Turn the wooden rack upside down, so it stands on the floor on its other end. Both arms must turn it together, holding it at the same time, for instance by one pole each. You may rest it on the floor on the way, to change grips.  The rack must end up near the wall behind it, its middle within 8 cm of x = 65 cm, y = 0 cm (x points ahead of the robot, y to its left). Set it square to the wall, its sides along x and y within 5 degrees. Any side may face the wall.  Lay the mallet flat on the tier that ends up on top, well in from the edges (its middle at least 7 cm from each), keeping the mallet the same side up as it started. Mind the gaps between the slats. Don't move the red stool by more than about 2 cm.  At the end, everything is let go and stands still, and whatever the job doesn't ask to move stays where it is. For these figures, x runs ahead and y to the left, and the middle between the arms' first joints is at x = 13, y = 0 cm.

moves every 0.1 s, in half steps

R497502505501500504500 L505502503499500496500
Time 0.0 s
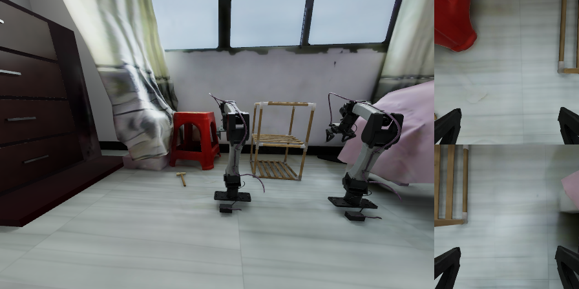C516 R697556476504590544599502488090 L520558492507589544600497492090

R493504509501500508500 L511504508499500492500
R485508521503500520500 L525506520499502480500
R477510532505500532500 L541508530497504468500
R469514545509500545500 L557510542497504456500
R462512555512500553500 L568508548498506448500
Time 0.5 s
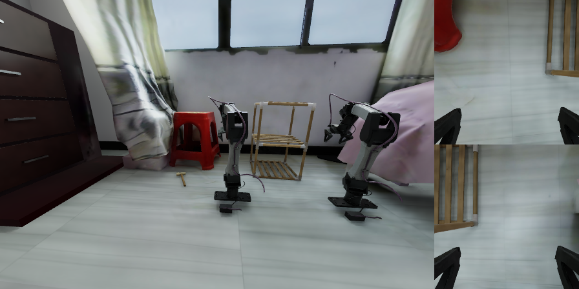C516 R695559480492589545598515487090 L525561496519590540598483492090

R457512560515500556500 L575502551499506441500
R453510560516498560500 L579500552498506439500
R451508560516498562500 L581498552498506438500
R453506562516498562500 L581498552498506436500
R453504562516498562500 L579498550498506436500
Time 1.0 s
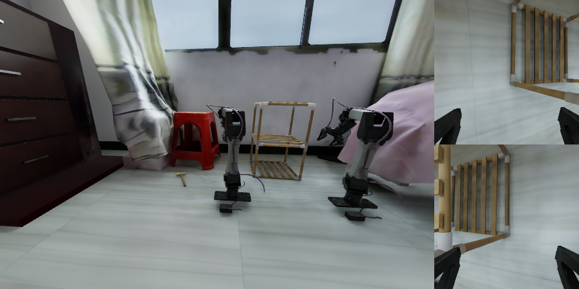C516 R689564490464579550587547488090 L536564506548580537587452491090

R453500562516498562500 L581500550496506436500
R455498562516498564500 L581498550494508436500
R457494561516498564500 L581494552494508436500
R461492563516498564500 L579494550494508434500
R463490561516498564500 L577492549494508434500
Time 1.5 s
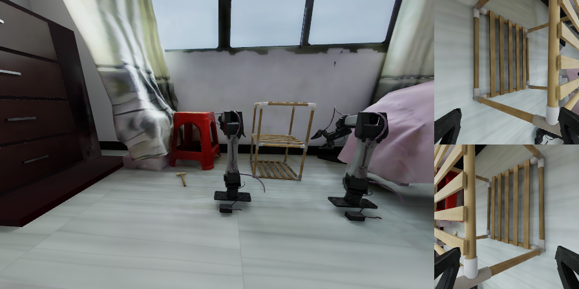C516 R682569501440559554565575490090 L548567516573560532565424493090

R465488558516496564500 L575490549494510434500
R466486556516494562500 L571486550496512434500
R470484555516490560500 L564486548496514436500
R472482551515488558500 L560484545494516438500
R473478545513486555500 L551478542495518444500
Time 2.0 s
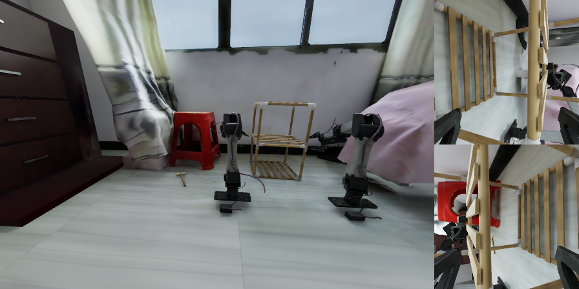C516 R678573511425533557535593493090 L559570526591533527535406497090

R474476539512484551500 L546476537496520448500
R480472538511480545500 L540474534494522452500
R483472533508478539500 L535476529493524459500
R485474523507480529500 L528478522497522468500
R486478514506480523500 L523478515496522474500
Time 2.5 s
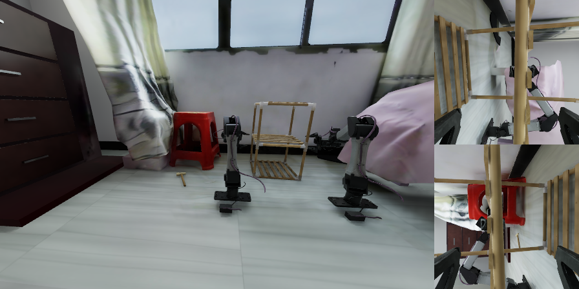C516 R676572519416512553511599496090 L565569534598512518512401501090

R485480508503482520500 L520478511499520480500
R487486508503482516500 L518482509497520482500
R487492506500482514500 L516484510498518486500
R489494506500484512500 L516484510498518488500
R488494504502486510500 L511480506503516491500
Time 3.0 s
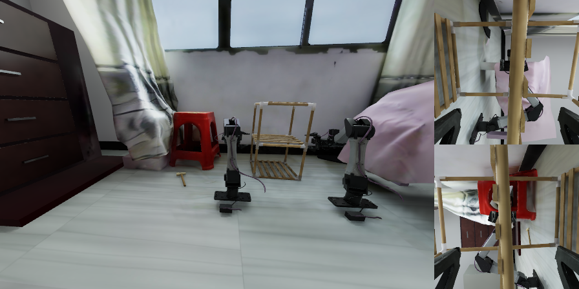C516 R675571522412504547502600495090 L568569537599504511503400506090

R488494502501486508500 L513482504503516491500
R488498500499486506500 L513486504501516494500
R489498498501488504500 L511488502501514496500
R491498497502490502500 L508490501504510497500
R493496497504492499500 L506490497504508497500
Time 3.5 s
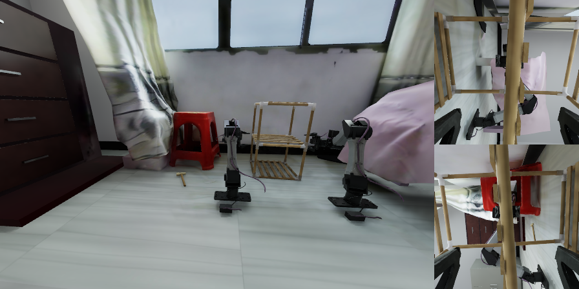C516 R674571522410501543498600494090 L569568538600501506500400507090

R493498497504494499500 L504490497506506497500
R494500499 L504494497504506499500
R494500499 L504500497504506499500
R494502499 L504504497
R494502499 L504504497
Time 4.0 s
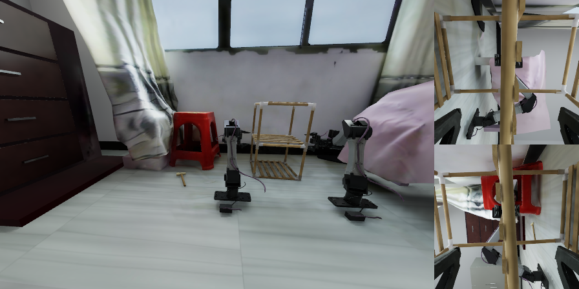C516 R674570522409501542498600494090 L569567538600500505500400506090

R494504499 L504504497
R494504499 L504504499
R494504499 L504504499
R496504501 L504504499
L504504499
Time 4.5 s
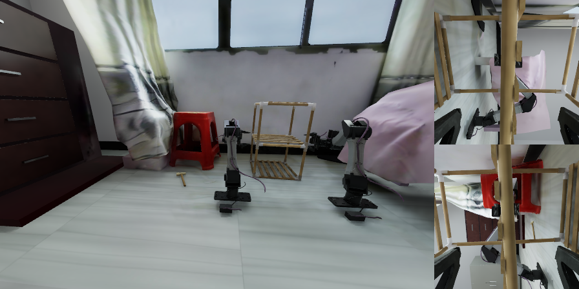C516 R673571522409501541498600495090 L569567538600500505500400506090

L504504499
hold
hold
L502494498
L500496500
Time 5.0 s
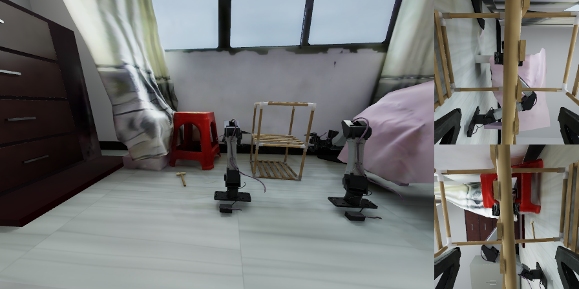C516 R673571522409501541498600495090 L570568537600500503500400506090

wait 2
R494496503 L506498499
R486496504500496500500 L512496498502502500500
R471490511500492500500 L526492496500506500500
R458486519500488500500 L538486494500508500500
R453486520500486500500 L544488495498510500500
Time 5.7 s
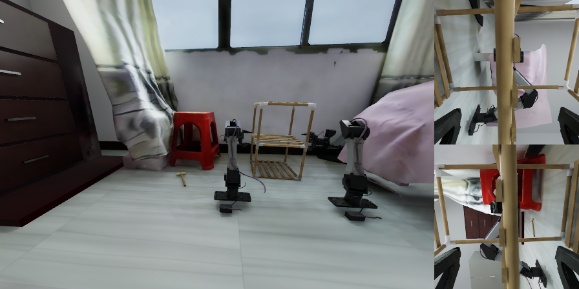C516 R668569524407500536499600497090 L574566537600500499500400503090

R456492517496488501500 L542496495496510501500
R465500512494490501500 L532502499494508501500
R481502507494494501500 L518508499492504501500
R485504506 L512508500492502501500
R485504506496496501500 L512508500494502501500
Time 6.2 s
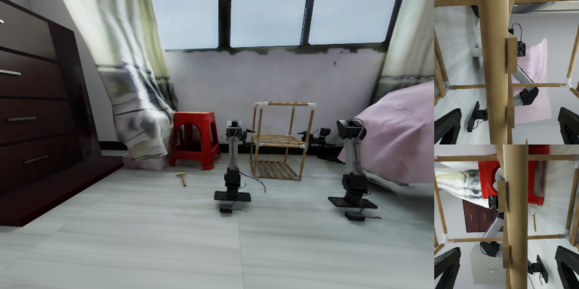C516 R662569526405501530499600495090 L580565536600500493500400503090

R483502507 L514506502
R481502507498496500500 L516506499496502501500
R485502506 L514506500
R487502506500496500500 L512506502496502501500
R487500508 L513504504
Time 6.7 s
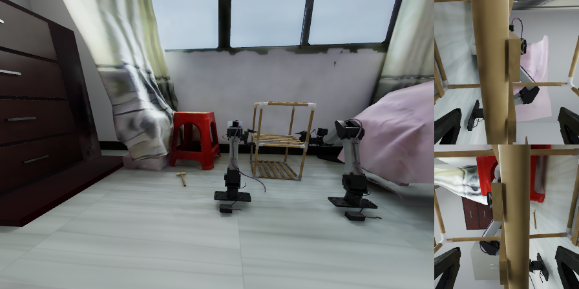C516 R658569527404501527499600495090 L583565535600500491500400503090

R493500505500498500495 L509504505496500501495
R494498503500500500495 L504506501494500501495
R500498502500500500491 L500504502494498501491
R501498504500500500491 L499506504494498501491
R501498504500500500491 L499506504494498501492
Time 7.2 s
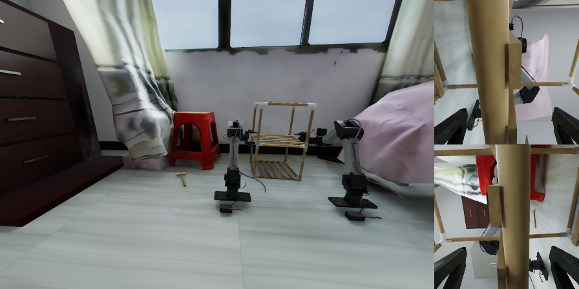C516 R657569528403501526499600495077 L584565535600500490500400503077

R500498502500500500495 L499504504494498501500
L498504502494498501500
L498504502
L498504502
L498504502
R500498502500500500495 L498504502494498501495
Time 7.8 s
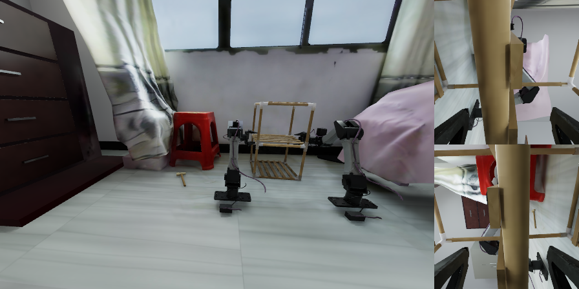C516 R657569528403501526499600495072 L584565535600500490500400504074

R500498500500500500495 L500504502496498501495
R500498500500500500491 L500504502496498501491
R500498500498500500491 L498502502498498500491
R500498500498500500491 L498502502498498500491
R500498500498500500491 L498502502498498500491
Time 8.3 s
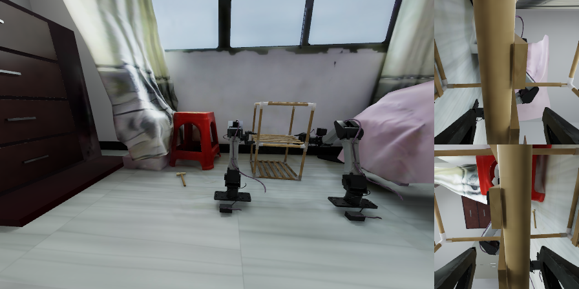C516 R657569528403501526499600495059 L584565535600500490500400505061

R500498500498500500491 L500502502498498500491
R500500500498500500491 L498502502498498500491
R500500500498500500491 L498502502498498500491
R500500500498500500491 L498502502498498500491
R500500500498500500491 L498502502498498500491
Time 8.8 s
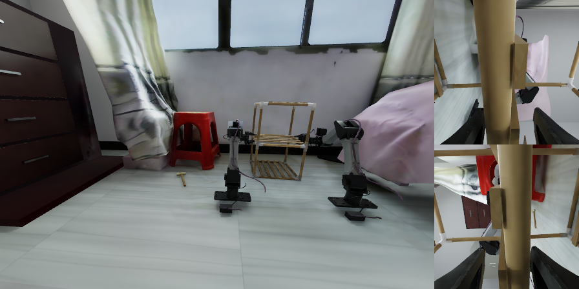C516 R657569528403501526499600495041 L584565535600500490500400505042

R500500500498500500491 L500502502498498500491
R500498500500500500491 L500502502498498500491
R500498500500500500491 L500502502498498500491
R500498500502500500491 L500500502500498500491
R500494500504500499491 L500498502502498500491
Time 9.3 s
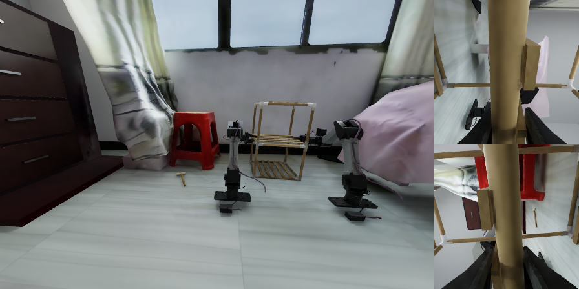C516 R657570528403501526499600492025 L584567535600500490501400507026

R500490500506502499491 L500494500502500500491
R500490500506502499491 L500492498504500499491
R500490500506502499495 L500492498504500499495
R500490498506502499495 L500492500504498499495
R500490498504502499495 L498492500502498500495
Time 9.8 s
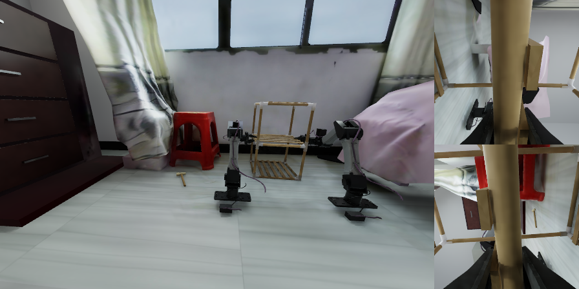C516 R657570528403501526499600493024 L584567536600500490501400506024

R500490498504500499506 L500492500502498500506
R500490498 L500492498
R500490498 L500492498
R500490498 L500492498
R500490498 L500492498
R500490498 L500492498
R500490498 L500492498
R500490498 L500492498
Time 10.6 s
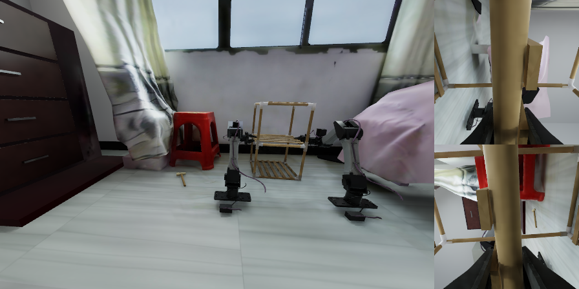C516 R657570528403501526499600493024 L584567536600500490501400505024

R500490498 L500492498
R500490498 L500492498
R500490498 L500492498
R500492498 L500492498
R500492498 L500494498
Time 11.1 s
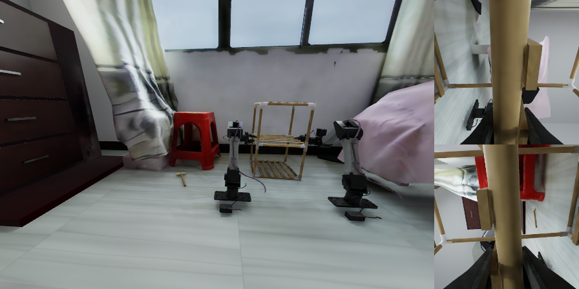C516 R657570528403501526499600493024 L584567536600500490501400505024

R500492498 L500494498
R500492498 L500494498
R500492498 L500494498
R500492498 L500494498
R500492498 L500494498
R500492498 L498494498
R500492498 L500494498
R500492498 L500494498
R500494498 L500494498
R500494498 L500494498
R500494498 L500494498
R500486498 L500486498
R500478498 L500478498
R500454498508502499500 L498454498506500499500
R500432498512502498500 L498432498510500498500
R497404492521500495500 L493406493520500497500
R492384489531498493500 L488380488532498497500
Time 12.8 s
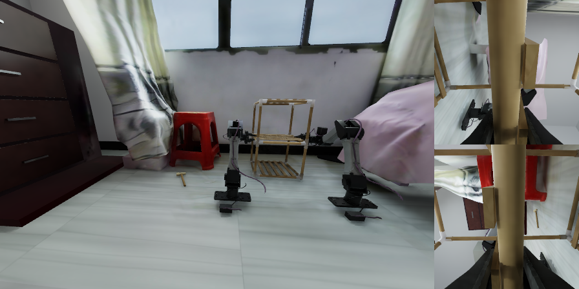C516 R657566528404501526498600492023 L584564535600500492501400510024

R485370480535496490500 L478364475540498496500
R475362472539494490500 L470356464544498497500
R466366463535492490500 L460358454542496497500
R461376458531492493500 L458366450536496496500
R461398458523492494500 L458388450528494498500
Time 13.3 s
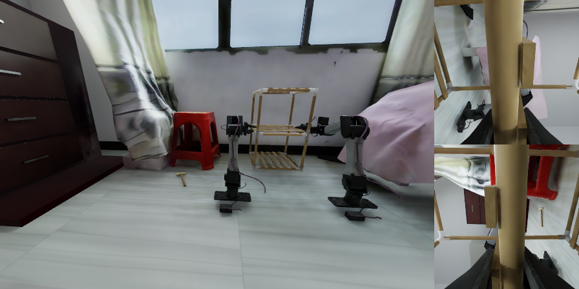C516 R653547524403500524501600501023 L580545530600500495500400500024

R463418459517490495500 L458408454522494499500
R473444468514490498500 L466434463518494499500
R480462477512492498500 L474450474516496499500
R489476483512494498500 L484466486516498499500
R494480489512496498500 L491472493516498499500
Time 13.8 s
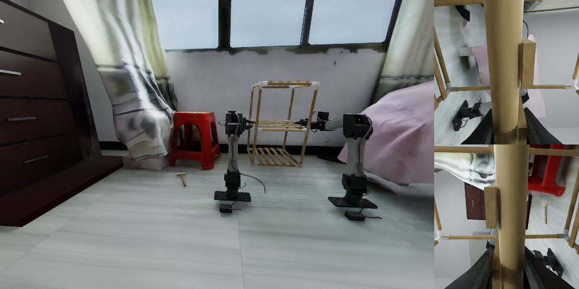C516 R648538519402500521501600504023 L574536523600500498500400497023

R496480490512496498500 L493474495516498499500
R496480490514496498500 L493474495518498499500
R496480490514496498500 L493474495518500499500
R496480490514496498500 L493474495518500499500
R496480490514496498500 L493474495518500499500
R496480490514496498500 L493474497518498499500
R496480490518496497500 L493474497522498499500
R496480490522496497500 L493474497526498500500
R496480490529496493500 L493474495534500499500
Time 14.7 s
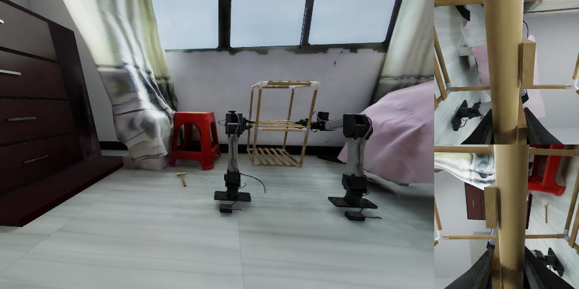C516 R647538519402500520501600503023 L574536523600500498500400498023

R496480490539496492500 L493474495544500499500
R496480490551496490500 L493474495557500499500
R496478490561496488500 L493472495567500500500
R496474490569498487500 L493470495575498498500
R496474490575498486500 L493470495579498498500
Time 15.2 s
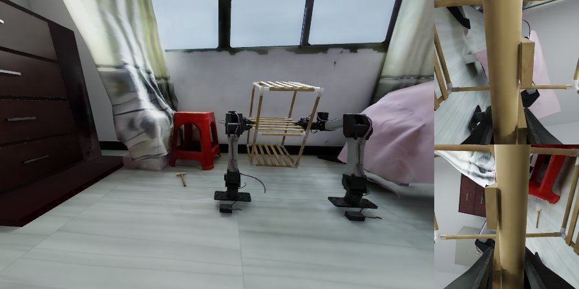C516 R647539519402501520506597524024 L574536523600500498500403477024

R496474490577498486500 L493470495581498499500
R499474492577498486500 L493470495583500499500
R499474492579498485500 L495470493583500499500
R499474492579498485500 L495470493583500499500
R499474492579498485500 L493468493583500499500
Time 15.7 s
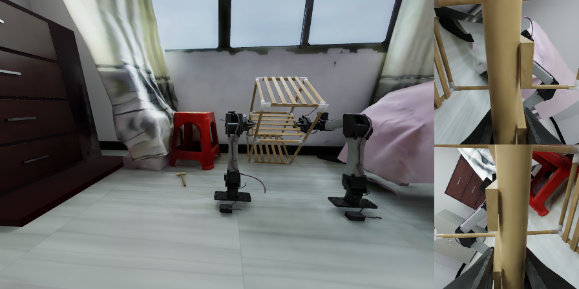C516 R647538519402501520511583555025 L574536522600500498499416445024

R499474492579498485500 L493468493583500499500
R499474494579500485500 L493470493583500499500
R499474496577500486500 L495470495583500499500
R500474498577500486500 L495470495581498499500
R500474500575502486500 L493472497581498497500
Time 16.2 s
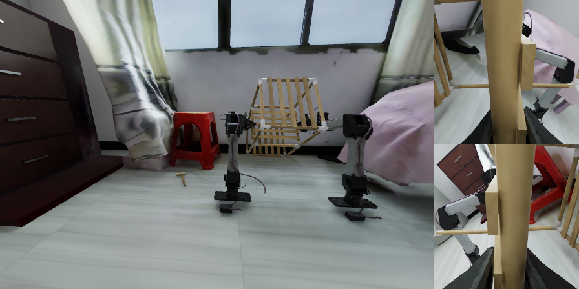C516 R647537518402500517515557581025 L574536521600500497497442419024

R500474502573502486500 L494472501579498498500
R501474506571504489500 L494472503579498498500
R502476510571504489500 L495474507579496498500
R504478514571504489500 L498476511579496498500
R505482517571506489500 L498480514579496498500
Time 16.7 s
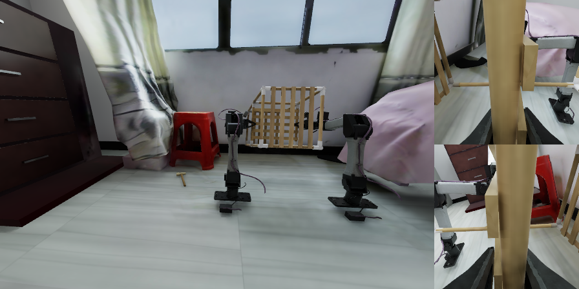C516 R647534517401500516516523596025 L574535520600500495495474403024

R505486521569506489500 L499482518579496498500
R506490525567506487500 L500486522577496498500
R507492531565506488500 L500488528575496498500
R508496535563508488500 L501492532575494498500
R510502539561508490500 L502494538573494499500
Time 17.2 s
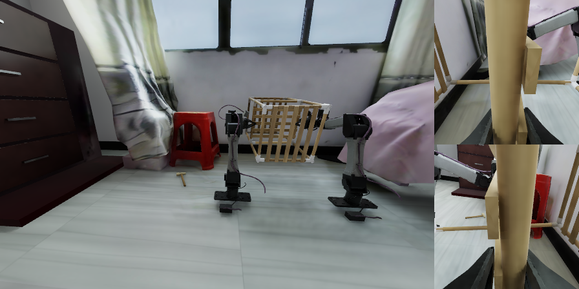C516 R647530516401500515515482597025 L574534519600500494494513401024

R511510541557508491500 L502498540569494499500
R511512545555510491500 L503498544567494500500
R511512547555510491500 L503498544566494498500
R511508547555510491500 L505496542566494498500
R513506544557510491500 L504494540568494497500
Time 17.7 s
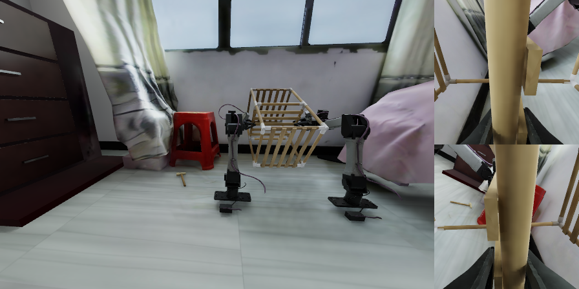C516 R647531518401500515513451586024 L574535523600500494494545411024

R513506544559510491500 L504492540570494497500
R513504544561510490500 L502490540573494499500
R513504544561510490500 L502488540573494499500
R513504544561510490500 L504488538573494499500
R511506543561510490500 L504492536570494497500
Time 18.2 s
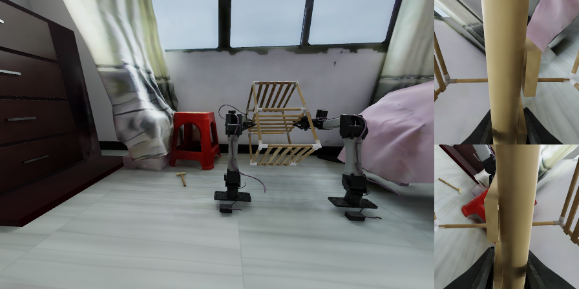C516 R647530520401500514510423564024 L575535526600500494496574433024

R511518543559510491500 L503504534568494497500
R511526541557510491500 L502516536568494497500
R513540541555510491500 L503530534564496498500
R512550539549510492500 L501540532561496498500
R512554537541510493500 L502546528552496498500
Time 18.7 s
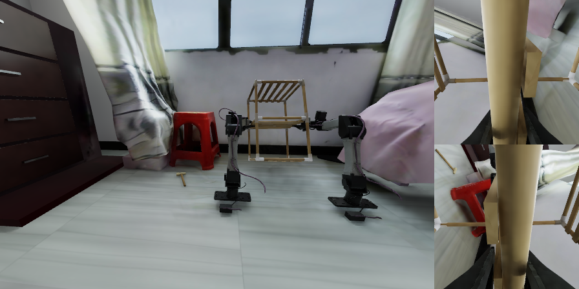C516 R647533521401500514506407537024 L575538528600500495498591459023

R511550533528510496500 L502540524538496500500
R511548531522510497500 L502538524532498499500
R511546531518510497500 L501534522528498500500
R511546529518510497500 L501534520526498500500
R511546531516510497500 L499534520526498500500
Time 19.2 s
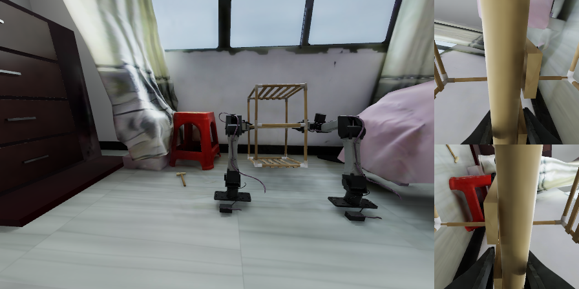C516 R647538521401500514503402520024 L575543529600500496498597476023

R511544531516510497500 L499532520526498500500
R511544531518510497500 L501532520528498500500
R511544529520510497500 L501532518530498499500
R511540529516510497500 L501528518526500500500
R511534529514510498500 L501522518524500498500
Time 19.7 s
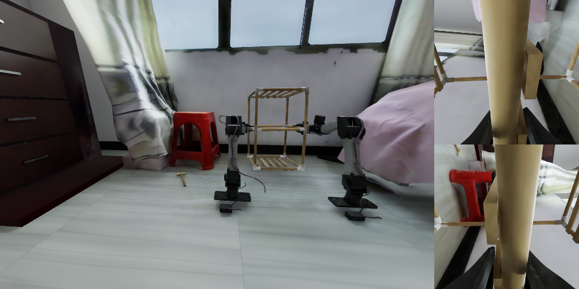C516 R647542521401500514502400508024 L575547530600501496499599488023

R511528529508510499500 L501516516518500499500
R510526527504510499500 L500512514514500500500
R510526527502510500500 L500512514512500500500
R510526527498510500500 L500512512510500498500
R510526527498510500500 L500512512508500499500
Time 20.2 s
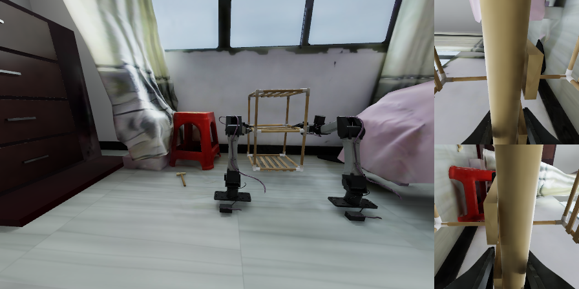C516 R647542521401500514501400504024 L575547530600501497499600492023

R510526527496510501500 L500512512506500499500
R510526527494510501500 L500512512
R510526527494510501500 L500512512
R510526527494510501500 L500512512
R510526527494510501500 L500512512
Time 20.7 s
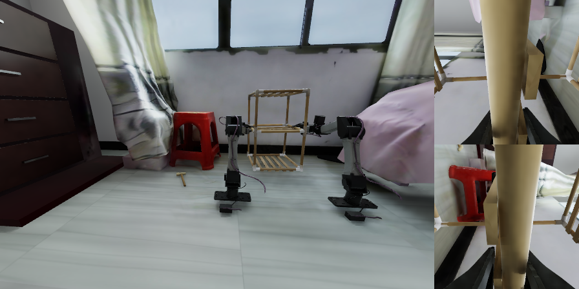C516 R647542521401500514501400502024 L575547530600500497499600494023

R510530527494510501500 L500516514
R510536527492510501500 L500522512
R510550527492510501500 L502534514
R510562527492510501500 L502542514
R512572526494508501500 L502550514
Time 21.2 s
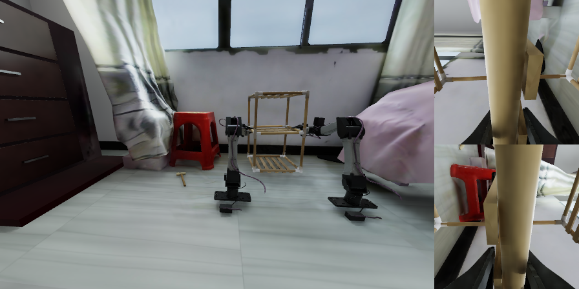C516 R647546521401500515501400503024 L576551531600500496499600493023

R513576528496508501500 L503554516506500499500
R512576526498508500500 L502554514506500501500
R512576522500508500500 L502550512508500501500
R511570520498508500500 L501548508506500499500
R511566518496506501500 L501544504
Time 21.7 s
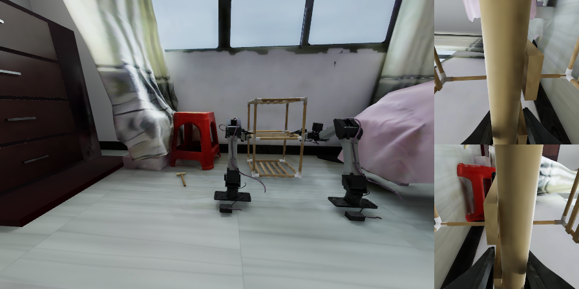C516 R647556522401500516501400504024 L576561532600501496499600492023

R511558518494506501500 L501536504504498499500
R511558518488506502500 L501536504498498500500
R511558518484506503500 L499538506492500501500
R511558518480506503500 L499540506488500500500
R511562518478506503500 L501544506486500500500
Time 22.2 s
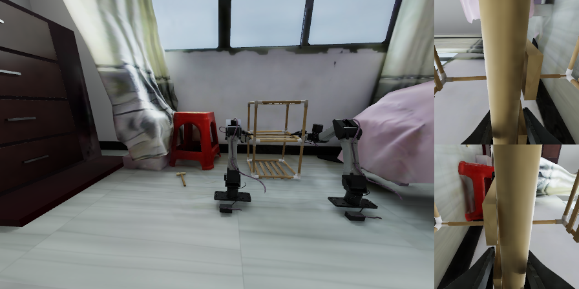C516 R647558522401500516501400501024 L576563532600500496499600496023

R511566518476506504500 L501548506484500501500
R511570518476506504500 L501554506484500501500
R511576518476506504500 L499558506484500501500
R511576518474506504500 L499558506482500501500
R509574519474506504500 L501558506482500501500
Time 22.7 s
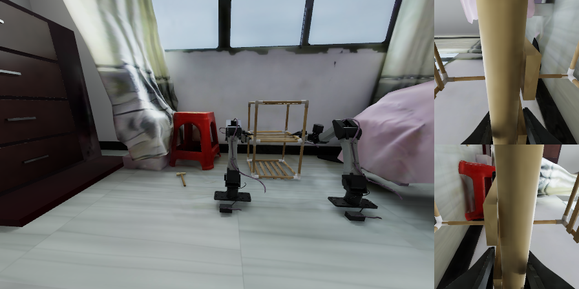C516 R648558522401499516501400500023 L576563532600500496500600497023

R507572519474506504500 L501558506482502503500
R507572521474506504500 L499558506482502503500
R509572521474506504500 L499558506480502503500
R509570521474506504500 L499558506480502503500
R509570521474506504500 L499558506480500501500
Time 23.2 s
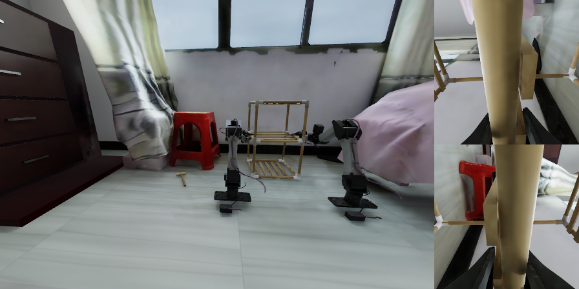C516 R648559522401499516501400500023 L577563532600500496500600499023

R507570521474506504500 L499558506478500501500
R509570521474506504500 L497558507478500501500
R509570521474506504500 L499558506478500501500
R509570521474508504500 L497558507478500501500
R507570521474506504500 L497558507478500501500
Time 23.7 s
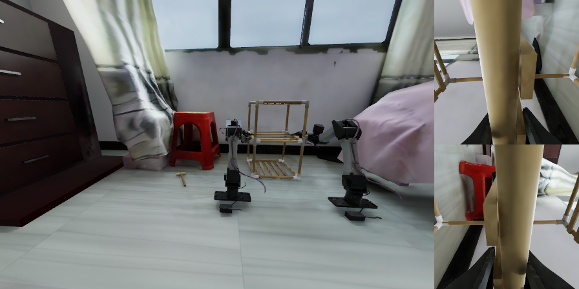C516 R648559522401499516501400500023 L577563532600500496500600499023

R507570521474506504500 L497558507476500502500
R509570521474508504500 L497558507476500502500
R509570521474508504500 L497558507476500502500
R509570521474508504500 L499558506476500502500
R507570521474506504500 L499560506476500502500
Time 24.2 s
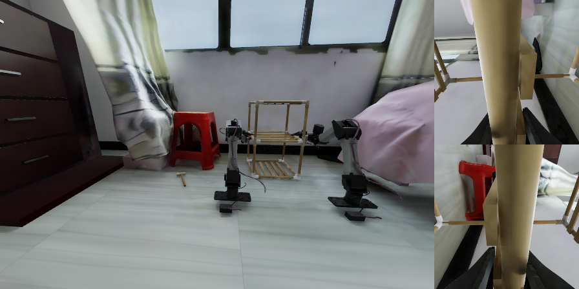C516 R648559522401499516501400500023 L577563532600500496500600499023

R507570521474506504500 L497558507476500504500
R507566519474506504500 L497560507476500504500
R505564519474506504500 L495560507476500504500
R505564519474506504500 L495560507476500504500
R505562519474506504500 L493560507476500502500
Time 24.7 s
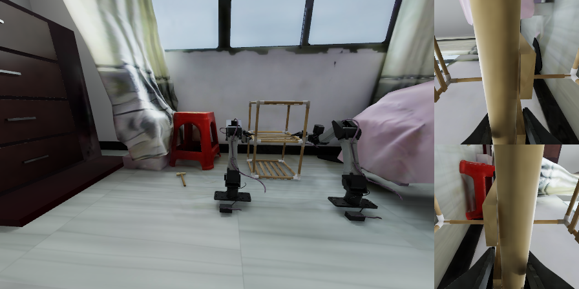C516 R649560522401499517501400500023 L577563532600500496500600499023

R505562519474506504500 L493560507476500502500
R503562520474506504500 L493560507476500502500
R503562520474506504500 L493560507476500502500
R503562520474506504500 L493560507476500502500
R505562519474506504500 L493560507476500502500
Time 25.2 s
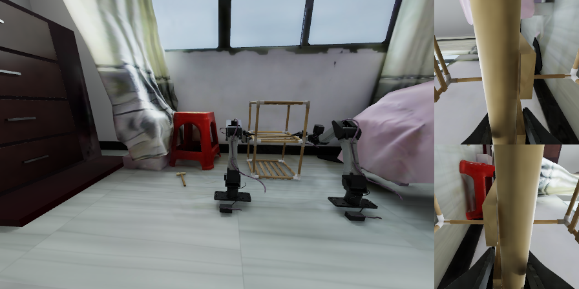C516 R649560522401499517501400500023 L577563532600500496500600499023

R503562520474506504500 L493560507476500502500
R503560518474506504500 L493560507476500502500
R503556516474506504500 L493560507476500502500
R503556516474506504500 L491560507476502504500
R503556516474506504500 L491560507476502504500
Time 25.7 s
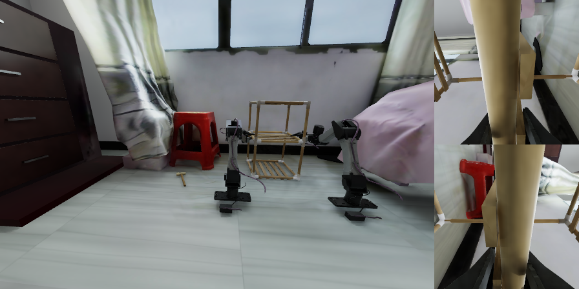C516 R649560523401499517501400500023 L577563532600500496500600499023

R503556516474506504500 L491560507476500504500
R503556516474506504500 L491560509478500503500
R502554514474504504500 L491560509478500501500
R502554514474504504500 L491560507478500501500
R502554514476504504500 L491560507478500501500
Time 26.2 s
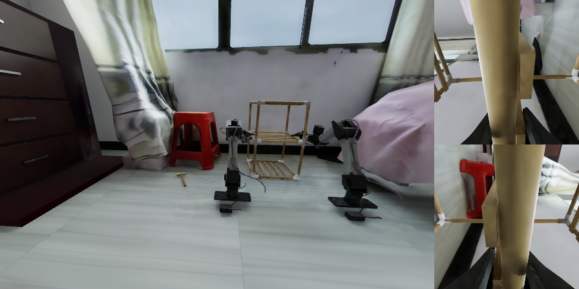C516 R649560523402499517501400500023 L577563532600500496500600499023

R502554514476504504500 L491560507476500502500
R502554514476504504500 L491560509476500502500
R502554514476504504500 L491560509476500502500
R502554514474504504500 L491560509476500502500
R502554514474504504500 L491560509476500504500
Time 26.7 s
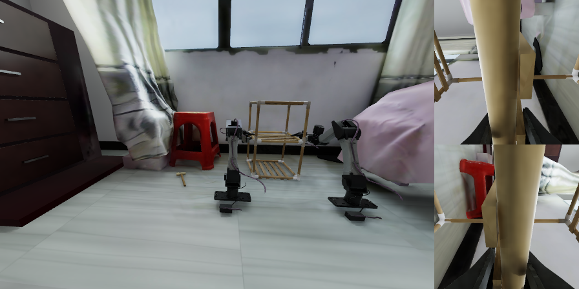C516 R649560523402499517501400500023 L577563532600500496500600499023

R502554514474504504500 L491560507476500504500
R502554514476504504500 L491560507476500504500
R502554514476504504500 L491560507478500503500
R502554514476504504500 L491560507478500501500
R502554514474504504500 L491560507478500501500
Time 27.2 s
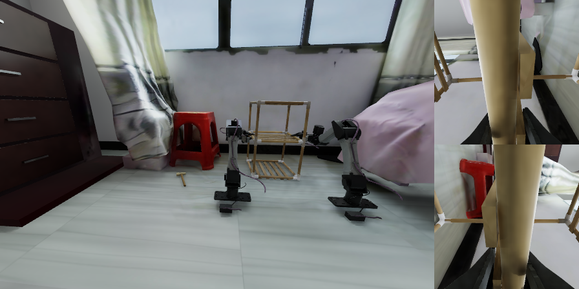C516 R649560523402499517501400500023 L577563532600500496500600499023

R502554514476504504500 L491560507478500501500
R502554514474504504540 L491560507476500502540
R502554514474504504540 L491560507476500502540
R502546510478502503540 L493558507478500503540
R500522502486500502526 L495552507482500503526
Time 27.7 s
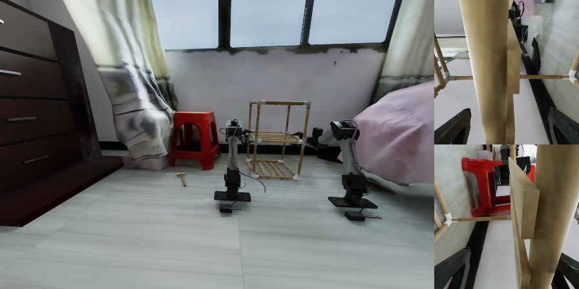C516 R649565525402499520502400506077 L577565532600500497500600496078

R500516500488500502517 L495548507482502503516
R500516498488498502500 L495546505484502503500
R500516498488498502500 L497542505486502502500
R500514498488498502500 L495538507488500502500
R500514498490498502500 L495536505488500502500
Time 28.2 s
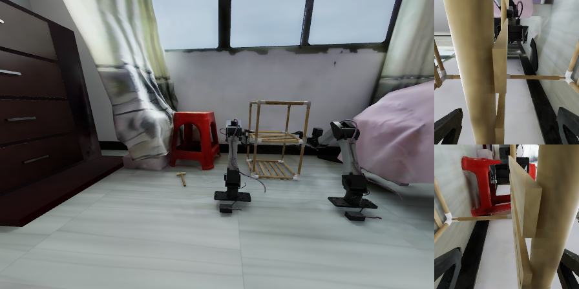C516 R649565525402499521502400506087 L577566532600500497499600494087

R500516498490498502500 L495534505488500500500
R500516498490498502500 L495532505488500500500
R500514498490498502500 L497532505488500500500
R500514498490496502500 L495536505488500502500
R515504494492500501500 L481532505488496502500
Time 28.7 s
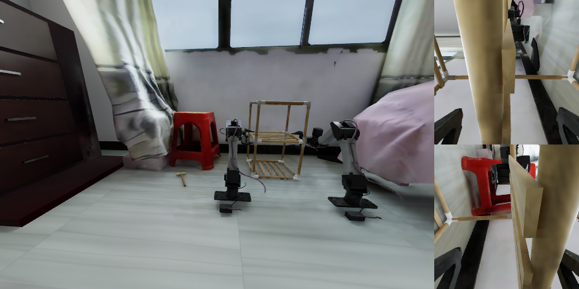C516 R649566525402499521502400507087 L577565532600500497500600495087

R529494489496504501500 L464526504490494502500
R549484478496510499500 L441516501492488501500
R566468469500514498500 L428504495494482501500
R569456449500518500500 L425498490492478501500
R562454433498516500500 L427498487488478500500
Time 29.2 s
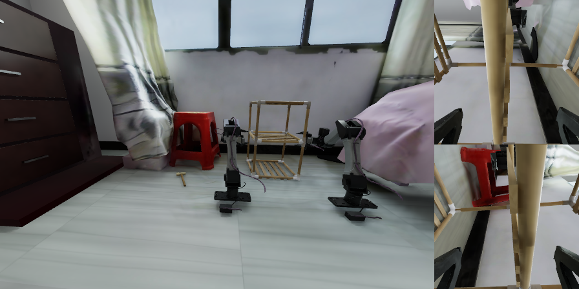C516 R658564522404500529503400508087 L566565532600500506500600494087

R543468439494512501500 L446508490486482500500
R530478432490508504500 L450524494478482500500
R520486424485508504500 L454532493471480498500
R517490414481508507500 L452534491469480497500
R512484409481508507500 L452532491469478497500
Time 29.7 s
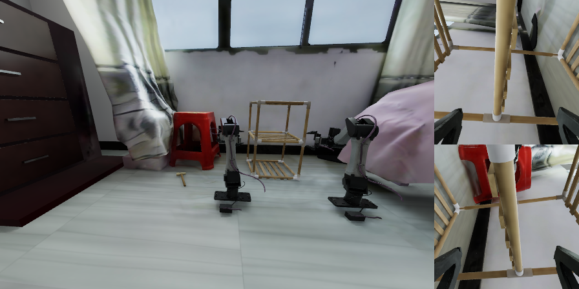C516 R665561509408500539505401512087 L556565531598501519502599487087

R503484406481506509500 L454532491467478495500
R499490403477504510500 L456534489465478495500
R497494432479502509500 L468530491471484496500
R491494433477502510500 L468530491469484497500
R482498426476500512500 L468534489467482495500
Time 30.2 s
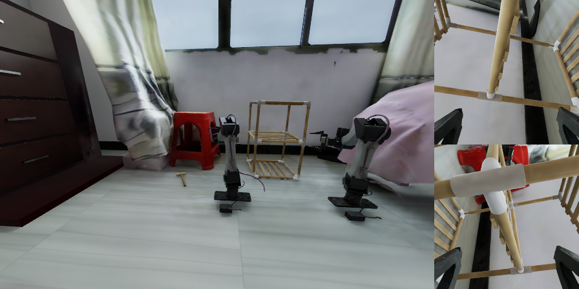C516 R665559492411500545509402519087 L547566529594503533506596474087

R477500408472502515500 L459540484465478493500
R483496432478502512500 L470536487471484495500
R476498437476500512500 L468536489469484495500
R466504439472500515500 L466536487469482495500
R454508424466500518500 L459540482465478493500
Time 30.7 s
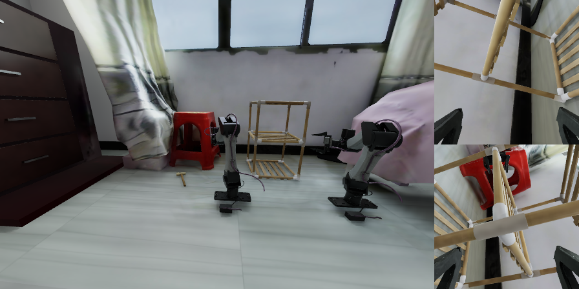C516 R660558478412500547515405528087 L541569528589506544512592463087

R442504426466498518495 L456542481462476492495
R435502433466498518495 L457544483462476492495
R435508446464498518491 L459546482462476492491
R434512454461500520491 L456546481460476492491
R431514460461500520491 L456546479460476490491
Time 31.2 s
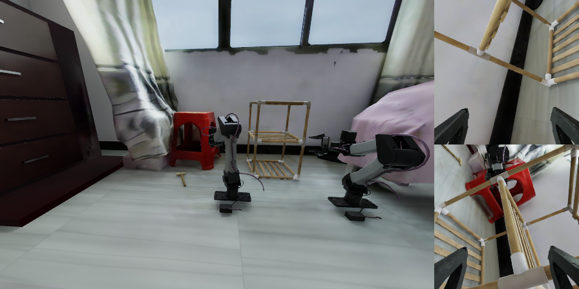C516 R647557466410499544520410538076 L533572526582511556521586453076

R434514470460502518491 L460546480462476490491
R435512474462502518491 L460550478460476490491
R434510480462504518491 L458550476460474488491
R445514486464506516491 L460546478462476490491
R444512489466508514491 L457548474462476488492
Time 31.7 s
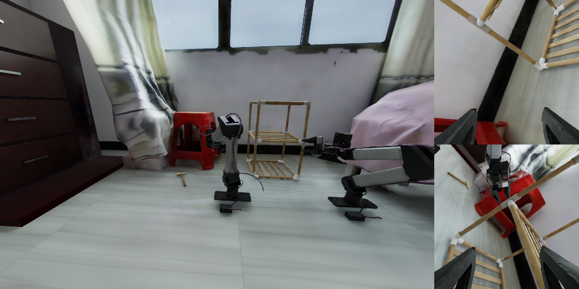C516 R629557457408497539525420554058 L523575523571519568534576444058

R441508487468510513495 L455550475460474488495
R450508490471510511500 L463548473464478490500
R450506490471512511500 L463550473462476488500
R448504492471514511500 L461550472460474488500
R452502489475512508500 L467548473464478488500
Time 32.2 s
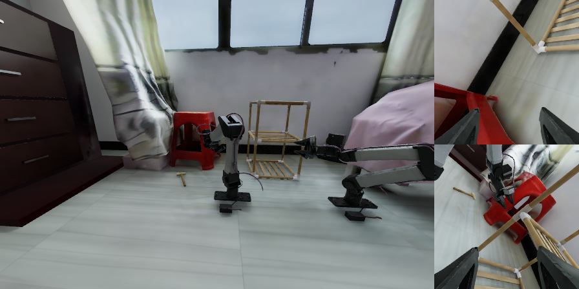C516 R617558451407497538528429565055 L515578521560528575545566440055

R452500489475514508500 L463550471464476488500
R450490490477516510500 L461550470461474486500
R456482489482512511500 L467546471466478487500
R453470485482514515500 L463548469464476488500
R451454484485516519500 L459548470461472486500
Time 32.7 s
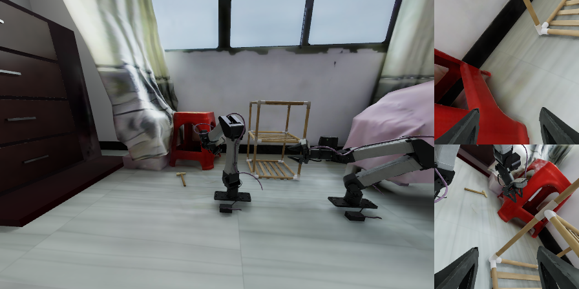C516 R604565445408507539528441576055 L505584518547539579560552439055

R461448484491512520500 L468540475468478489500
R468444487491514522500 L462536476466476489500
R472446488489516522500 L455534475466474487500
R475446486493510521500 L443536473462468488500
R488450498495506519500 L440544469457466487500
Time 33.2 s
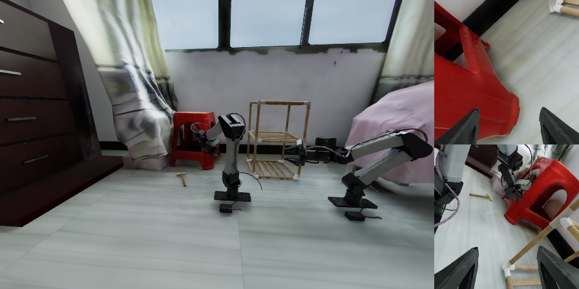C516 R596564439409508542531446578055 L495588515533551579573539444055

R502450512499508518500 L442550469455466485500
R501452508499504518500 L442556469452464481500
R499452504501502516500 L442562467450464482500
R498454502501500516500 L444564466450464480500
R498454500501498516500 L444562464450464482500
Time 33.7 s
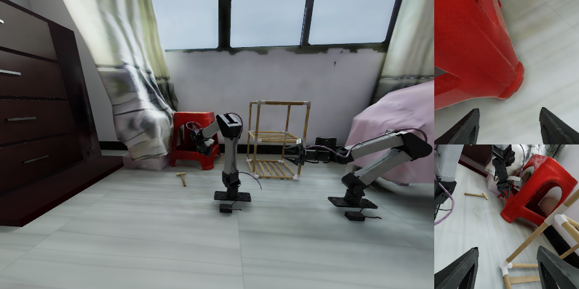C516 R596564440411507545535447577055 L483592513519566573586525456055

R496454501501498516500 L444562464452464481500
R496456499502498514500 L445562462452464481500
R496456499502498514500 L445562462452464479500
R498456498502498514500 L447560462450464480500
R498456500502498514500 L447560460450464480500
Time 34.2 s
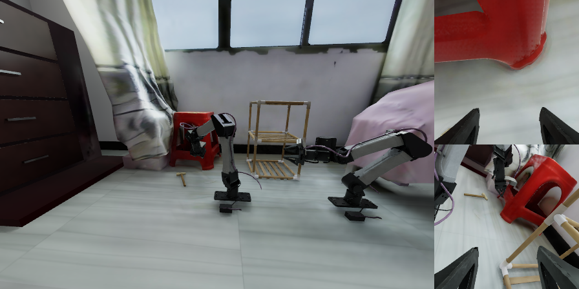C516 R596563440411507545535448577055 L469598510507580559596511475055

R498456500502498514500 L449560458450464480500
R496456499502498514500 L450562455450464480500
R496456499502498514500 L452562455450464480500
R496456499502498514500 L456560452450464480500
R496456499502498514500 L458560450452462479500
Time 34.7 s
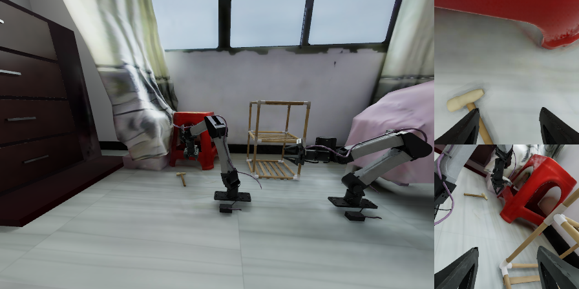C516 R596563440411506545536448577055 L453605508498592538600502500055

R498456498502498514500 L459560448452462479500
R498462498502498512500 L461562447452462479500
R498470498500498510500 L470560450454466479500
R498472498500498510500 L486552452460474480500
R498472498500498510500 L496548452465478481500
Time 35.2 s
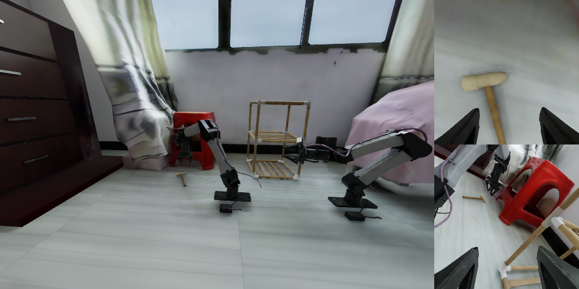C516 R596562441411505545537448577055 L442611504495598519597500523055

R498472498500498510500 L501544453469482483500
R498472498502498510500 L500542460471484482500
R498472498502498510500 L502542461473488484500
R498472498502498510500 L509538466477492483500
R498474498501498508500 L513536466479494483500
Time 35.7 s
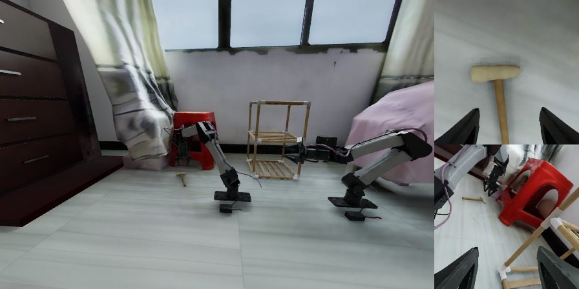C516 R596561441411504545537448577055 L438613502494599511594502533055

R498476498501498508500 L511536468479494483500
R498476498501498508500 L507538467479492483500
R498476498499498508500 L507542467477492483500
R498476498501498508500 L513538468479496483500
R498476498501498508500 L518534471481498485500
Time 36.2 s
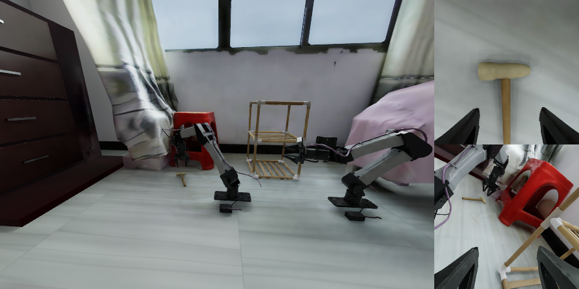C516 R596561441411504545537448577055 L435615501494600506592503538055

R498476498501498508500 L522530472485502484500
R498476498501498508500 L522528474485502484500
R498476498501498508500 L523528476487502484500
R498478498501498506500 L523530476488504486500
R500482498499498506500 L521530476488504486500
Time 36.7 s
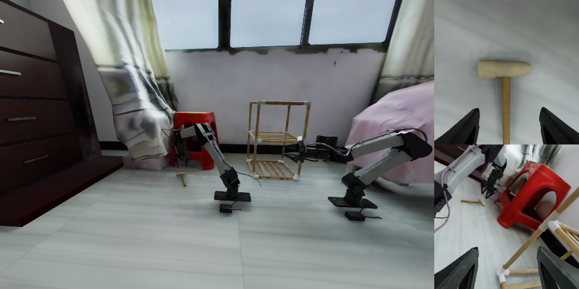C516 R596559441411502545538448577055 L435615500495600505592503539055

R500490498 L521530476488504486500
R500496498 L521530476488504486500
L521530476488504486500
L521530476488504486500
L521530476488504486500
L521530478488504486500
L521528478490504485500
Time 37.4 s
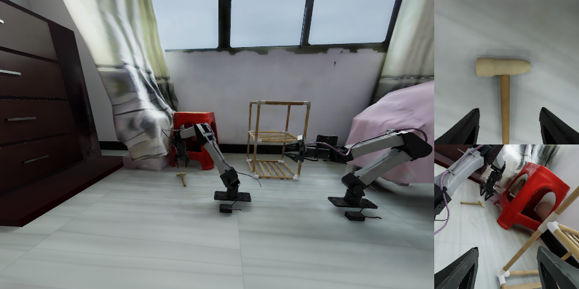C516 R596558441411501545539449577055 L436616499496600503592502539055

L518522483490504487500
L514514486493504491500
L512512488495504493500
L511512490495504493500
L511512490495504493500
L511512490495504493500
L511512490495504493500
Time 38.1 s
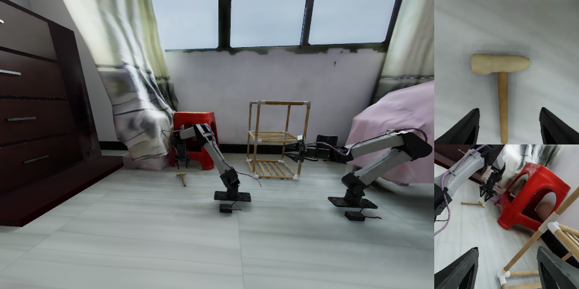C516 R596558440411501545539450577055 L437617498498600501592501539055

L509512491495504493500
L509510493497504494500
L506506497
hold
L504502499
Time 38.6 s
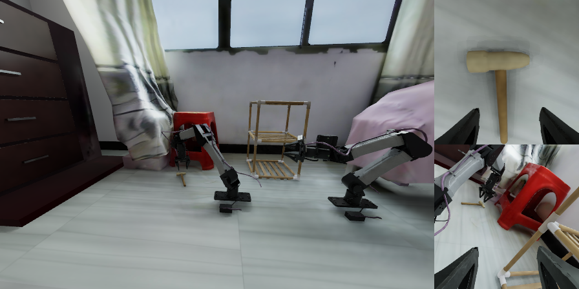C516 R596558440411501545539450577055 L437618498500600500592500538055

L500510498
L497520496
L493538493
L489554492
L493550493
L494546499
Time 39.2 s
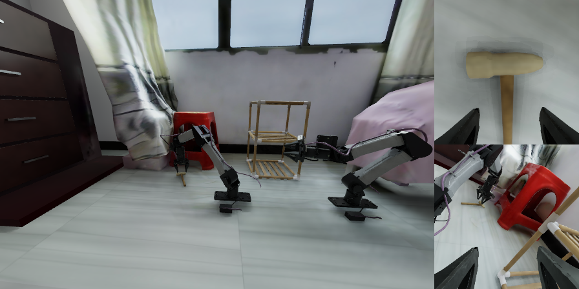C516 R596558440411501545539450577055 L436625496501600499592500538055

L496538503
L497536505
L500534502
L500532500
L502528500
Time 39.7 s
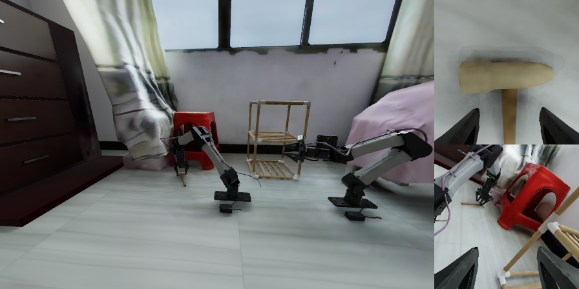C516 R596558440411501545539450577055 L435629496500600500593500538055

L502528500
L502528500
L502528502
L502526500
L504520499500500498494
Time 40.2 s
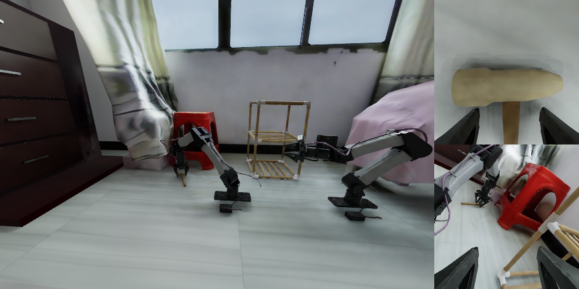C516 R596558440411501545539450577055 L435633496500600500593500538054

L504516499500500498494
L504512499500500498488
L506510499500500498488
L506510499500500498488
L506510499500500498488
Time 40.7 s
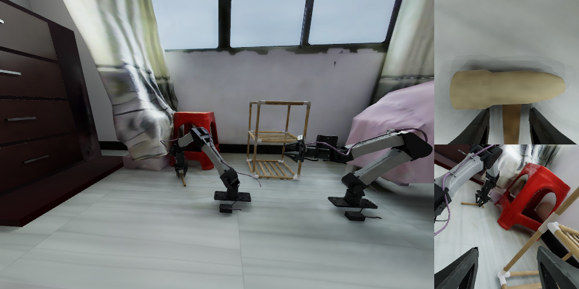C516 R596558440411501545539450577055 L435633496500600500593500538034

L506510499500500498488
L506510497500500498488
L506508499500500498488
L504506499500500498488
L502504502500500498490
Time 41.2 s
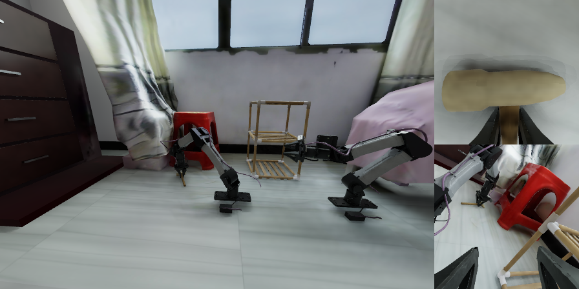C516 R596558440411501545539450577055 L435634496500600500593500538015

L502504502500500498492
L502504502500500498495
L502504502500500498495
L502504502500500498504
hold
hold
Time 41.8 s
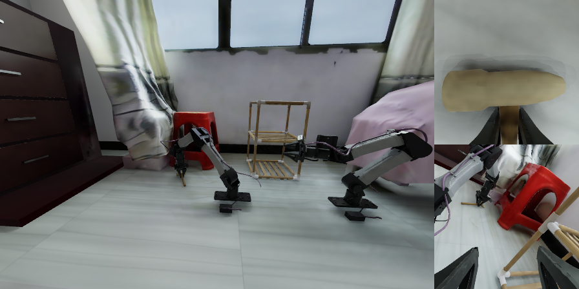C516 R596558440411501545539450577055 L435634496500600499593500538015

hold
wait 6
L506496499
L510488498502498498500
L526464496504496497500
L541442491503492495500
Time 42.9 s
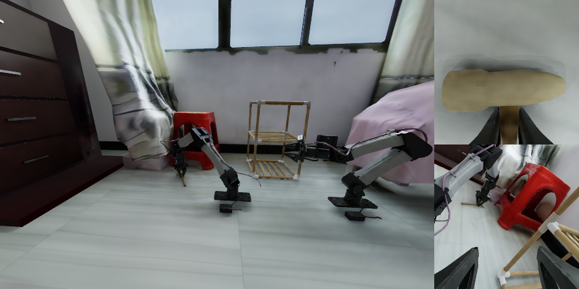C516 R596558440411501545539450577055 L436634496501600499592499539015

L567410485505488493500
L582376483507486493500
L593350483512484498500
L562372492512486502500
L569378487511484502500
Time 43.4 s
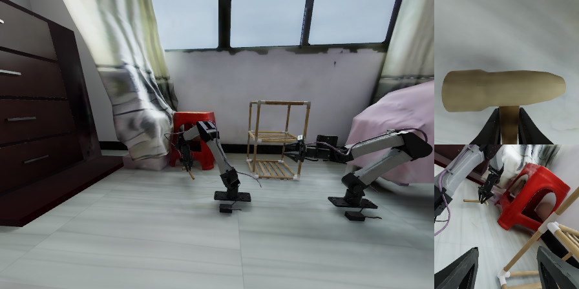C516 R596558440411501545539450577055 L449618493506600502589493545015

L582392481510482498500
L609390471509480494500
L609388473511480494500
L596396479514480498500
L588414478512480496500
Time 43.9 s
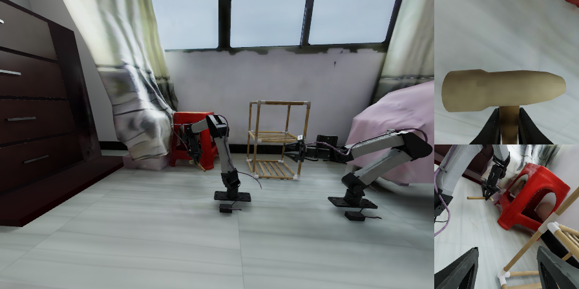C516 R596558440411501545539450577055 L465604490509599507585488552015

L566442481508484497500
L568446481508484497500
L573444478508482499500
L587438474510482498500
L566440481510486500500
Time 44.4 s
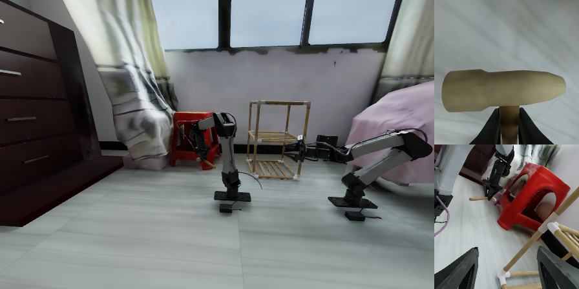C516 R596558440411501545539450577055 L478597487513599510580484558015

L566444479512484498500
L571452477510482496500
L586450470509480494500
L569452477510484498500
L567452475510484498500
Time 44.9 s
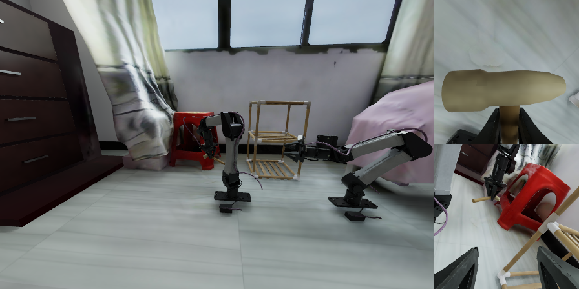C516 R596558440411501545539450577055 L492590484514598515574479564015

L571456473510482496500
L586456468509480494500
L567460473510484496500
L564460472510482496500
L568462471510480496500
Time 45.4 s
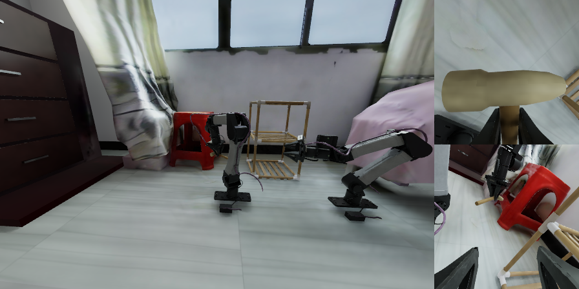C516 R596558440411501545539450577055 L505584481516597519569475568015

L582460467511480494500
L562462470512482496500
L560462470511480494500
L564466470509478494500
L578464467511480494500
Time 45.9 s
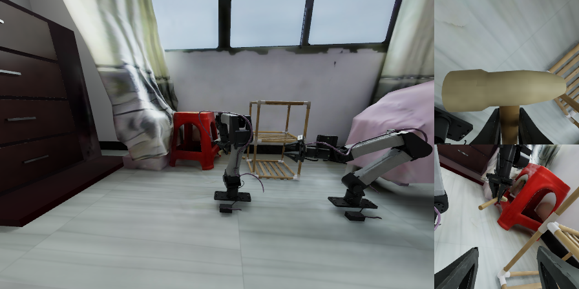C516 R596558440411501545539450577055 L520579477519595524564469571015

L554468471512480496500
L548468470512476496500
L550470470509474494500
L560468468511476494500
L559462466513474492500
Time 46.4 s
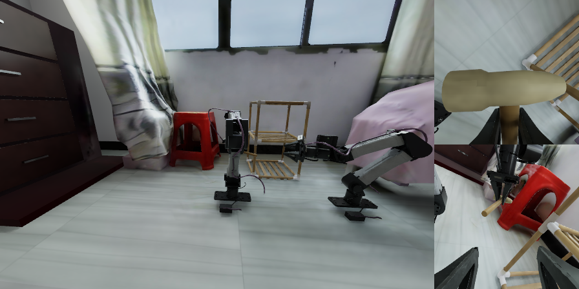C516 R596558440411501545539450577055 L536574472523593528558464573015

L558460469515470492500
L545462477515470494500
L544458481517468491500
L539454488520466489500
L539450490522468488500
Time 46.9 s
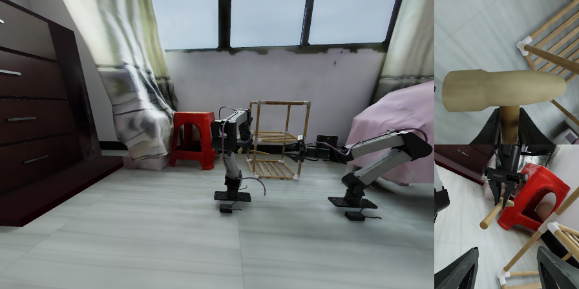C516 R596558440411501545539450577055 L549571464524593529553463576015

L518454499522470488500
L511456504522472488500
L507458505520474489500
L512458500522480488500
L511458502520482487500
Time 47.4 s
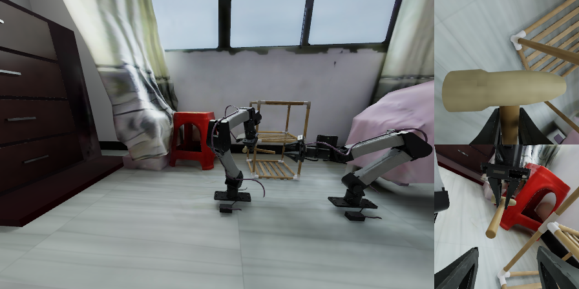C516 R596558440411501545539450577055 L555568462524591534545459579015

L507462505520482489500
L503462508518484489500
L505462507518486489500
L503464508518486489500
L505464503518488487500
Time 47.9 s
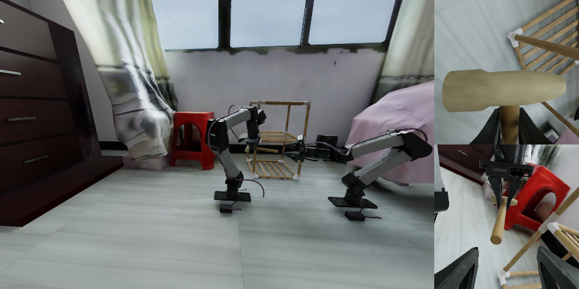C516 R596558440411501545539450577055 L558567460524590536541457580015

L501466506518490489500
L495466509518490489500
L492466511518490489500
L492468511517492489500
L492468511517494489500
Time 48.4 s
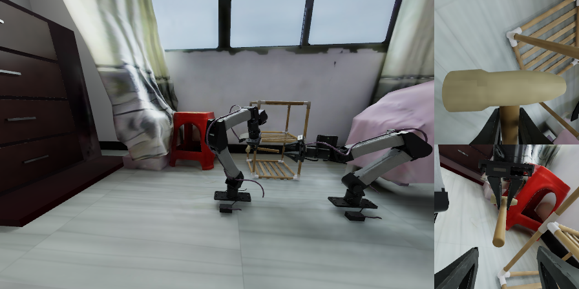C516 R596558440411501545539450577055 L559566460523590537539456581015

L491468509517496491500
L491468509517496491500
L491468509517496491500
L491468509517496491500
L491468509517496491500
L493472507515496492500
L497480505509496494500
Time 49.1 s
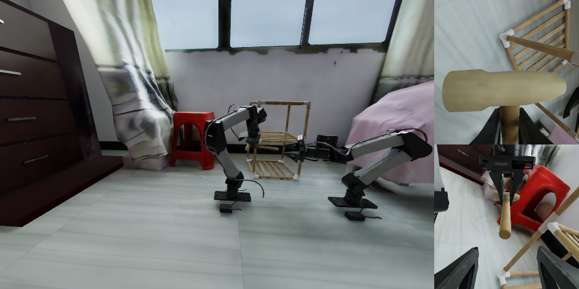C516 R596558440411501545539450577055 L558563461526586543537450578015

L499492504
L501498504
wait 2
R492498503
R485494504
R471490509500498502500
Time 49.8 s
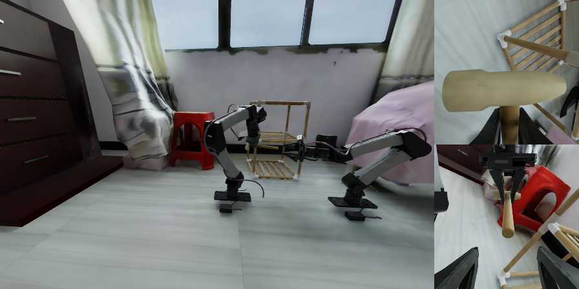C516 R595558441411501545538450577055 L558562461526586544536449578015

R465488512
R469490511
R475488508499498504500
R479488507
R479490507
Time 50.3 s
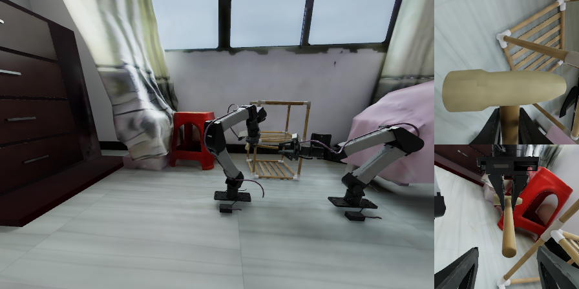C516 R589556443410501545538450578055 L558562461526586545535448578015

R479494507
R483496505
R483496507497498505500
R483496507
R487498506
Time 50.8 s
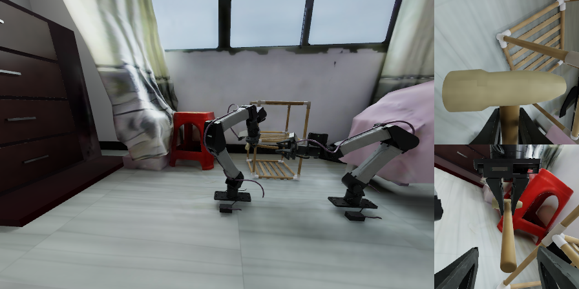C516 R586556444410500544538450578055 L558562461526586545535448578015

R490500502
R496498501
hold
R496502501
R496502501
R496502501
R496502501
R496502501
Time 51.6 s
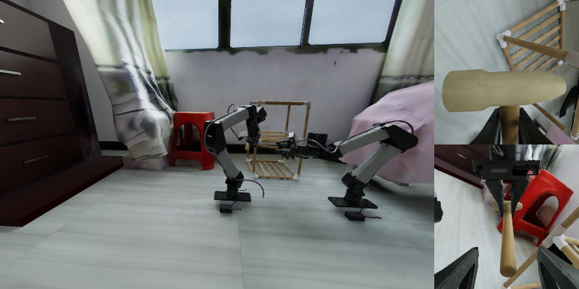C516 R586555444410499544539451578055 L558562461526586545535448578015

hold
hold
hold
hold
hold
hold
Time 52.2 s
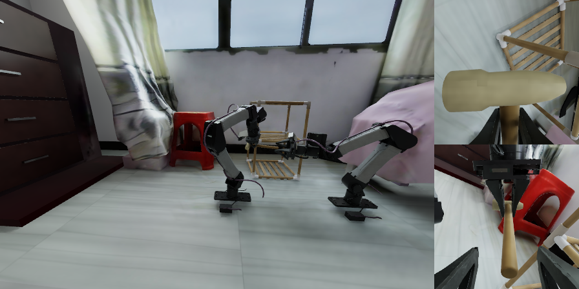C516 R585556444410499544539452579055 L558562461526586545535448578015

hold
R500500500500500500495
R500500500500500500495
R500502500500500500490
R500500500500500500490
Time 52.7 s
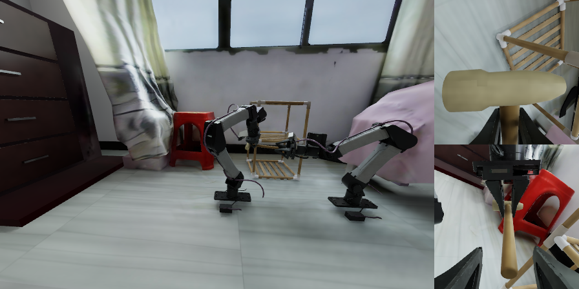C516 R585556444410499544539452579045 L558562461526586545535448578015

R500500500500500500490
R500502500500500500490
R500502500500500500490
R500502500500500500490
R500502500500500500490
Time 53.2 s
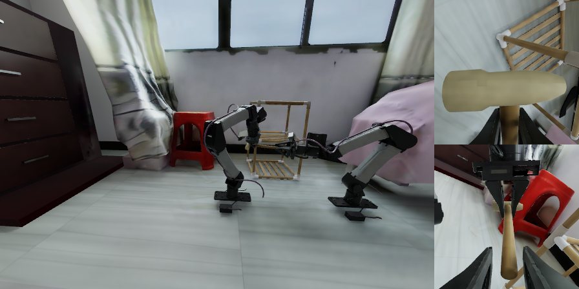C516 R585555444410499544539452579026 L558562461526586545535448578015

R502502500500500500490
R502502500500500500490
R502502500500500498490
R500504500500500498491
R500504500500500498492
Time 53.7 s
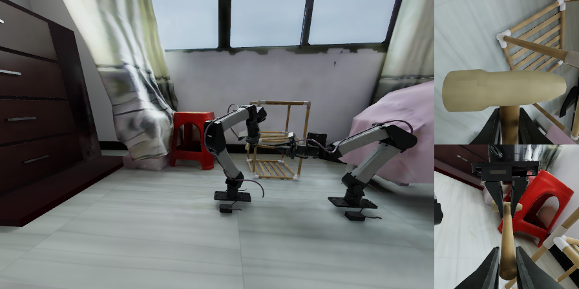C516 R585555445410499544539452579015 L558562461526586545535448578015

R500504500500500498495
R500504500500500498495
R500504500500500498505
hold
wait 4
L500500500500500500540
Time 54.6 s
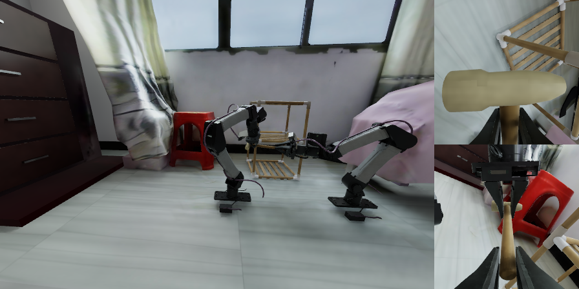C516 R585555445410499544539452579014 L558562461526586545535448578015

L500500500500500500540
L500502500500500500529
R502496500 L500502500500500500507
R502494500
R502494500
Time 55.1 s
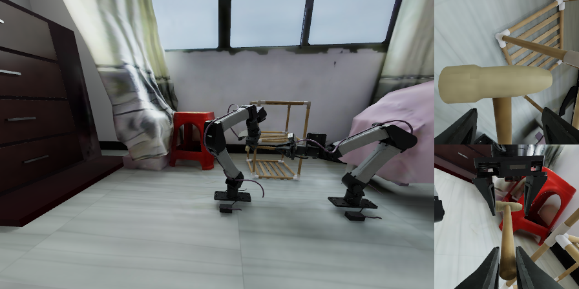C516 R585556445410501544538452579014 L558562461527585545535448578059

R502494500 L498504498
R500494500 L498504498
R500494500 L495490493
R502494500 L492480485500498500500
R502494500 L464462488504490501500
R500494500 L438458490505482505500
R500494500 L432466493503480508500
R500494500 L420486507502476514500
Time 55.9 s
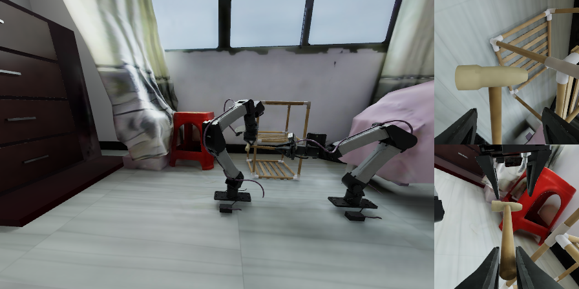C516 R585556445410501544538452579014 L552553461525582551528443578059

R502494500 L414506520501474518500
R500494500 L413514526501474520500
R502488500 L417516527501480522500
R504484501 L419518525500482524500
R504482501 L430518521500488522500
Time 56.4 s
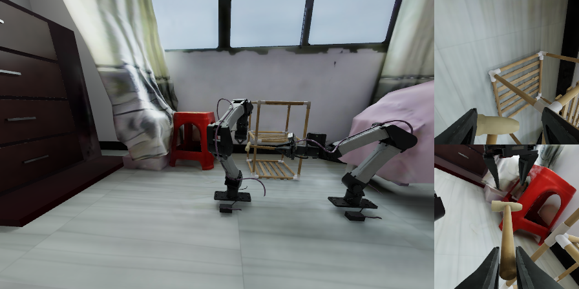C516 R585556445410501544538452579014 L535553467505582557514443581059

R511466502501500506500 L435516523501490520500
R516452501499500508500 L429514527501488520500
R518450501499500508500 L437512526501488518500
R522440500497498509500 L438512528501490516500
R525438502495498507500 L436516532501490516500
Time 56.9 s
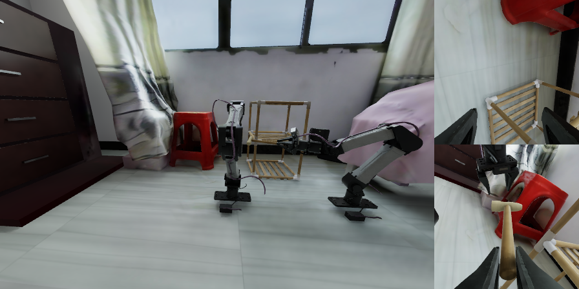C516 R588548446410496544541453579014 L519554472486580558506442581059

R527440502493498507500 L431518535501488516500
R533434501493498507500 L439516536500492514500
R534432499493496505500 L443512537502496512500
R534436499492496503500 L449510534502496510500
R536434498490496504500 L464510528501500508500
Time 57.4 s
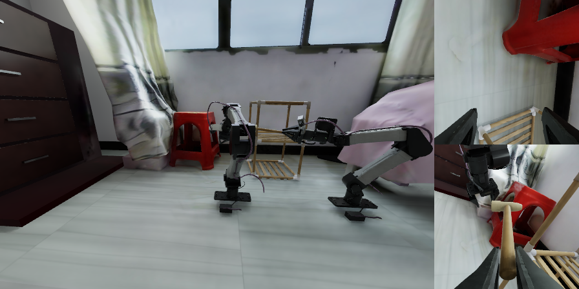C516 R595532447411491545544458579014 L505555477472578556500441581059

R536436498490494504500 L477508524501504506500
R532444499490494502500 L485510519
R532442497490494502500 L492510513
R534440495490494502500 L499510508
R532444495490494502500 L505510507498506500500
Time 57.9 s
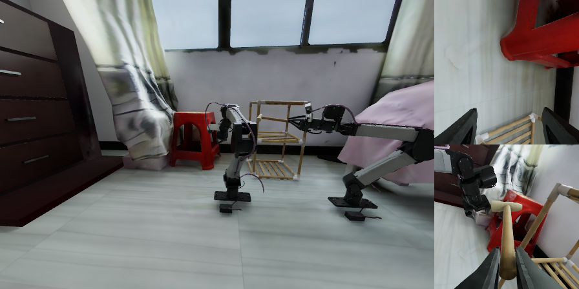C516 R602516449411488544545462581014 L502555480470577556501441581059

R534440499490494504500 L505510503
R534440499488494502500 L505510503
R533444501488496502500 L502510502
R531444503486496502500 L503510504
R530448509484496501500 L503510504
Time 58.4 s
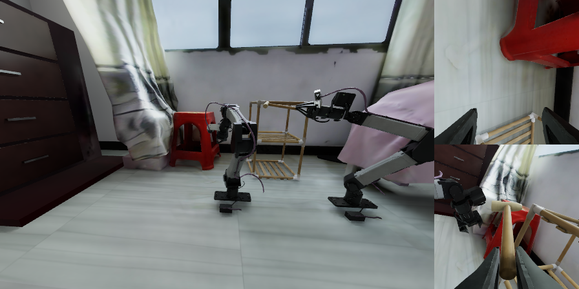C516 R610501450412483544547467581014 L502555480470577556501441581059

R527456514484496501500 L505510503
R529456518484498501500 L504512501
R530460522482498499500 L502512502
R528464526479500497500 L502512502
R531466531479502497500 L502510502
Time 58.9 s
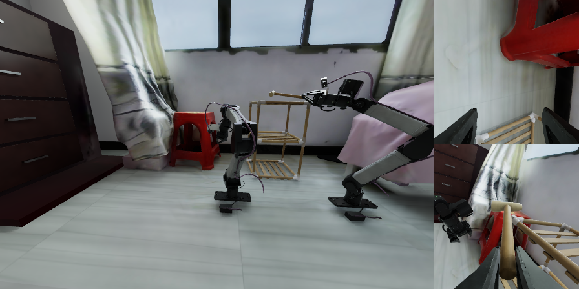C516 R619486455414482548552472581014 L502555480470577556501441581059

R532472537477502498500 L504510501
R533478539475502498500 L504510501
R534484545475504498500 L502510502
R534488549473504498500 L502510502
R534492549473506498500 L502510502
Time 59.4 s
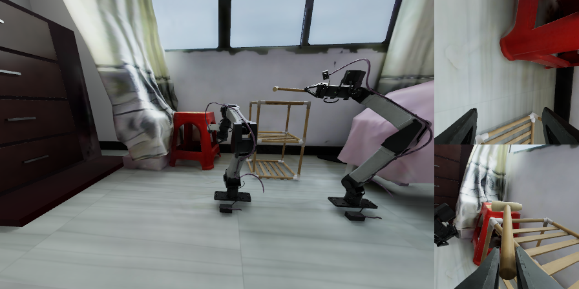C516 R629475467419486557559481579014 L502555480470577556501441581059

R533498557473506498500 L504510501
R532508564471506498500 L504510501
R531512566471506498500 L502508502
R529522570469506499500 L502506502
R528526573470506501500 L502506502
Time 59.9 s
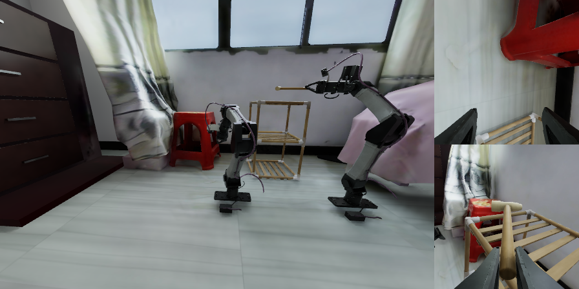C516 R637472481424493565565489575015 L502556480470577556501442581059

R527530571472504500500 L504506501
R521532568474504502500 L504506501
R515534556476502502500 L502506502
R511532545480502501500 L502506502
R510526537484502501500 L504506501
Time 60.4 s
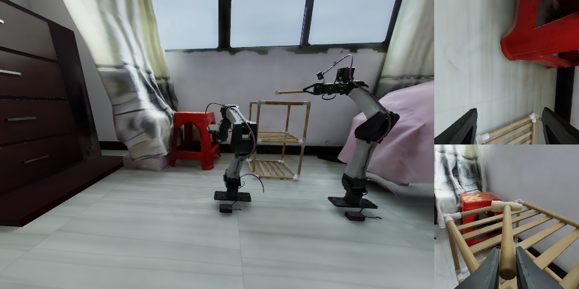C516 R642475493427499568568498573015 L502556480470577556501442581059

R507520531486500500500 L504504501
R506520525488500502500 L502504502
R504522524488500502500 L504504501
R503524522488500500500 L504504501
R504524526488500500500 L502504502
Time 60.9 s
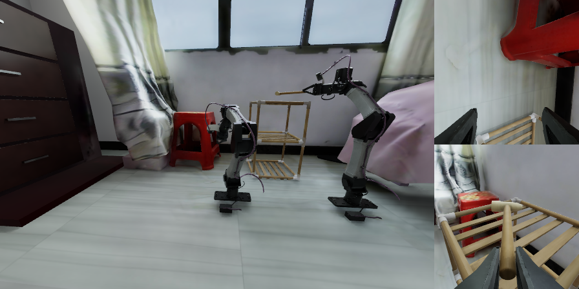C516 R644475497427501569569500573015 L502556480470577556501442581059

R505526530488502500500 L502504502
R504526526488502500500 L504504501
R503520516490500502500 L504504501
R502516510492500501500 L502504502
R501514508492500501500 L502504500
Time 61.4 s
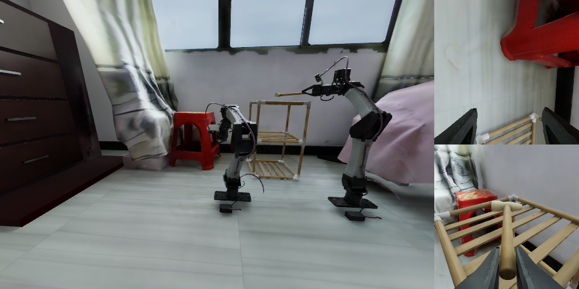C516 R645477500428503569569502572015 L502556480470577556502442581059

R499514506494500501500 L504504501
R499514506494500499500 L504504501
R499514506494500499500 L502504500
R499514506494500499500 L502504502
R499514508494500499500 L504504501
R500516510494500499500 L504504501
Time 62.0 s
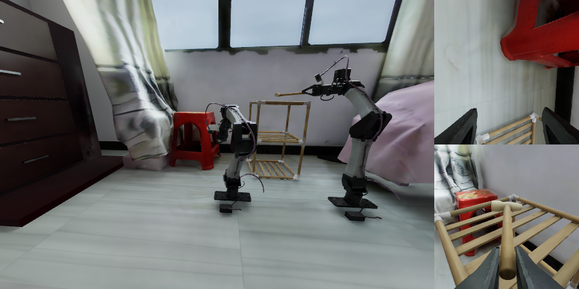C516 R645477499428503569569503572015 L502556480470577556502442581059

R499514508 L502504500
R499512506 L502504502
R499510506 L504504501
R499510506 L504504501
R499510506 L502504502
R499510506 L502504500
R499510506 L504504499
R499510506 L504504501
R499510506 L504504501
R499510506 L502504500
R499510506 L502504500
R499510506 L504504499
R499510506 L504504501
R499510506 L504504501
R499510506 L502504500
R499510506 L502504502
R499518506 L504504501
R497524509493500497500 L504504501
R497536509493498495500 L502504502
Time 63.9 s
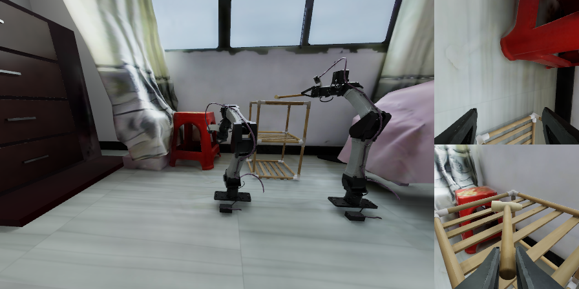C516 R644480501428505569569505572015 L502556480470577556502442581059

R496534503495498495500 L504504501
R496536503495498495500 L504504499
R496526499499498494500 L502504500
R497512492503498495500 L502504502
R496506488505498495500 L504504501
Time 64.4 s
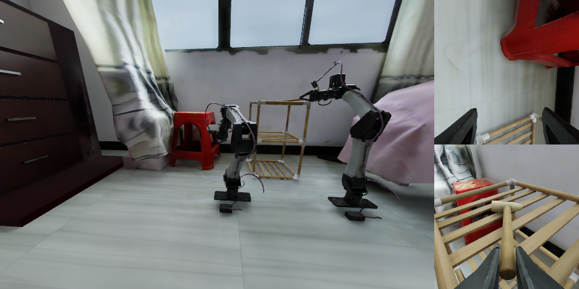C516 R644487503428511568569507572015 L502556480470577556502442581059

R496510488503498495500 L504504501
R497512492 L502504500
R497516494499498496500 L502504500
R497520496497498494500 L504504499
R497520496495498495500 L504504501
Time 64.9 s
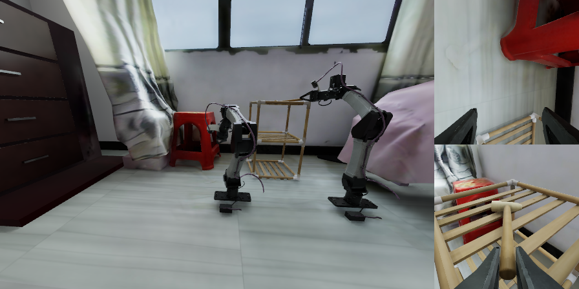C516 R644487503428510568569504572015 L502556480470577556502442581059

R497520496495498497500 L504504501
R497520496493498497500 L504504501
R495520497494498499500 L502504500
R495520495494498499500 L502504502
R497520496494498499500 L502504500
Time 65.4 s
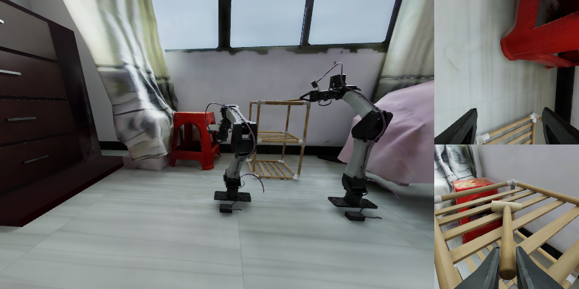C516 R644487503427510568569503573015 L502556480470577556502442581059

R497518496492498499500 L504504501
R497518496492498499500 L504504501
R495518495492498499500 L504504501
R495518495492498499500 L502504500
R497518496492498499500 L502504500
R497518496492498499500 L502504500
R497518496492498499500 L504504501
R495518495492498499500 L504504501
R495518497492498499500
R495518497492498499500
R497518496492498499500
R497518496492498499500
R497518496492498499500
R495518497492498499500
R495518497492498499500
R497518496494498499500
R497518496494498499500
R497518496494498499500
R497518496492498499500
R497518496492498499520
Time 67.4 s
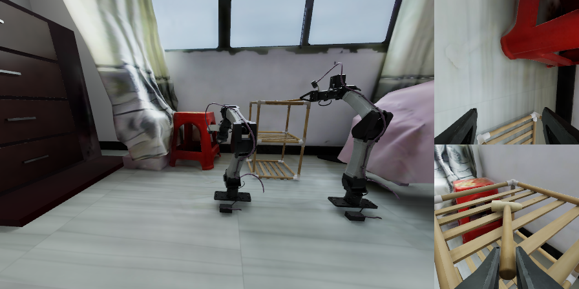C516 R644487503427510568569503573018 L502557480471577556502442581059

R497518496492498499520
R495516497494498499513
R497512496
R498510498
R500510498
R498510498
R498510498
R501498496500500500500
R503486493503500504500
R521464476505500507500
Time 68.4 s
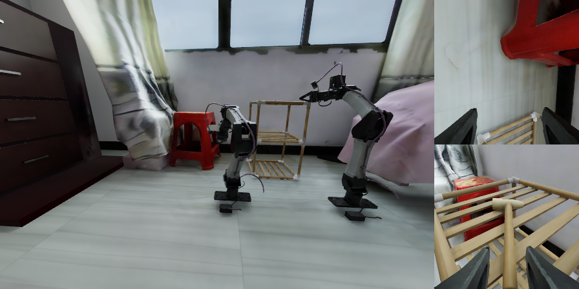C516 R644488502427511567568505573033 L502557480471577556502442581059

R538442460510500513500
R556438443512500512500
R555444428512498510500
R541454429513494508500
R530470436509492505500
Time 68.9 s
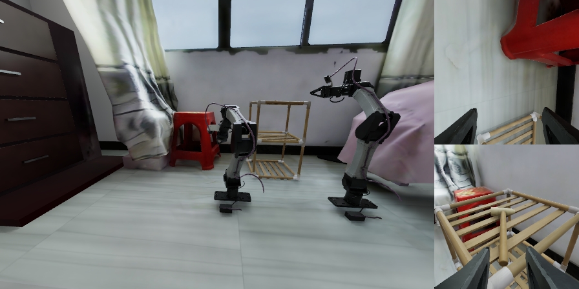C516 R656479493429503570570505571033 L502557480471577556502442581059

R525486452505492503500
R523494466501492504500
R520500475501494504500
R515498477500494502500
R511494478
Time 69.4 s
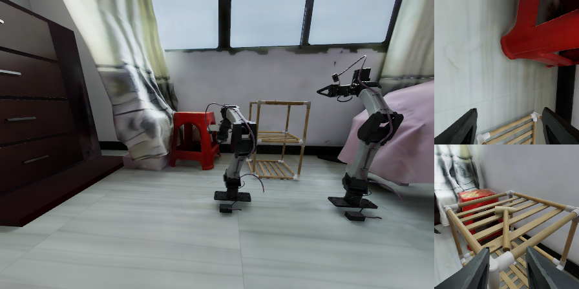C516 R662479487428501569569506572033 L502557480471577556502442581059

R509492478
R509492478
R508492476
R506492475
R502494477
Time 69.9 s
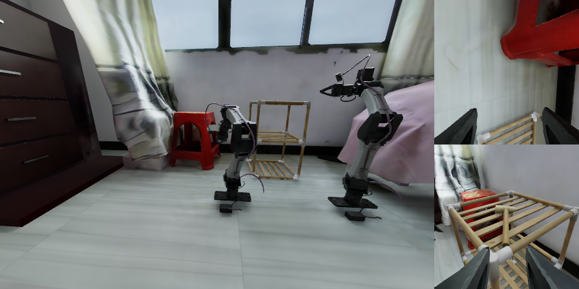C516 R665478485427501568568505573033 L502557480471577556502442581059

R497494482
R496498488
R499500494
hold
hold
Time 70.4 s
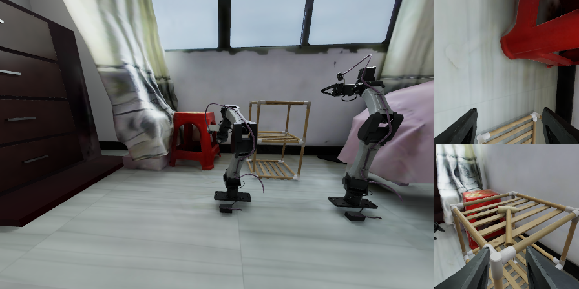C516 R665477484426501568567504574033 L502557480471577556502442581059

hold
hold
hold
hold
hold
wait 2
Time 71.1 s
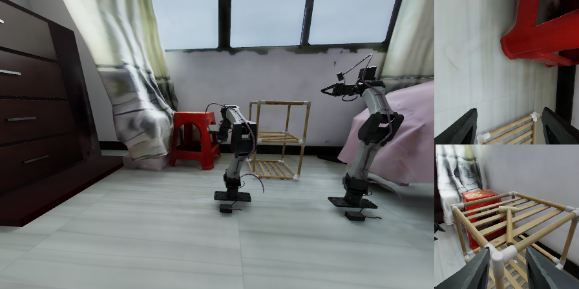C516 R665477483426501568568505574033 L502557480471577556502442581059

hold
hold
hold
hold
hold
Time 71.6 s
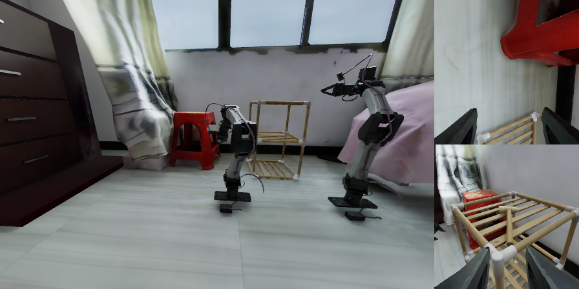C516 R665477483426501568568505574033 L502557480471577556502442581059

done
